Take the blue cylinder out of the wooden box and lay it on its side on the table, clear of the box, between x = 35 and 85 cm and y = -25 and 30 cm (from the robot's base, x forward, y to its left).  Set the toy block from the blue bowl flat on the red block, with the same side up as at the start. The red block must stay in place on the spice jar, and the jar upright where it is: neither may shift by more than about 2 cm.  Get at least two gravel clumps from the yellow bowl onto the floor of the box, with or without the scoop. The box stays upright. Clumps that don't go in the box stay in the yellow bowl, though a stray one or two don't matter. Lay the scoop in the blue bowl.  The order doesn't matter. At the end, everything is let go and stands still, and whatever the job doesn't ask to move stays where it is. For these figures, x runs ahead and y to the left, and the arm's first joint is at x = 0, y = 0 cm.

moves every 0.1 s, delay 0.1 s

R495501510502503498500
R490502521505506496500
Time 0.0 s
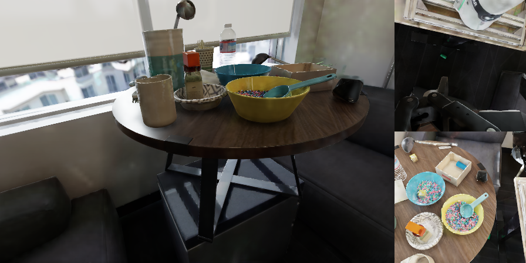C529 R615518336505593465432477430088e655446251

R483503534508510494491
R479503543510512492491
R479502545509512491494
R479501547509512490493
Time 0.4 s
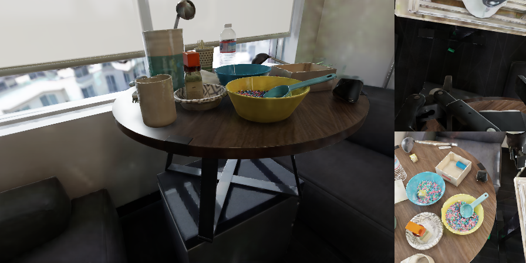C529 R610520343506595471426485435079e653444254

R479501550510513490492
R481501550510513490492
R481501551510514490492
R481501552511514490492
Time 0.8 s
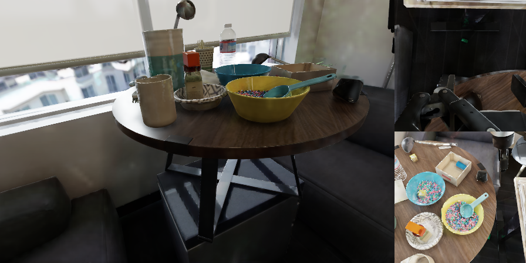C529 R603521355511597479418497443071e646440262

R481501551511514490494
R481501551511513490492
R480501552511514490492
R481501551510513490495
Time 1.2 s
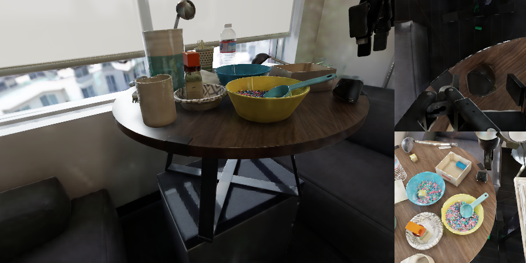C529 R597523367517598487411509455058e639437270

R480501552510514490492
R479502553511514490492
R479502552511513491493
R480502550510513491492
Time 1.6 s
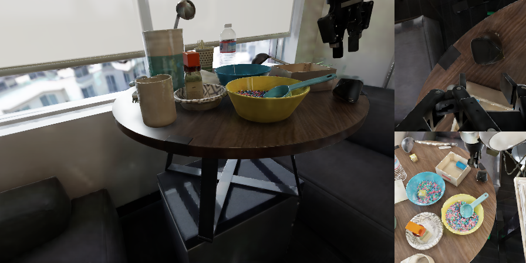C529 R591524380525597494408522468047e632437280

R482501545509512492492
R485500541508510493495
R487499536507508495500
R490498530506507496500
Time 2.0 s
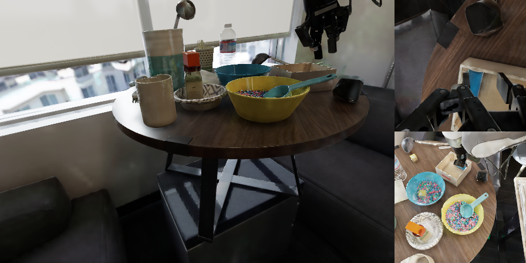C529 R586525390531595499407531480039e625437290

R492498525505506496500
R493497521505505497500
R494497518504504497500
R495497517504504497500
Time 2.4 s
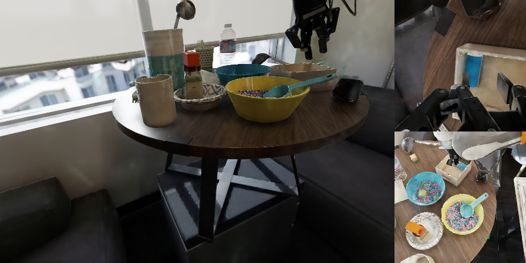C529 R583525396534594501407534486040e622438295

R495497516503504497500
R495498515503504497500
R496497513503503497500
R498497510502503498500
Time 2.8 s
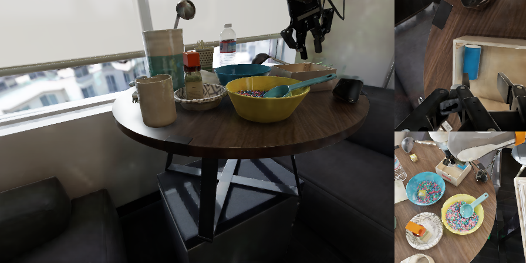C529 R582526399536593503407536489040e620439297

R499496507
R500496505
R501496504
R501496504
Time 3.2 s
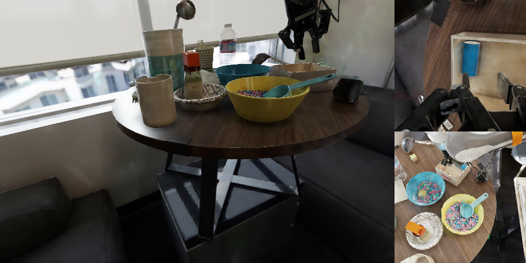C529 R581526400536593503407536491040e620439298

R501497503
R501498501
hold
hold
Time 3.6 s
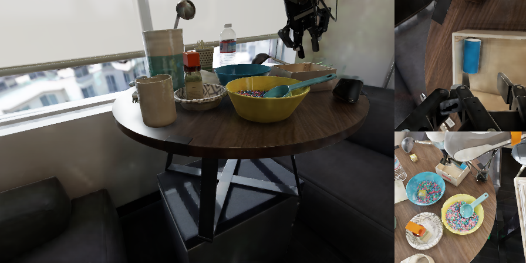C529 R581525401537593504407537492040e619440299

hold
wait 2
R506509498
R511518497
R514529496
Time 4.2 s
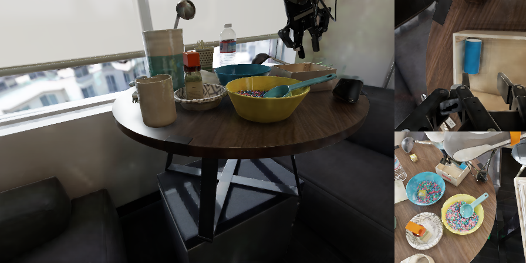C529 R582525401537593503408538492040e619440299

R514535497
R511532498
R508529499
R506524500
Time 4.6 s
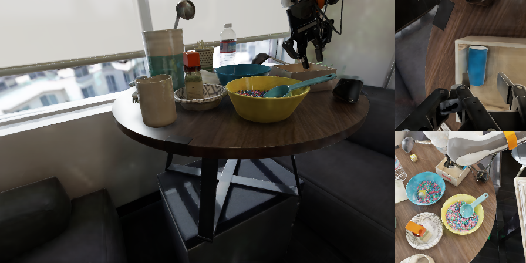C529 R586533400539592501408539492040e619440300

R505521501502499502500
R504516501502499502500
R503515501502499502500
R503514501503499502500
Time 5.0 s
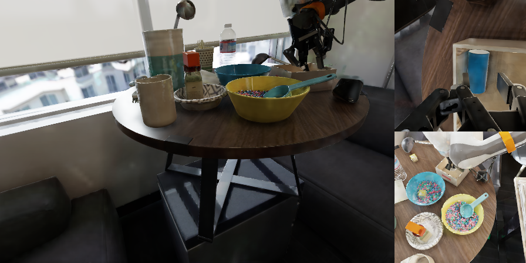C529 R587538400539592501408539492040e619440301

R502514501503499502500
R502512501502499502500
R502512501502499502500
R501513501502500503500
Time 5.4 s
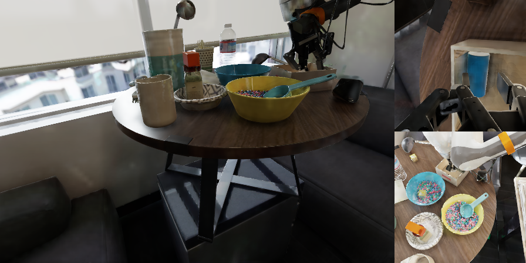C529 R588540400539592501408539492040e619440301

R501512501502500503500
R501510501502499503500
R500508501502499502500
R500506501502499502500
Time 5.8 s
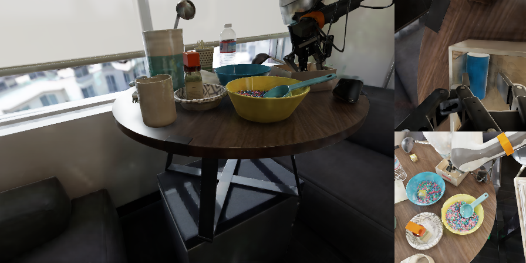C529 R588542400539592501408539492040e619440301

R500506501502499502500
R500506501502499502500
R501505500502499502500
R501502499
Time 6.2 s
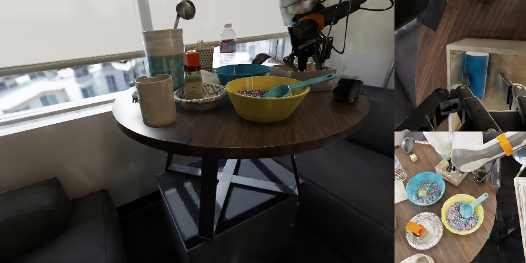C529 R588543401538592502408538492040e619440301

R500501498
R500501497
R500500497
R500500497
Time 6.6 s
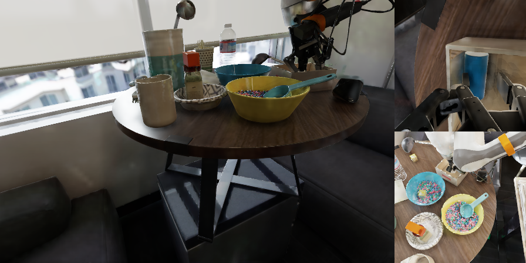C529 R588544401537593503408537492040e619440301

R500500497
R498501500
R497502502
R493501507
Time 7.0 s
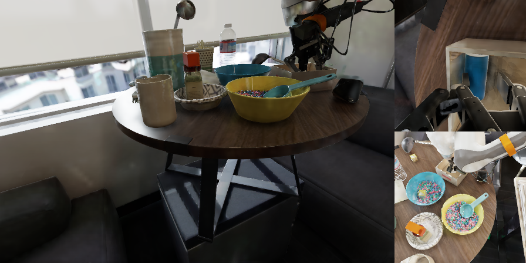C529 R588544401537593504408537492040e620440301

R490501511
R487501515
R484501518
R486502518
R488501516
R490500514
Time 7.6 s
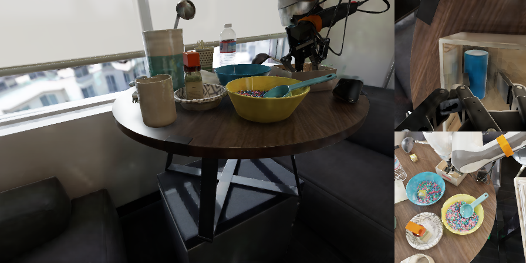C529 R586544403537593504408537491040e619441302

R492496511
R494492509
R497490507
R501490505
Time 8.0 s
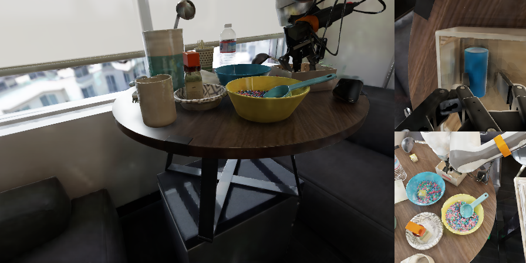C529 R585543404537593505408537492040e618441303

R502491504
R502491503
R500491503
R499491502
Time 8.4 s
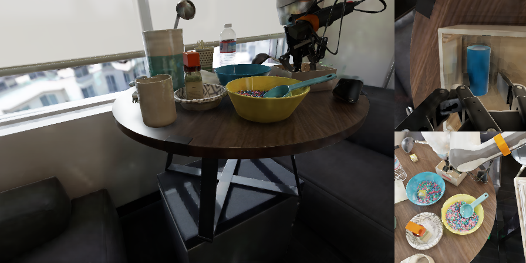C529 R586543405537593505407537492040e618441303

R499491502
R499491502
R499493502
R498496502
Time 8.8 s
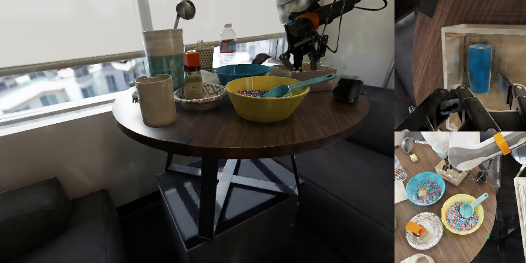C529 R586541405537593504408538493040e618441303

R497500501
R497503500
R497504500
R498503500
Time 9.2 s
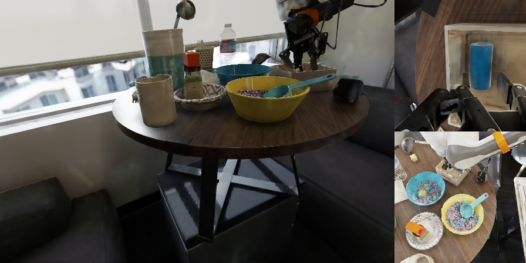C529 R586540405537593503408538492040e618441304

hold
hold
hold
hold
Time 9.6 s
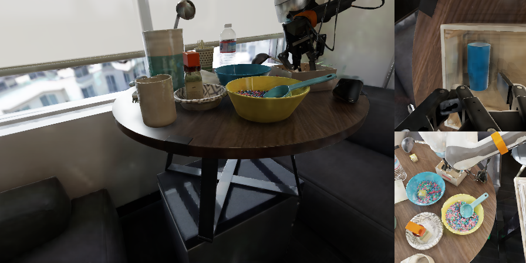C529 R585541405538593503408538492040e617441304

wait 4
R504501495
R507503492500501500500
R508504490
R508507490
R507508490
R505507492
R504508494
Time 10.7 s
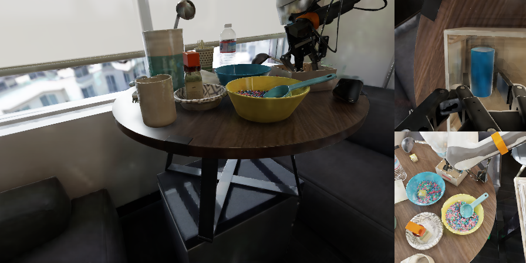C529 R587543404538592501408538492040e618441304

R504509496
R503509497503500501500
R502508498503500502500
R501506499503500502500
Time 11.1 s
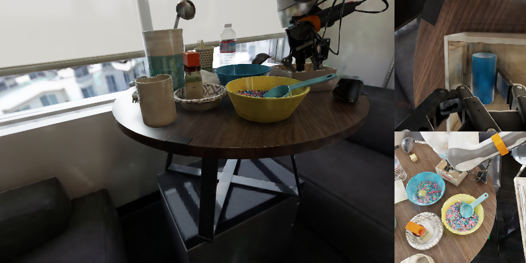C529 R588544403539592500408539492040e618441304

R501504500503500502500
R500503500503500502500
R500503500503500502500
R500503500503500502500
R501502499503500501500
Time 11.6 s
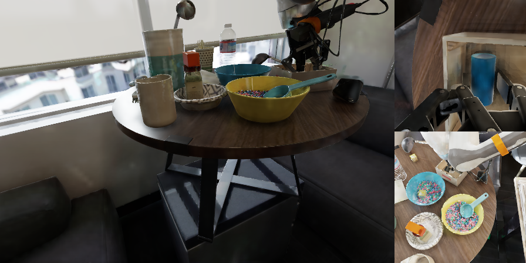C529 R588545403538592501408538492040e618441304

R502501498
R502500499
hold
hold
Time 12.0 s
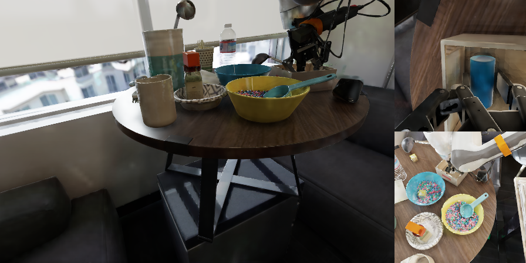C529 R588546402537593502407537492040e619441303

hold
hold
hold
hold
hold
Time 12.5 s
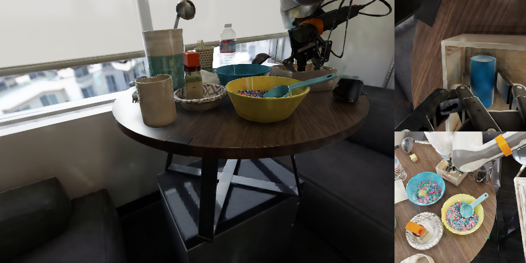C529 R588545403537593503407537493040e619441302

hold
hold
R499501500500500500461
R499501500500501500461
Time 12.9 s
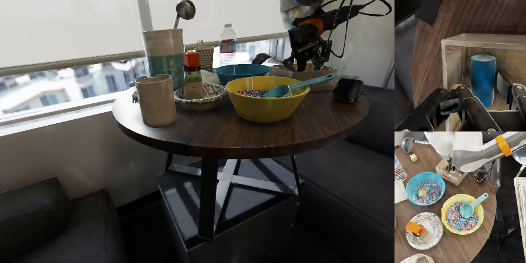C529 R588545403537593503408537493038e619441302

R499501500500501500464
R499501500500500500472
R499501500499500500472
R499501500499500500472
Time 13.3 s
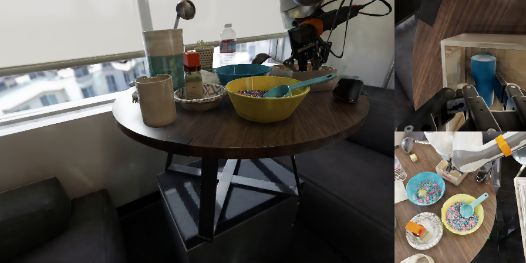C529 R588545403537593503408537493029e619441302

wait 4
R497493501499500504490
R495486501499500509490
R492473502498500516490
R491461502499499522490
R490453505499499526490
R490451506500499527490
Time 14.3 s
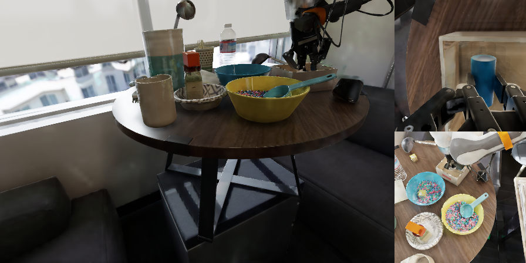C529 R585541403525597500403525494029e621440301

R485458515500498522490
R479466524501496516490
R478477525501496510490
R475487531500496506490
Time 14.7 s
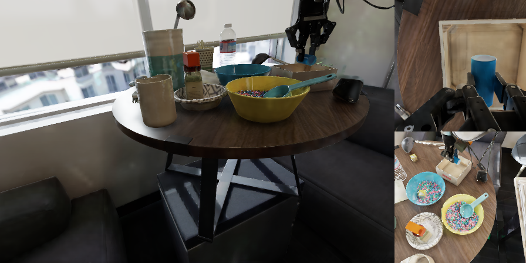C529 R582529407504600500400504493029e623439298

R473494537499496504490
R471496541498496502490
R469497544498496501490
R468496544498495501490
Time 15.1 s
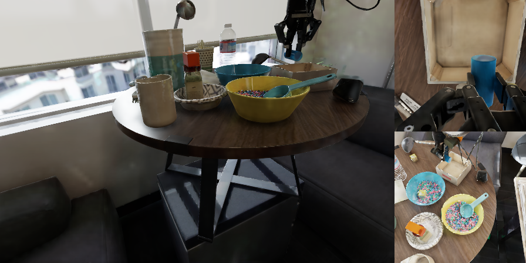C529 R575528417501600502400501491029e620442306

R467495544498495501490
R468498544498495501490
R468501544498495502490
R471504542498496502490
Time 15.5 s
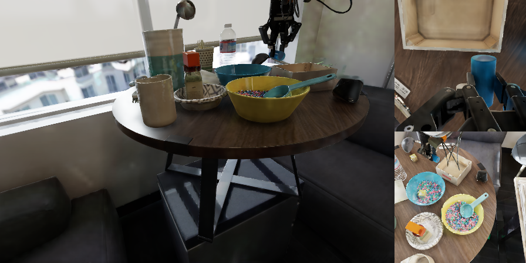C529 R566529429501600502401502487029e613448317

R478516532498497502490
R485523523498497501490
R490526514498498501490
R493517509499498502490
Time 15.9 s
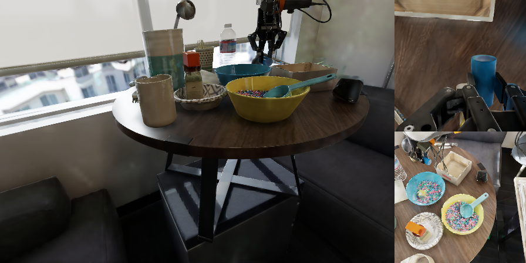C529 R561536437502600500401502485029e608456327

R494512507500498503490
R495508506501499503490
R495507505501499503490
R496507504501499503490
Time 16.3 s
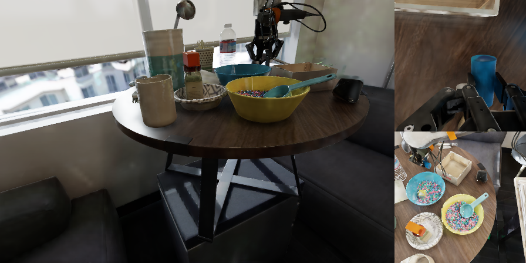C529 R560542438503600499401503485029e606459330

R496505503501499503490
R497505502501499504490
R497504501501499504490
R498505500501499503490
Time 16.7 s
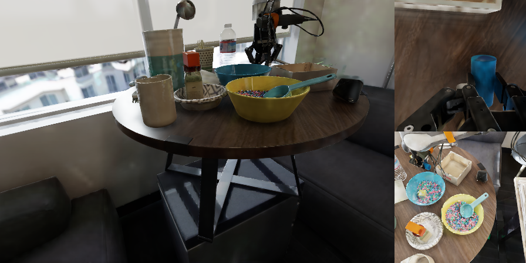C529 R560545439503600499401503485029e606460331

R498505500501499503490
R498503500501499503490
R498501501501499503490
R498500500501499503490
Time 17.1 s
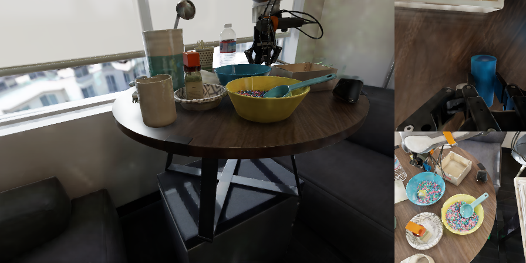C529 R560547439503600499401502485029e606460331

R498500500501499503516
R498500500501499503516
R498500500501499503516
R499499499500499503509
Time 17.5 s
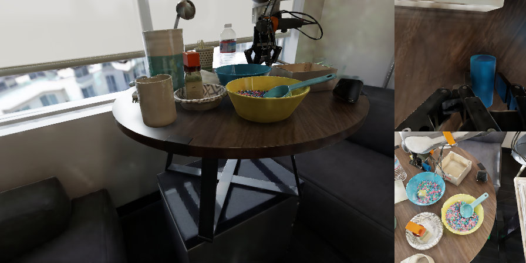C529 R559547439502600500401502485040e606460331

R500497499
R501496499
R502495499
R501496498
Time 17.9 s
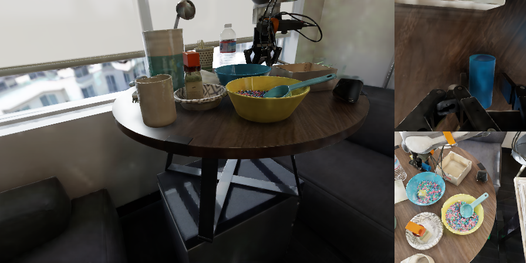C529 R559548440500600500401500484045e606460331

R501497498
R500499497
R500500498
hold
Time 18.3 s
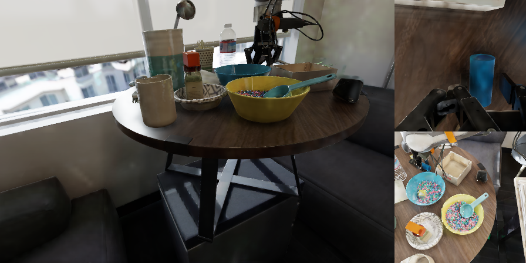C529 R559547439499600500401499484045e606459330

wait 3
R501489501
R501478501
R499460499
R498445497
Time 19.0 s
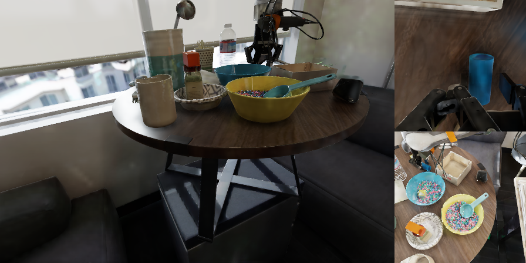C529 R559544439499600500401499484045e607458330

R488448488499495499500
R479457479499491498500
R477472478499490498500
R473485474499488497500
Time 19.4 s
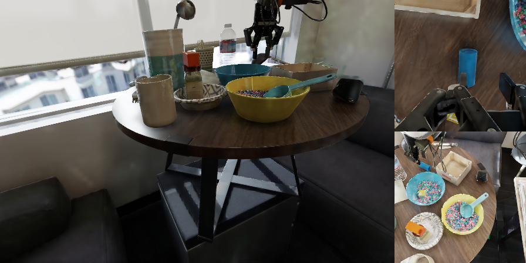C529 R555530436497600501402498479045e608456326

R473493472499486497500
R475498471499486496500
R475499467499486496500
R475498466500485496500
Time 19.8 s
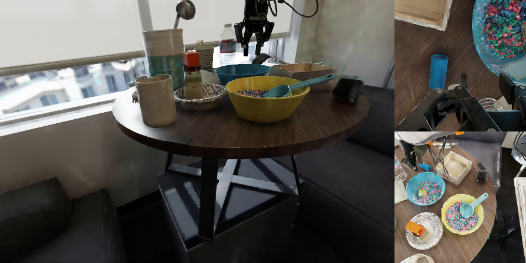C529 R545527428496600500406497466045e606454323

R476497467500486496500
R479496470501486496500
R482497474501488496500
R486498479501490496500
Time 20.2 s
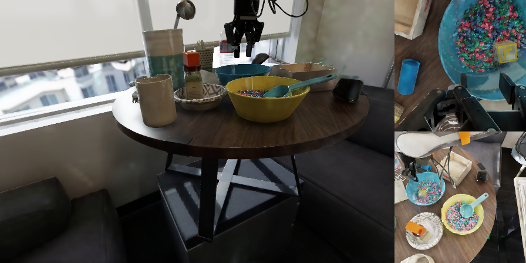C529 R535526418497600499412497453045e605452320

R490499483501491497500
R493499487501493497500
R496499490501494497500
R497499493502495497500
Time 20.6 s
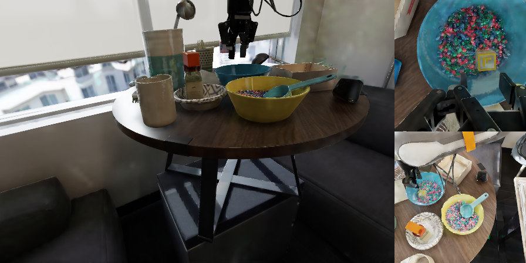C529 R530526412497600498416497446045e604451317

R498499494502496497500
R498499495502496497500
R497499495502496497500
R497499496502496497500
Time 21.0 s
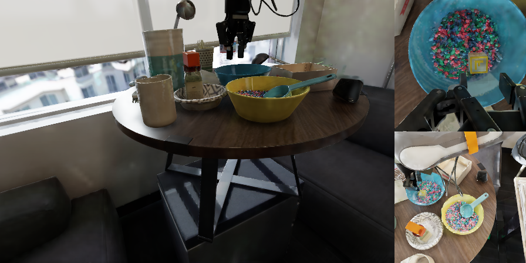C529 R528526410498600498418497443045e604450316

R499499498502497497500
R501500500502498497500
R503500502502499497500
R504500502502500497500
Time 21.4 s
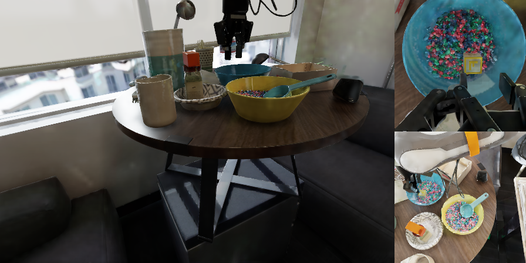C529 R527525408498600498420497441045e604450316

R504500502502500497500
R504499502502500497500
R503499502
R502499501
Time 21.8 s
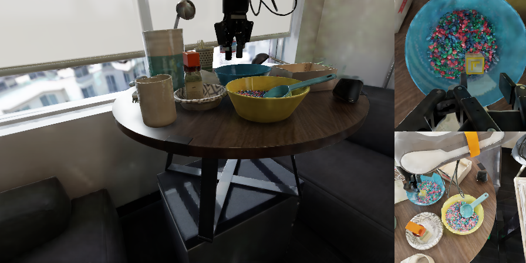C529 R527526409499600499420499440045e603450316

hold
hold
hold
hold
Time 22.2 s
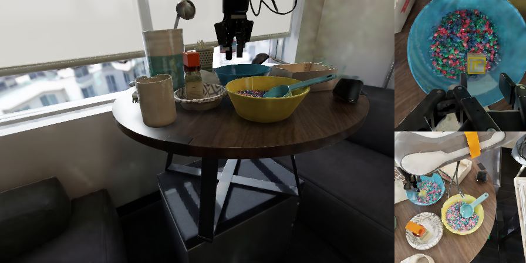C529 R527525409500600500420500440045e603450316

hold
R500509500499499500500
R499518500
R499528501499498500500
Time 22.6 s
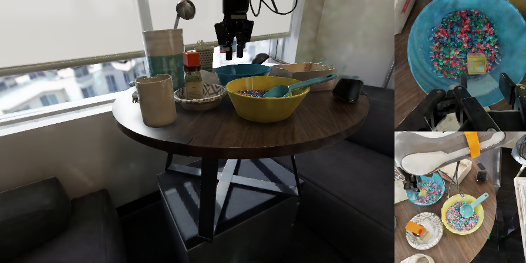C529 R528526409501600500420501441045e603450316

R498533503
R496531505501497502500
R495528506501497502500
R495524506501497502500
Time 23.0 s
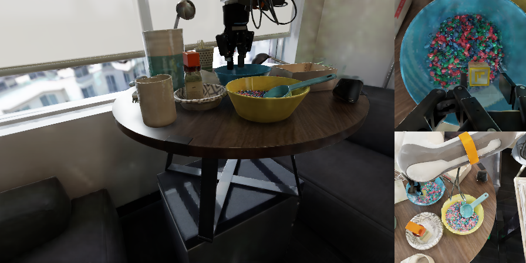C529 R528534408502600499420501440045e603451316

R495520506501498502500
R495516507501498502500
R495514507501498502500
R495514507501498502500
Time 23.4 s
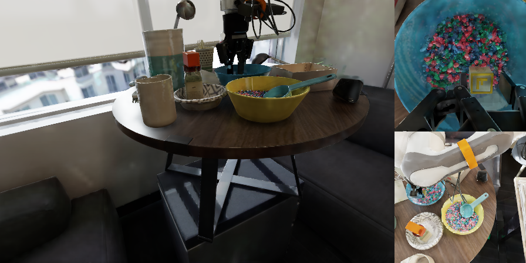C529 R529538407502600499420500440045e603451317

R495514507501498502500
R495515506501498502500
R495513506501498502500
R495510506501498502500
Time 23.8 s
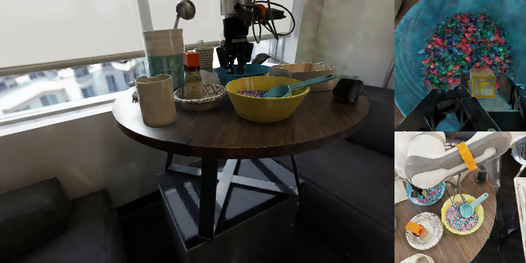C529 R529541407502600498420500440045e602451317

R495507507502498502500
R495505507502498502500
R495504507501498502500
R496504505
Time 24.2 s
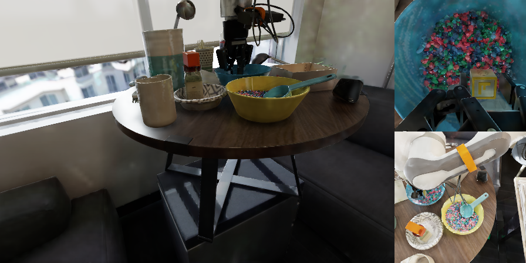C529 R528542408501600499420500440045e602451317

R497503504
R497502503
R498500502
R498499501
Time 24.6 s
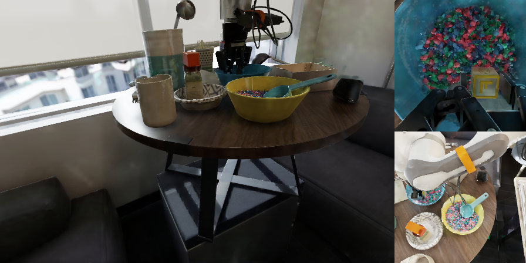C529 R528543409500600500421500439045e602452318

R499498501
R499498501
hold
hold
hold
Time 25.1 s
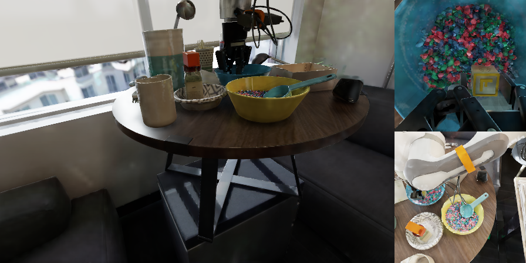C529 R527543409500600500421500439045e602452318

hold
hold
hold
hold
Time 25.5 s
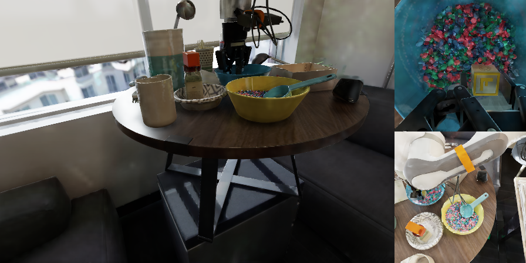C529 R527543409500600500421500439045e602452318

hold
R500500498500500500460
R500500498500500500460
R500500498500500499460
R500500498500500499469
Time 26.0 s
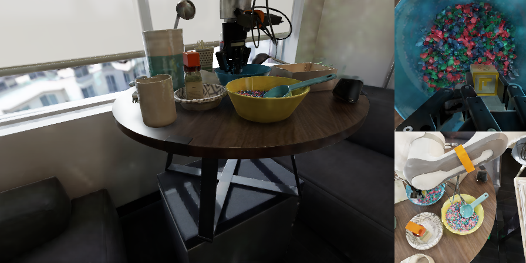C529 R527543409500600500421500439030e602452318

R500500498500500499471
R501500499500500499471
R501500499500500499472
hold
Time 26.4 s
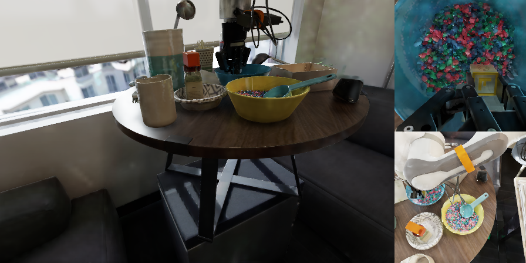C529 R527543409500600500421499439029e602452318

hold
hold
hold
R502487500
R503474500
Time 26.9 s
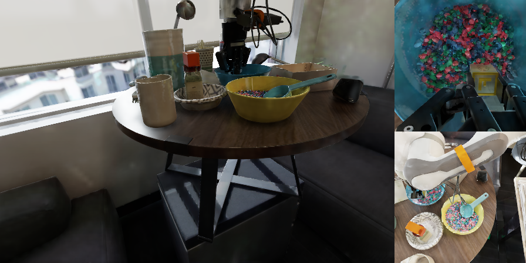C529 R527543409500600499421499439029e602452318

R501452497
R500435494
R487432482501505501490
R475436470501511501490
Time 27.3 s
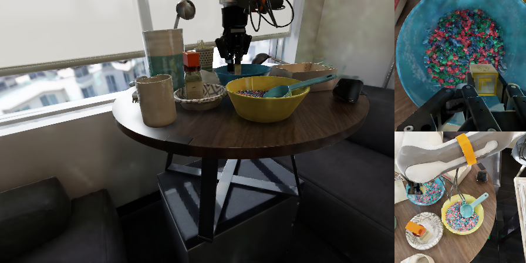C529 R527531408501600499421500439029e602451316

R467452465501513500490
R465465464501514500490
R467474468501513500490
R478483480501510500490
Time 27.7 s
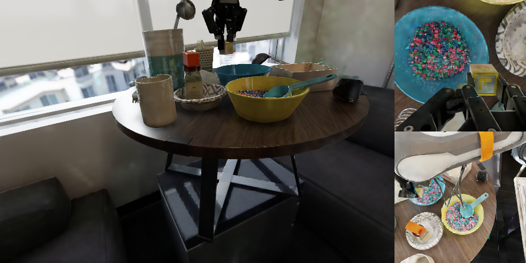C529 R518516398500600499415499448029e602449312

R479483481501510500490
R478482480501511500490
R473480475501512500490
R477484480501509500490
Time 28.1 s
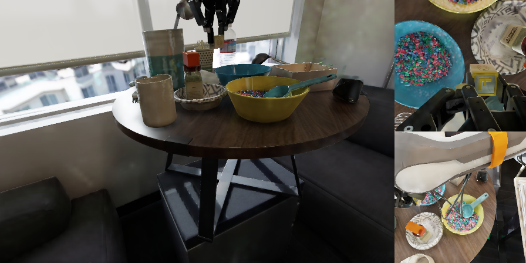C529 R511511390500600499410499456029e600449310

R476486480501509500490
R476489483501509499490
R476491484501509499490
R477493485501508499490
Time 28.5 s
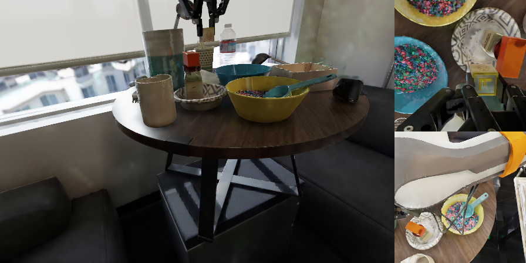C529 R504506383500600499407499464029e598449309

R480494489501507500490
R483495492501506500490
R486496494501505500490
R488497495501504500490
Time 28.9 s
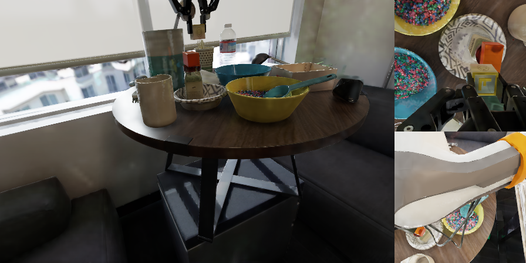C529 R499505378500600499405500469029e595450308

R489498496501504500490
R490498496501504500490
R490498496501504500490
R490498496501504500490
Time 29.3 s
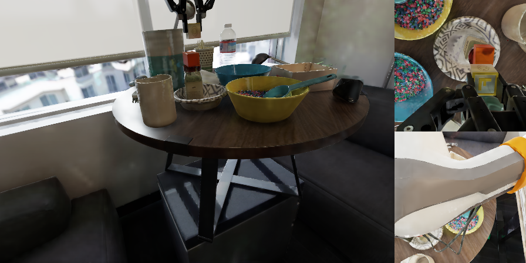C529 R497504376500600499404500472029e594451308

R492498497
R494499499
R496499501
R497499502
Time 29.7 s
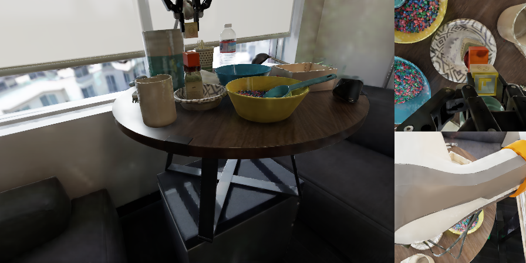C529 R495504375500600499403500474029e593451308

R497499502
R497500502
R497500501
R497500501
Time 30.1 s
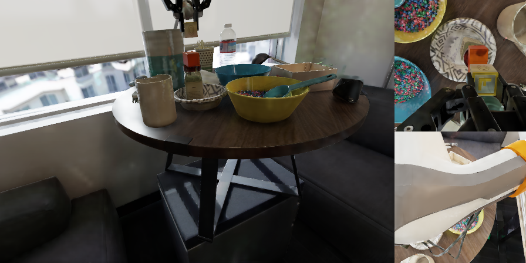C529 R495504375500600499403500475029e593451308

hold
hold
hold
hold
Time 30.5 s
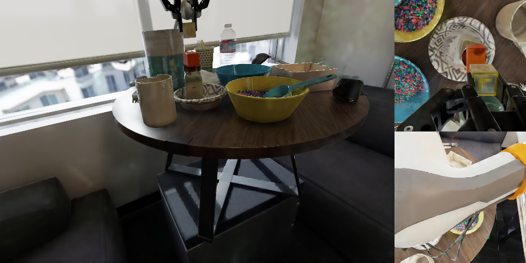C529 R494504375500600500403500475029e592452309

hold
R502506500
R503511499500499500490
R503512499
R502514499
R501514500
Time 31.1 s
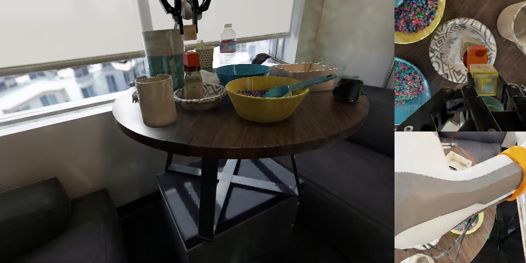C529 R495505375501600499403501475029e592452309

R500514501
R500512502
R500512502
R500511502
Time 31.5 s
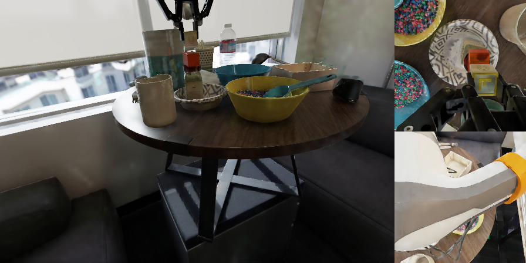C529 R495508375502600499403501475029e592452309

R500510501
R501509501
R501506501
R501504501
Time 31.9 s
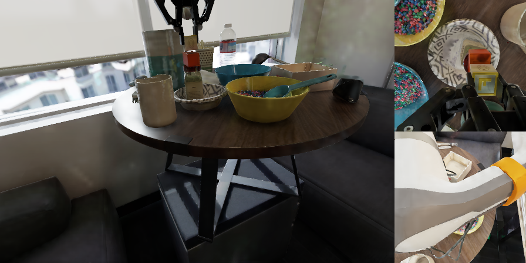C529 R495510375502600498403501475029e592452309

R501503501
R501502501
R501502501
R503502500
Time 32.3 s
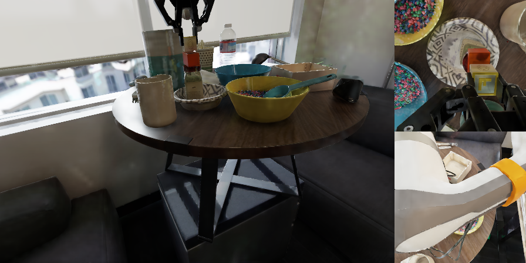C529 R494511375501600499403501475029e593452309

R504502498
R504501498
R503501498
hold
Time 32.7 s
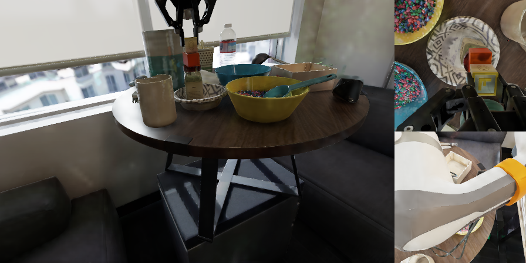C529 R495511375500600500403500475029e594451308

hold
hold
R498500501
R498500501
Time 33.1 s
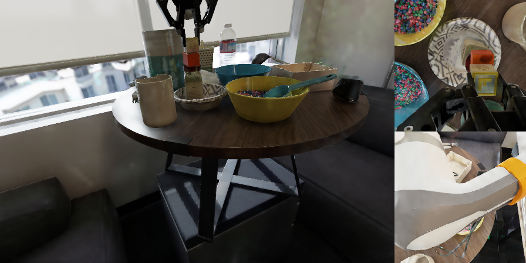C529 R495511375500600500403500474029e594450307

R498500501
R498500501
R498500500
R498500500
R497500500
R497500500
R498500500
R498500501
R498500501
R498500501
R498500501
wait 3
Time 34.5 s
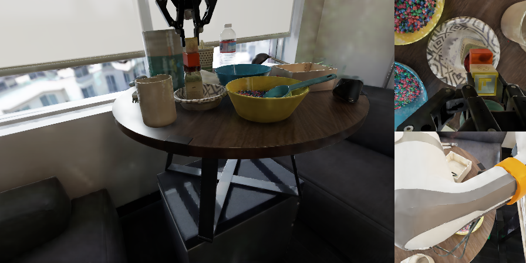C529 R495511375500600500403500474029e594450307

hold
hold
hold
R501500499500500499518
R501500499500500499518
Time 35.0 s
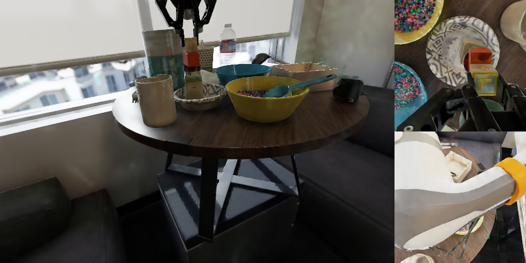C529 R495511375499600500403499474029e594451308

R501500499500500499518
R502500499500500499510
R502500499
R502500499
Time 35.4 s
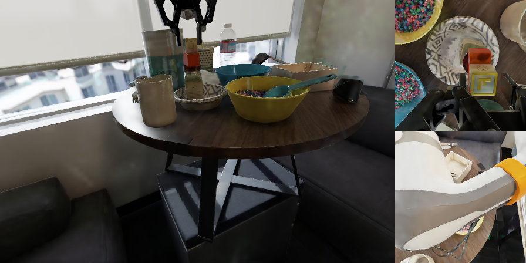C529 R494511375499600500403499474047e594451308

R502500499
hold
hold
hold
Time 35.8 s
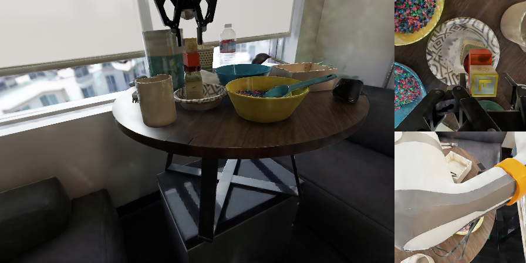C529 R495511375500600500403500474047e594451308

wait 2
R500486501
R501473501
R512466496500495500500
R523465492501489500500
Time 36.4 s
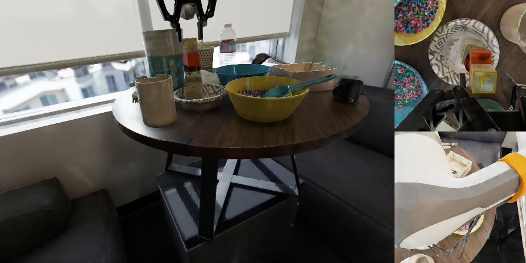C529 R496507375500600499403500474047e594450307

R535480487501483500500
R545493483500479500500
R544503483500482500500
R547511480500483501500
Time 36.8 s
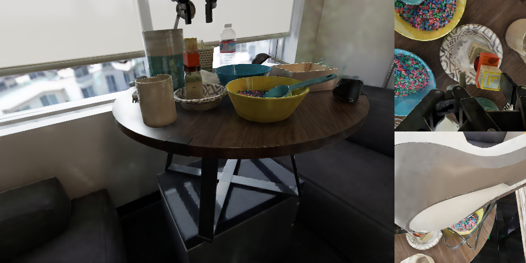C529 R503500373501600500409501459047e599447304

R546515479500483502500
R548518477500482503500
R550519476500481504500
R552519475501482504500
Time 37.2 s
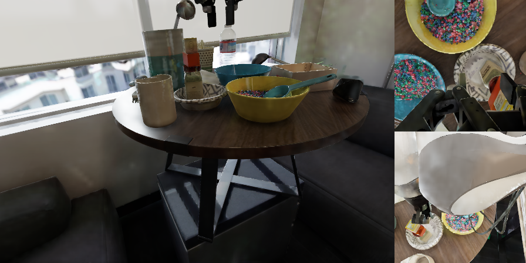C529 R515503368504600499418502443047e608442298

R552519475501482504500
R552519475501482505500
R552520476500481505500
R549520478500482505500
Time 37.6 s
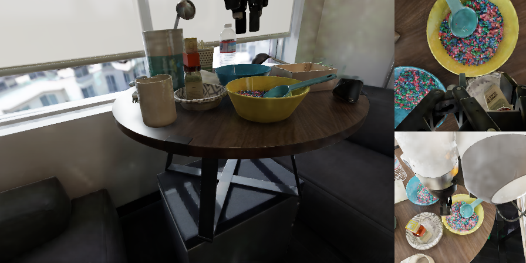C529 R528507363504600499430503429047e619438289

R549520478500482505500
R548520478501481505500
R546519479501482506500
R543519480501483506500
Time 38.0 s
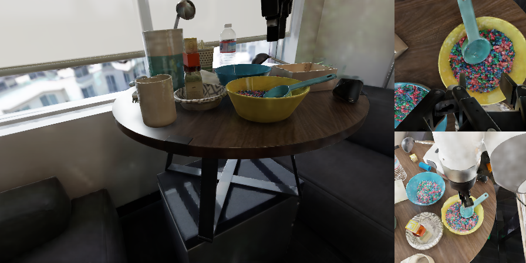C529 R542511358505600499445502417047e629437281

R540517481501484506500
R534516483501486505500
R528514486502488505500
R522513489502491505500
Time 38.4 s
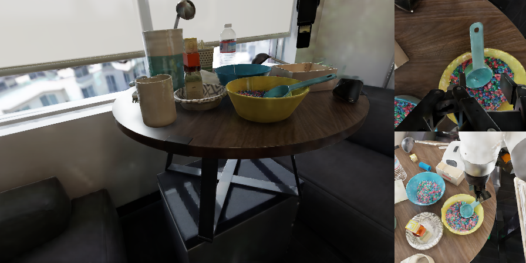C529 R553514353504600498459500409047e637437274

R518512492502492505500
R515511494502493505500
R513510495502494504500
R511509496503495504500
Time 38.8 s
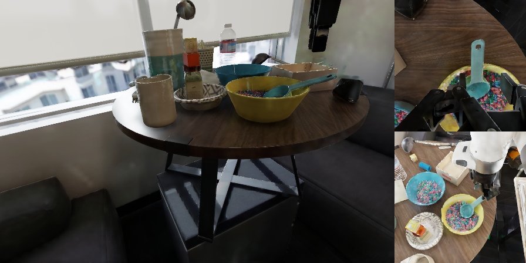C529 R558516351503600498466499406047e642438270

R511509496503495504500
R511509496503495504500
R509508497502496504500
R506507498502497504500
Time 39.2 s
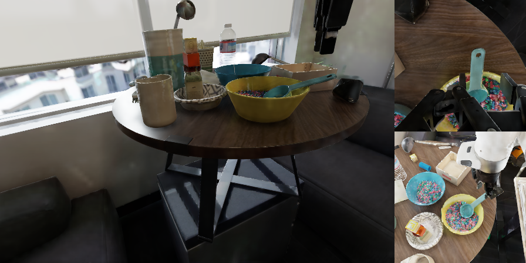C529 R561517350503600498470499405047e644438268

R504506499503498504500
R502506500503499504500
R501506500503499503500
R501506500502499503500
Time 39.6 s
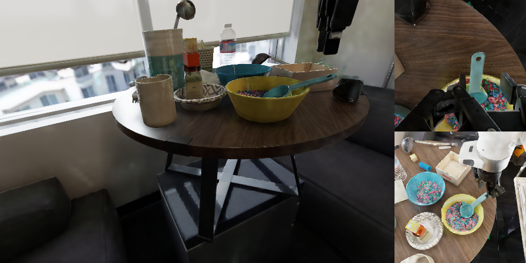C529 R561518349503600498471499404047e645439267

R501505499502499503500
R501503499
hold
hold
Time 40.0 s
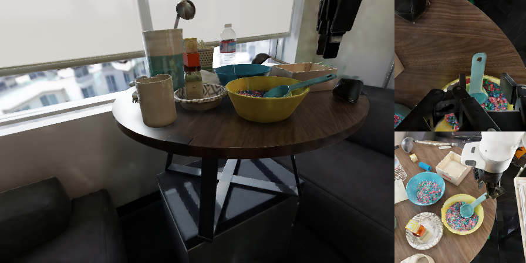C529 R562519349500600500471500404047e647439266

hold
hold
hold
hold
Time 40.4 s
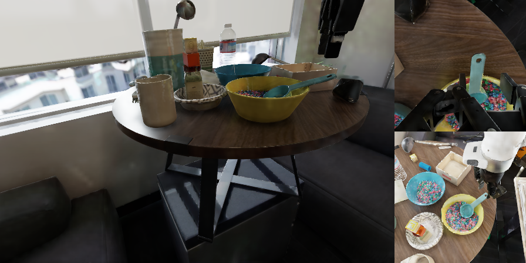C529 R562519349500600500472500404047e648440266

hold
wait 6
R499499502
R499498502
R500498501
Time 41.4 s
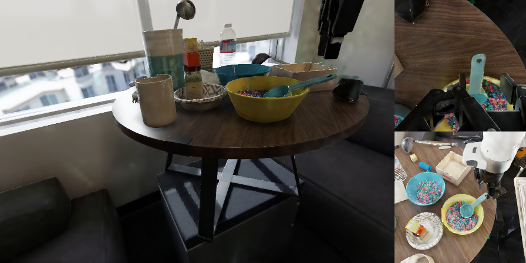C529 R562519349500600500472500404047e648439266

hold
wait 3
R502510499500502500500
R503518499500503500500
R503519499500503500500
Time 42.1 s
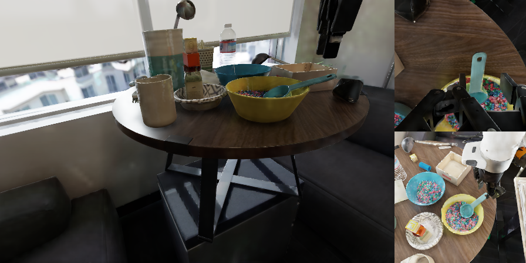C529 R562519349500600500472500404047e648439266

R503522499500503500500
R502521499500503500500
R502520499500503500500
R502517499501503500500
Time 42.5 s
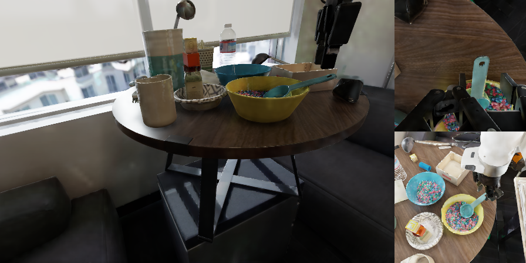C529 R562524349500600499471499404047e647439267

R502516499501503500500
R503514499501503501500
R503514499501503501500
R503514499501503501500
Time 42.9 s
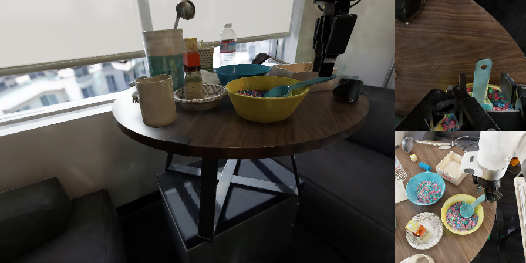C529 R562528349500600499471499404047e646439268

R503512498501503500500
R503510498501503500500
R502507499501503500500
R502505499501503500500
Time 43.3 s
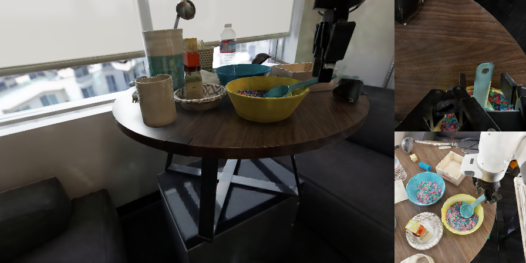C529 R562530349500600499471499404047e646439268

R502504499
R502504499
R502504499
R502503499
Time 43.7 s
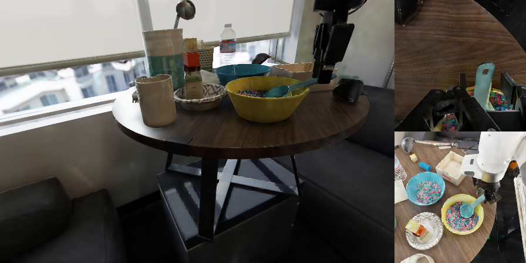C529 R562531349500600499470499405047e646439268

R502501499
hold
R501498499
R500498499
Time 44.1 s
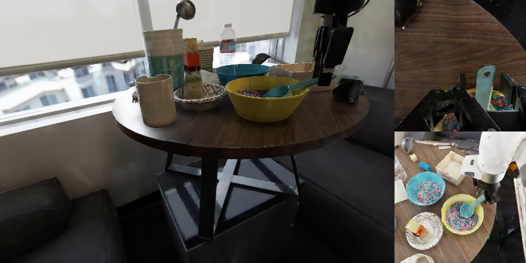C529 R562532349501600500468500405047e646439268

R500498499
hold
hold
hold
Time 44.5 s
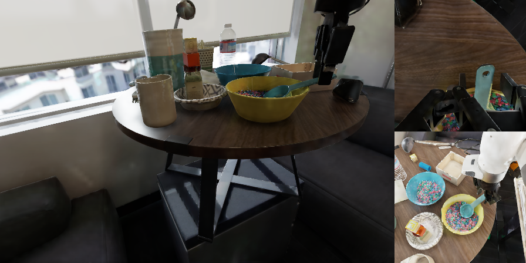C529 R562531349500600500468500405047e646439267

hold
hold
R500500500500500500460
R500500500500500500460
R500500500500500500460
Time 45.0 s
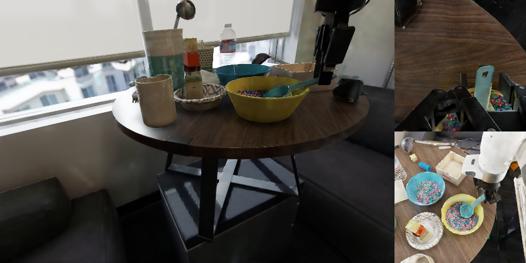C529 R562531349500600500468500405039e646439267

R500500500500500500467
R500500500500500500477
R500500500500500500479
R500500500500500500479
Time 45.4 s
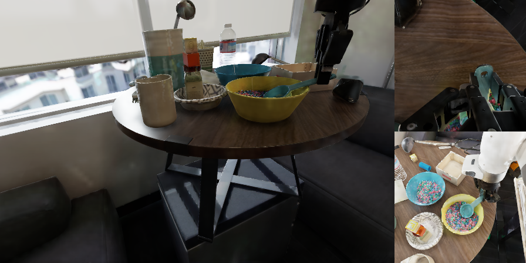C529 R562531349500600500468500405021e646439267

R500500500500500500479
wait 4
R500487500
R500473500
R499453505
R497436510499502500490
R493446523499507499490
R489462534498513499490
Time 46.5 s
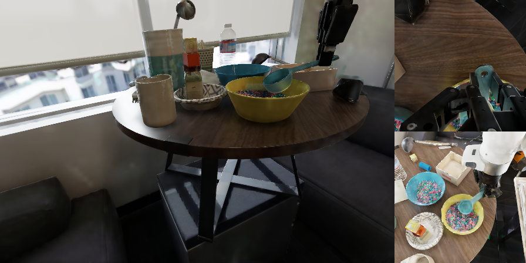C529 R561520351499600502467501406021e647439266

R486481540497516498490
R483494546496517497490
R480499549495517497490
R479500551495517498490
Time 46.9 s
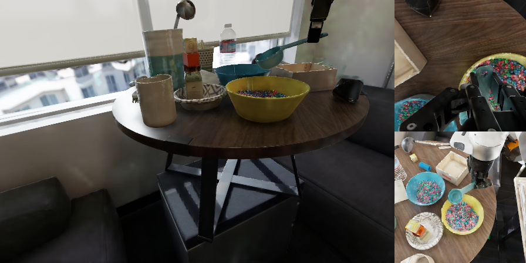C529 R559512361498600504453502412021e642438270

R482500541496513498490
R481499541496513499490
R480499542496514499490
R479498546497516499490
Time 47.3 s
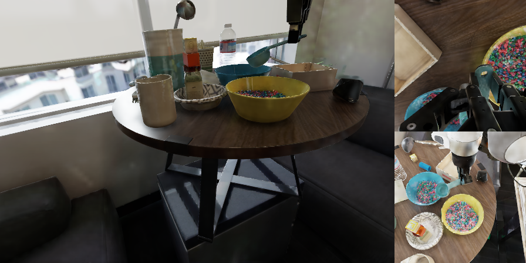C529 R555513373499600503441502419021e632437280

R482499538496513499490
R483511535496512499490
R484521531496511499490
R485525528496510500490
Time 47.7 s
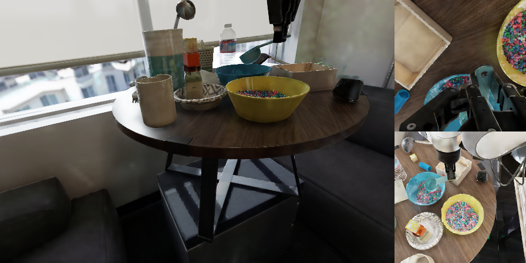C529 R551514384500600503430502428021e625437288

R486528522497507501490
R488528515498504501490
R490525508498502502490
R491521504498501502490
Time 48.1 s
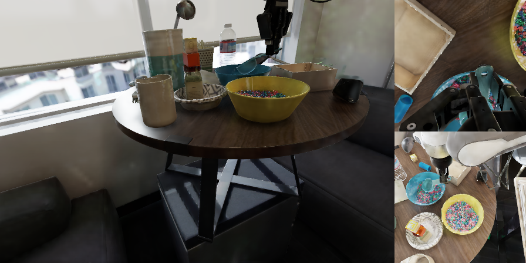C529 R550522390502600502426502433021e621438294

R493518502
R495516501
R495515500
R495514500
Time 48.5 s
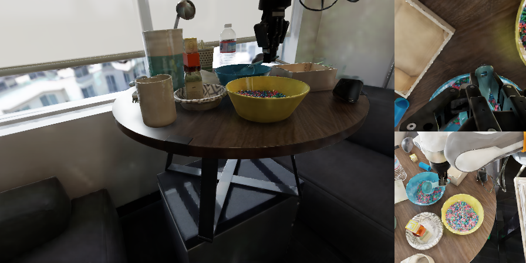C529 R549527391502600501426502433021e619439295

R495514500
R495514500
R495512500
R495509500
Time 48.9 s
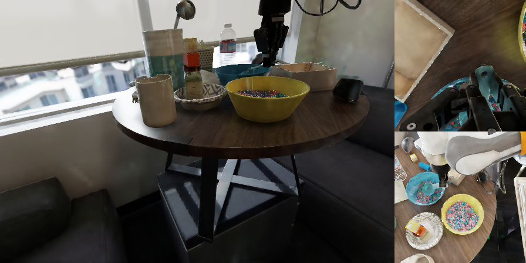C529 R549529390502600501426502433021e619439296

R495506501
R495505501498501502533
R495504501498501502533
R496504501499501501533
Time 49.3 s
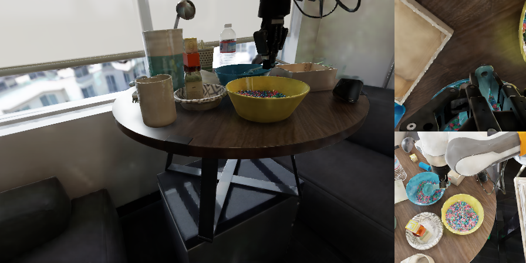C529 R549530390501600501426501433026e619439296

R497503501499500501524
R497501501500500500514
R498500500500500500505
hold
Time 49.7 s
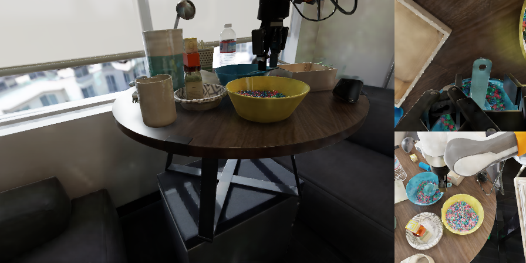C529 R548532391500600500425500434055e619439297

R499498500
R499498500
hold
hold
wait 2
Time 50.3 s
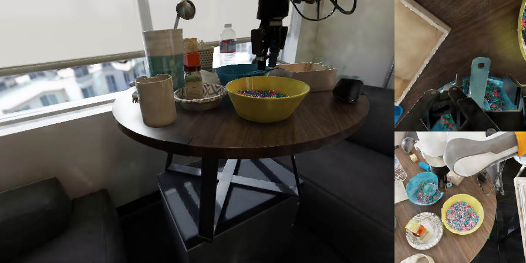C529 R548531391500600500425500434054e618439297

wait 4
R500487498
R499474496
R496472489499507500500
R495474482499515500500
R493484474499521499500
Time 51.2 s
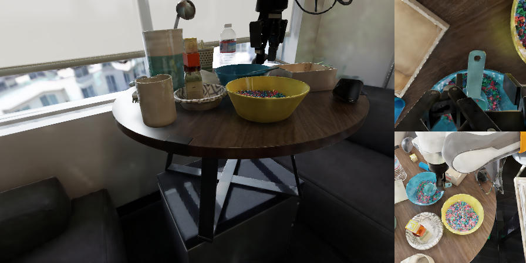C529 R546526391499600501423500436054e619439296

R491492469499525499500
R491498466499526499500
R492502464499527499500
R494503463499527499500
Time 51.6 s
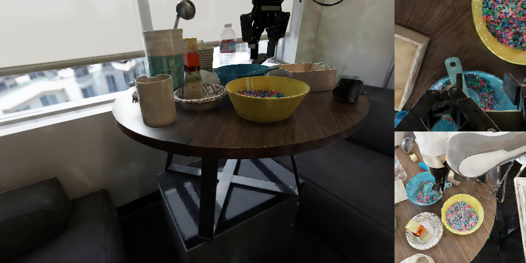C529 R541523384499600501410500457054e619438294

R495503463499528499500
R495503463500528500500
R495503463500528500500
R494503463500528500500
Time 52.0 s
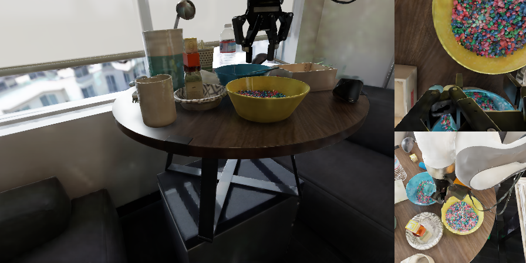C529 R537524376500600500401500484054e620438291

R494503466500526501500
R497503473501520501500
R498503477501517501500
R498503480501515501500
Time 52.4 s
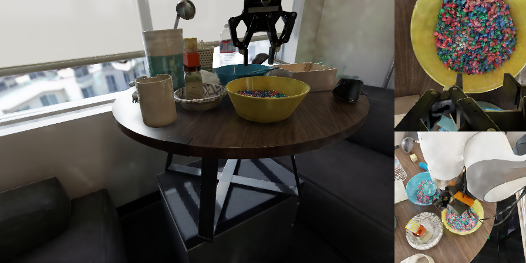C529 R534525367501600499400501508054e622437288

R498503482501514501500
R498503483501512501500
R499503486501510502500
R500503486501509502500
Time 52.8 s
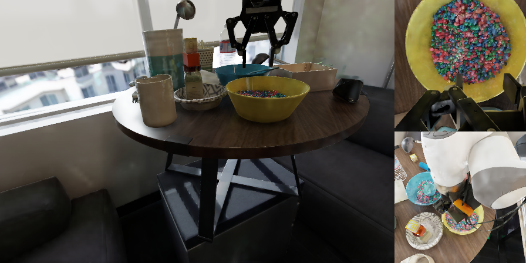C529 R533525364501600499402502521054e622437287

R500503486501509502500
R500503485501509501500
R500503487500507501500
R501502489500505501500
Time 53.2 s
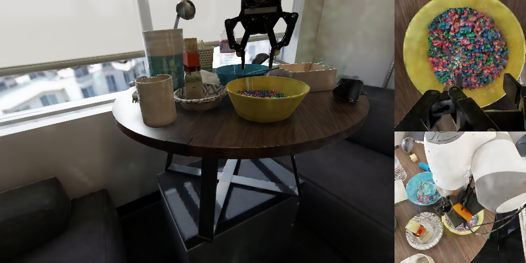C529 R532525361501600500404501529054e622437286

R502502492500503502500
R503502493
R503502494
R504502494
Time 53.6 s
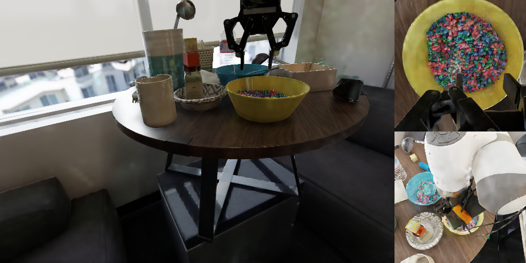C529 R531525360501600499405501532054e623437286

R504501495
R503500496
R502500498
hold
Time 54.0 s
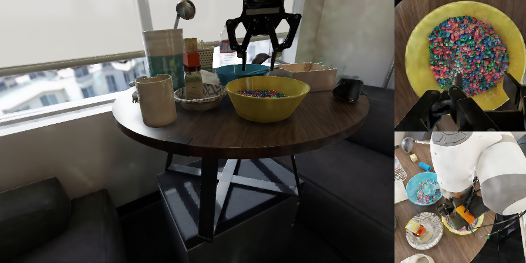C529 R532526359500600499405500532054e624437284

hold
R500501502
R499500502
R499500502
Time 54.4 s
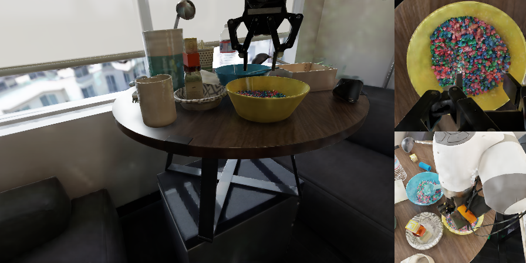C529 R532526359499600500406500533054e625437284

R498500501
R498500501
R498500501
R498500501
R499500501
R499500501
R499500501
R499500501
R499500501
R499500501
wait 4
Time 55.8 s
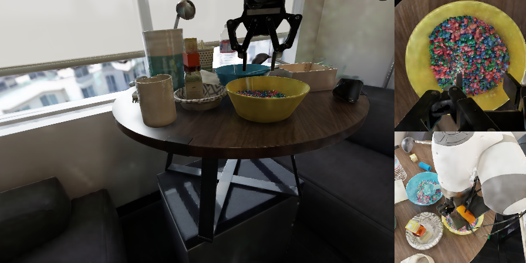C529 R532526359499600500406500533054e624437284

hold
R500511500
R501522499
R501531499
R502535498
R502532498
R503523497
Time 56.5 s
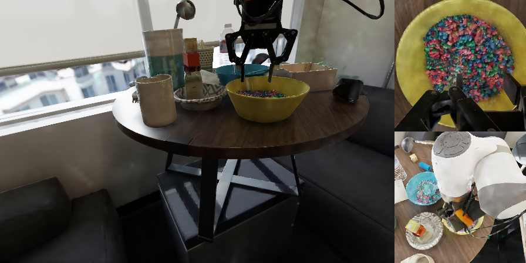C529 R531533359500600499406500533054e622437286

R503518497
R503514497
R503513497
R503511497
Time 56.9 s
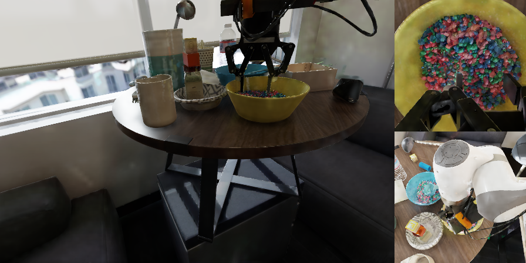C529 R531538359500600499406500533054e621437287

R503511497
R503511497
R503512497
R503511498
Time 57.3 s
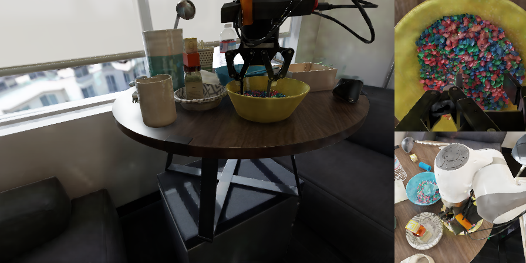C529 R531541359500600499406500533054e620437288

R503509498
R503506498
R504504498
R504504498
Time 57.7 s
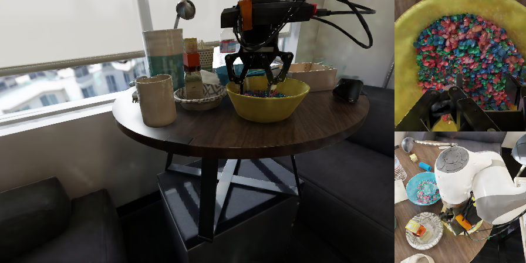C529 R531543359500600499406500533054e620438288

R504504498
R503503498
R503503498
R503501498
R502499499
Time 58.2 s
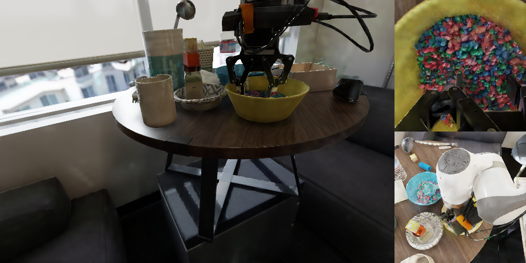C529 R532544359500600499406500533054e620438288

R501497499
R501496500
R501497500
R501498500
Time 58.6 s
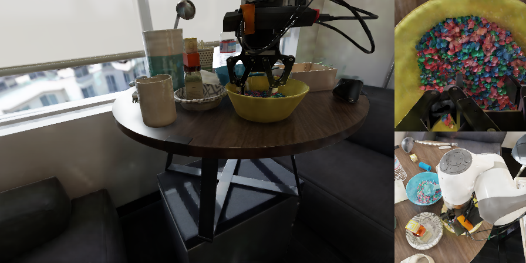C529 R532544359499600499405499533054e621437287

hold
hold
hold
R501500500500500499460
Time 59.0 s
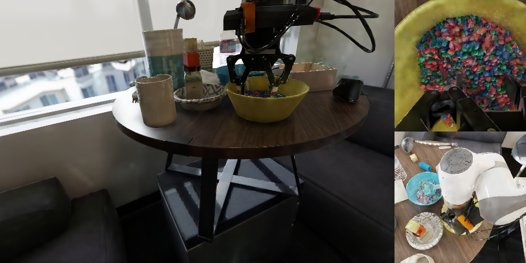C529 R532543359499600500405499532054e621437287

R501500500500500499460
R501500500500500499460
R501500499500500499460
R501500499500500499470
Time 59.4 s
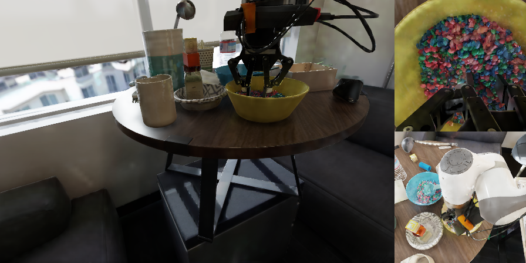C529 R532543359499600500405499532029e621437287

R501500499500500499475
R501500499499501499475
R501500499499501499475
hold
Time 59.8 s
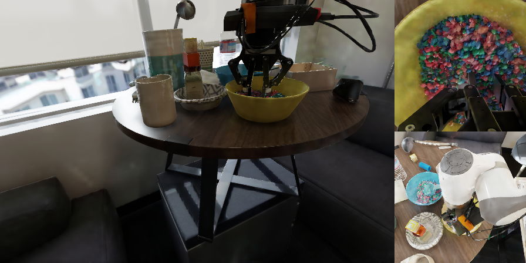C529 R532543359500600500405500532025e621437287

hold
hold
hold
R498487501
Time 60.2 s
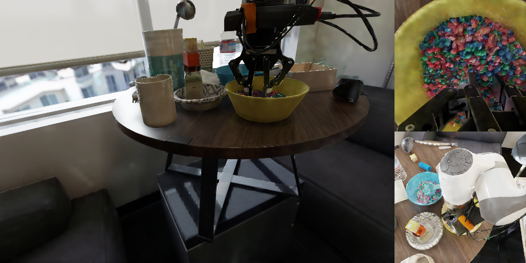C529 R533543358500600500405500532025e621437287

R498473501
R501452505
R505436509
R515443518
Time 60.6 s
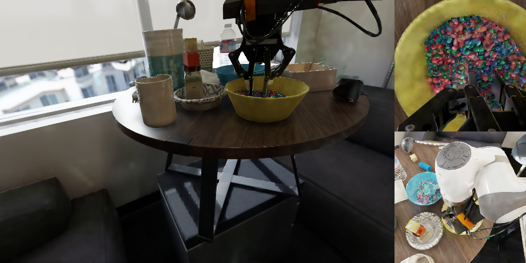C529 R533537359502600499406502533025e622437286

R524458526
R531474532
R524487527
R524492528500497501490
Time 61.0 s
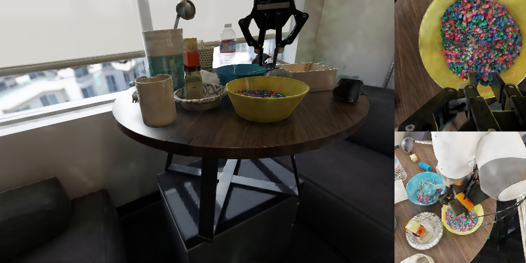C529 R540523365501600500406501535025e626437284

R525492529500497501490
R529491532501497501490
R524492527501497501490
R525493528500497501490
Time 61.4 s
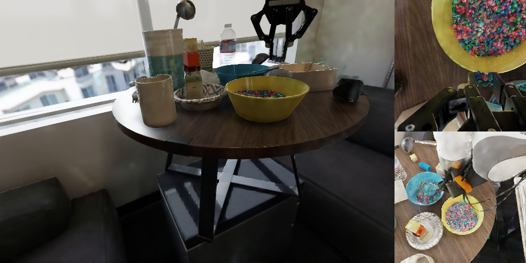C529 R548522373501600500406501535025e627437284

R526494529500497501490
R530495533500497501490
R523497528500497501490
R523501530500497500490
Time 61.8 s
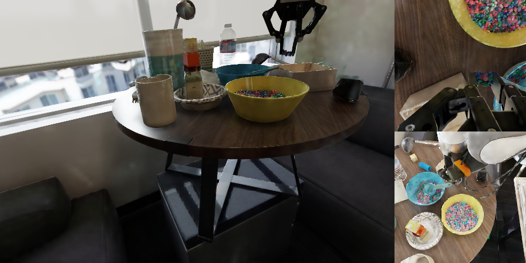C529 R557520381500600500406500535025e628437285

R524505532500497500490
R527508536500497500490
R521507531500497500490
R521508532501497501490
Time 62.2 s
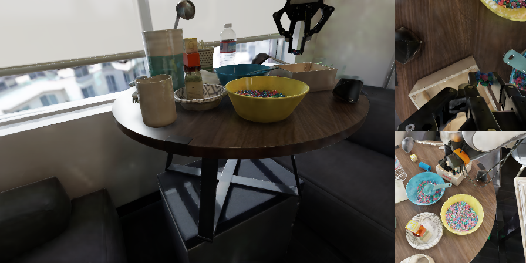C529 R566521388501600499406501535025e628437287

R519509531501497501490
R518509532502497501490
R516509531502497501490
R512508529503497501490
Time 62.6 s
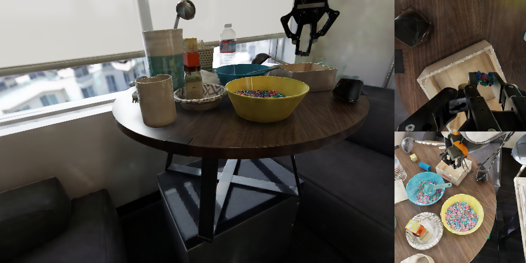C529 R573523394501600498406502535025e627437290

R508507526503497501490
R505505523503497501490
R504504522503497501490
R503504521503497502490
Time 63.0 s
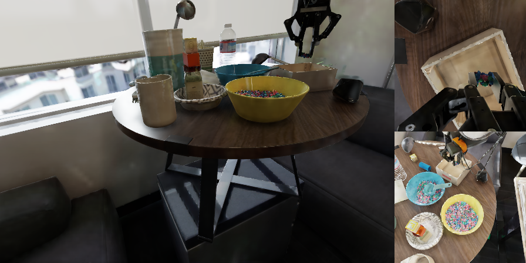C529 R577525398501600497406502535025e626438292

R504504520503497502490
R504504520503497502490
R503504520503497502490
R500503518503497502490
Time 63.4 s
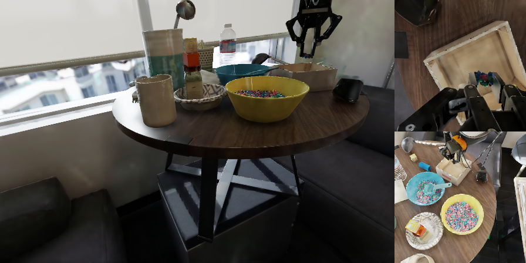C529 R579526401501600497406502535025e626438294

R498503516503497502490
R496502514503497502490
R496502513503497502490
R496502512503497502490
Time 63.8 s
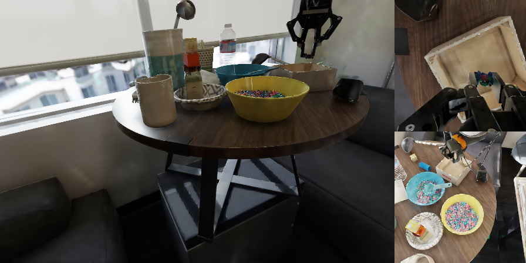C529 R580526402501600497406502534025e626438294

R496502512503497502490
R497502510502498501490
R497501507
R498500504
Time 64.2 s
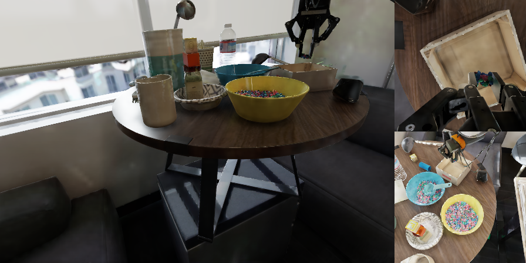C529 R580527404501600500405501533025e626438295

R498500501
hold
R499499498
R499499498
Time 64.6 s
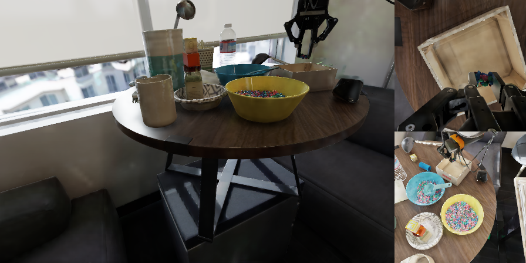C529 R579527405501600500405500532025e625438296

R499499498
R499500498
R499500498
R499500498
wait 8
R501512499
R502524499
R502533500
R501537501
R501534502
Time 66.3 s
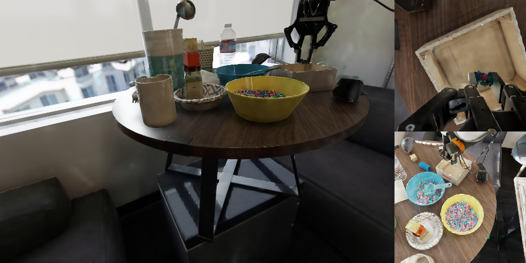C529 R580532404500600499405501532025e625438296

R500528502
R500519502
R500515502
R500513502
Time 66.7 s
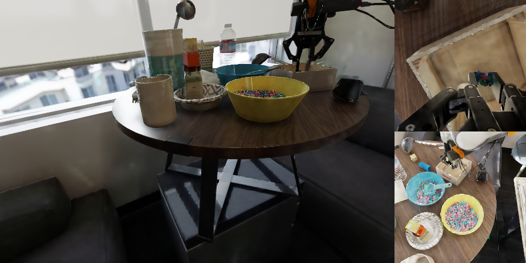C529 R580539404501600499406501533025e624439298

R500513502
R499514502
R499514503
R499514503
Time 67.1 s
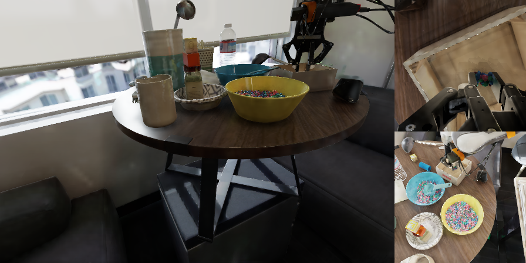C529 R580542404501600499406501533025e623439299

R500512503
R500509503
R500506502
R500505502
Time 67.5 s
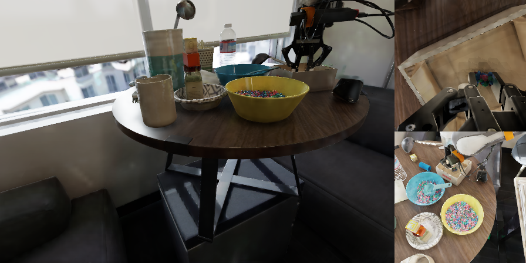C529 R580544404501600499406501533025e623439299

R500504502
R500504502
R500504502
R500503502
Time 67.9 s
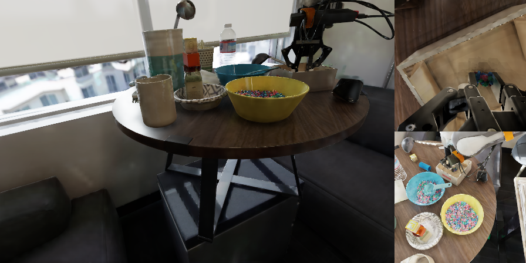C529 R580545404500600500406501533025e623439299

R500502501
hold
hold
hold
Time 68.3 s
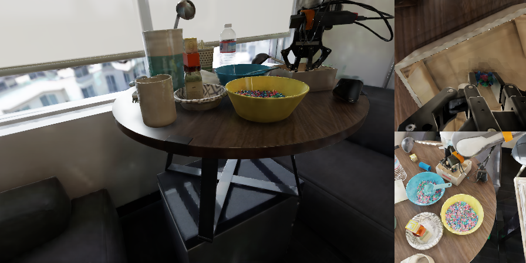C529 R580546405500600500405500532025e623439300

R500499500500500500516
R500499500500500500516
R500499500500500500516
R500499500500500500508
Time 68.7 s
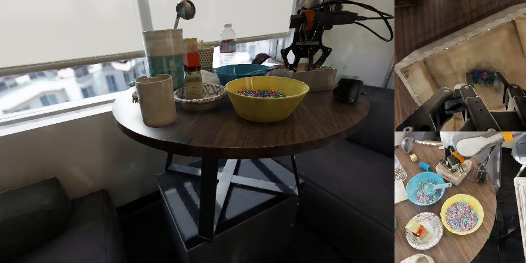C529 R580546405500600500405500532037e623439300

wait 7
R500489500
R500478500
R500459500500500500506
R501445497499500500506
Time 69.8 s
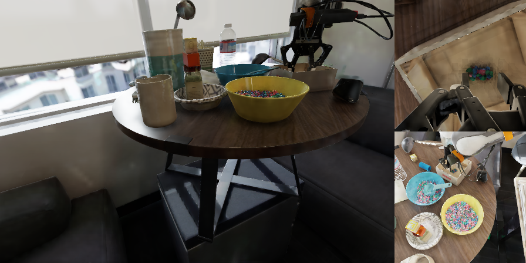C529 R579543406500600501405499532041e623439299

R502436495499500500521
R502433494498500499516
R503444494498500499521
R503455495498500498511
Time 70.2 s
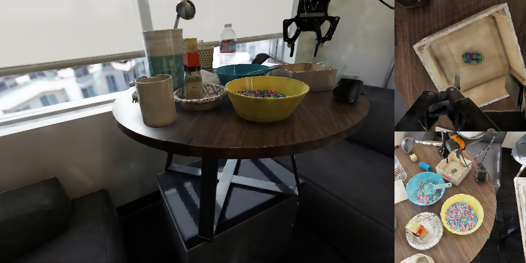C529 R579525406498600502405498532061e626438295

R503475496498500498508
R502488497497500497500
R503497497497500497500
R503500497497500497500
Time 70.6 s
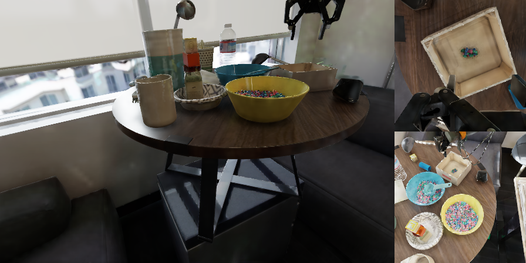C529 R579517405498600502405497532071e627438293

R503500498498501497500
R503500498498501497500
R502500499
hold
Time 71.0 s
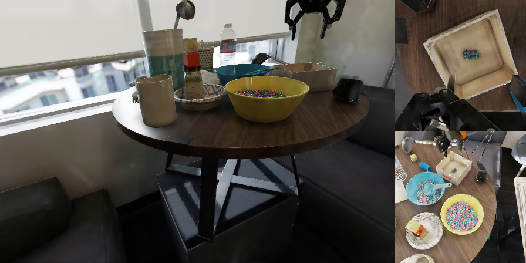C529 R579517404498600501405498532071e627438293

R501500502
hold
hold
hold
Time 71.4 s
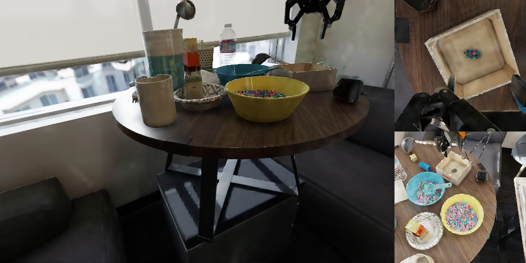C529 R580517405500600500405500532071e626438294

hold
hold
hold
hold
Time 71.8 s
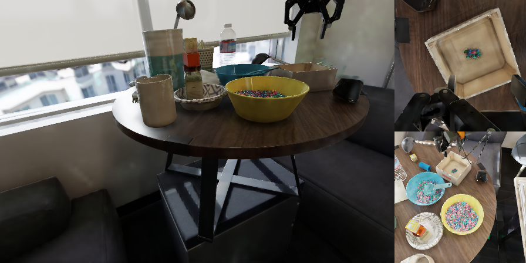C529 R580517405500600500406500533071e626438294

hold
hold
hold
hold
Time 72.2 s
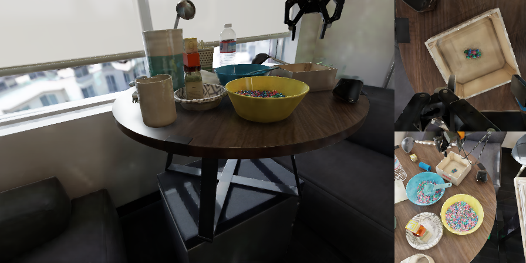C529 R580517405500600500406500533071e626438294

hold
hold
hold
hold
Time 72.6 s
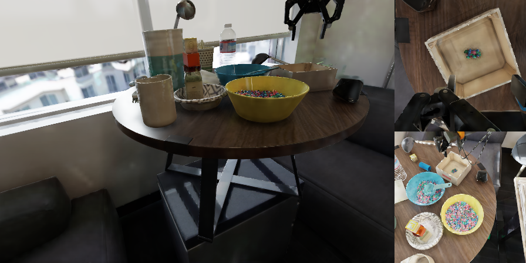C529 R580517405500600500406500533071e626438294

hold
hold
hold
hold
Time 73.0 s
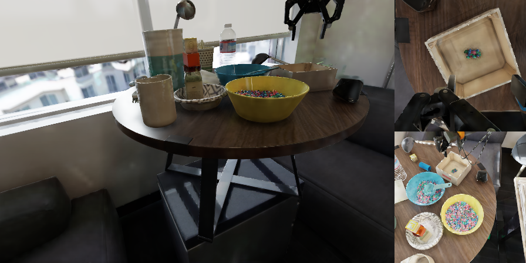C529 R580517405500600500406500533071e626438294

done
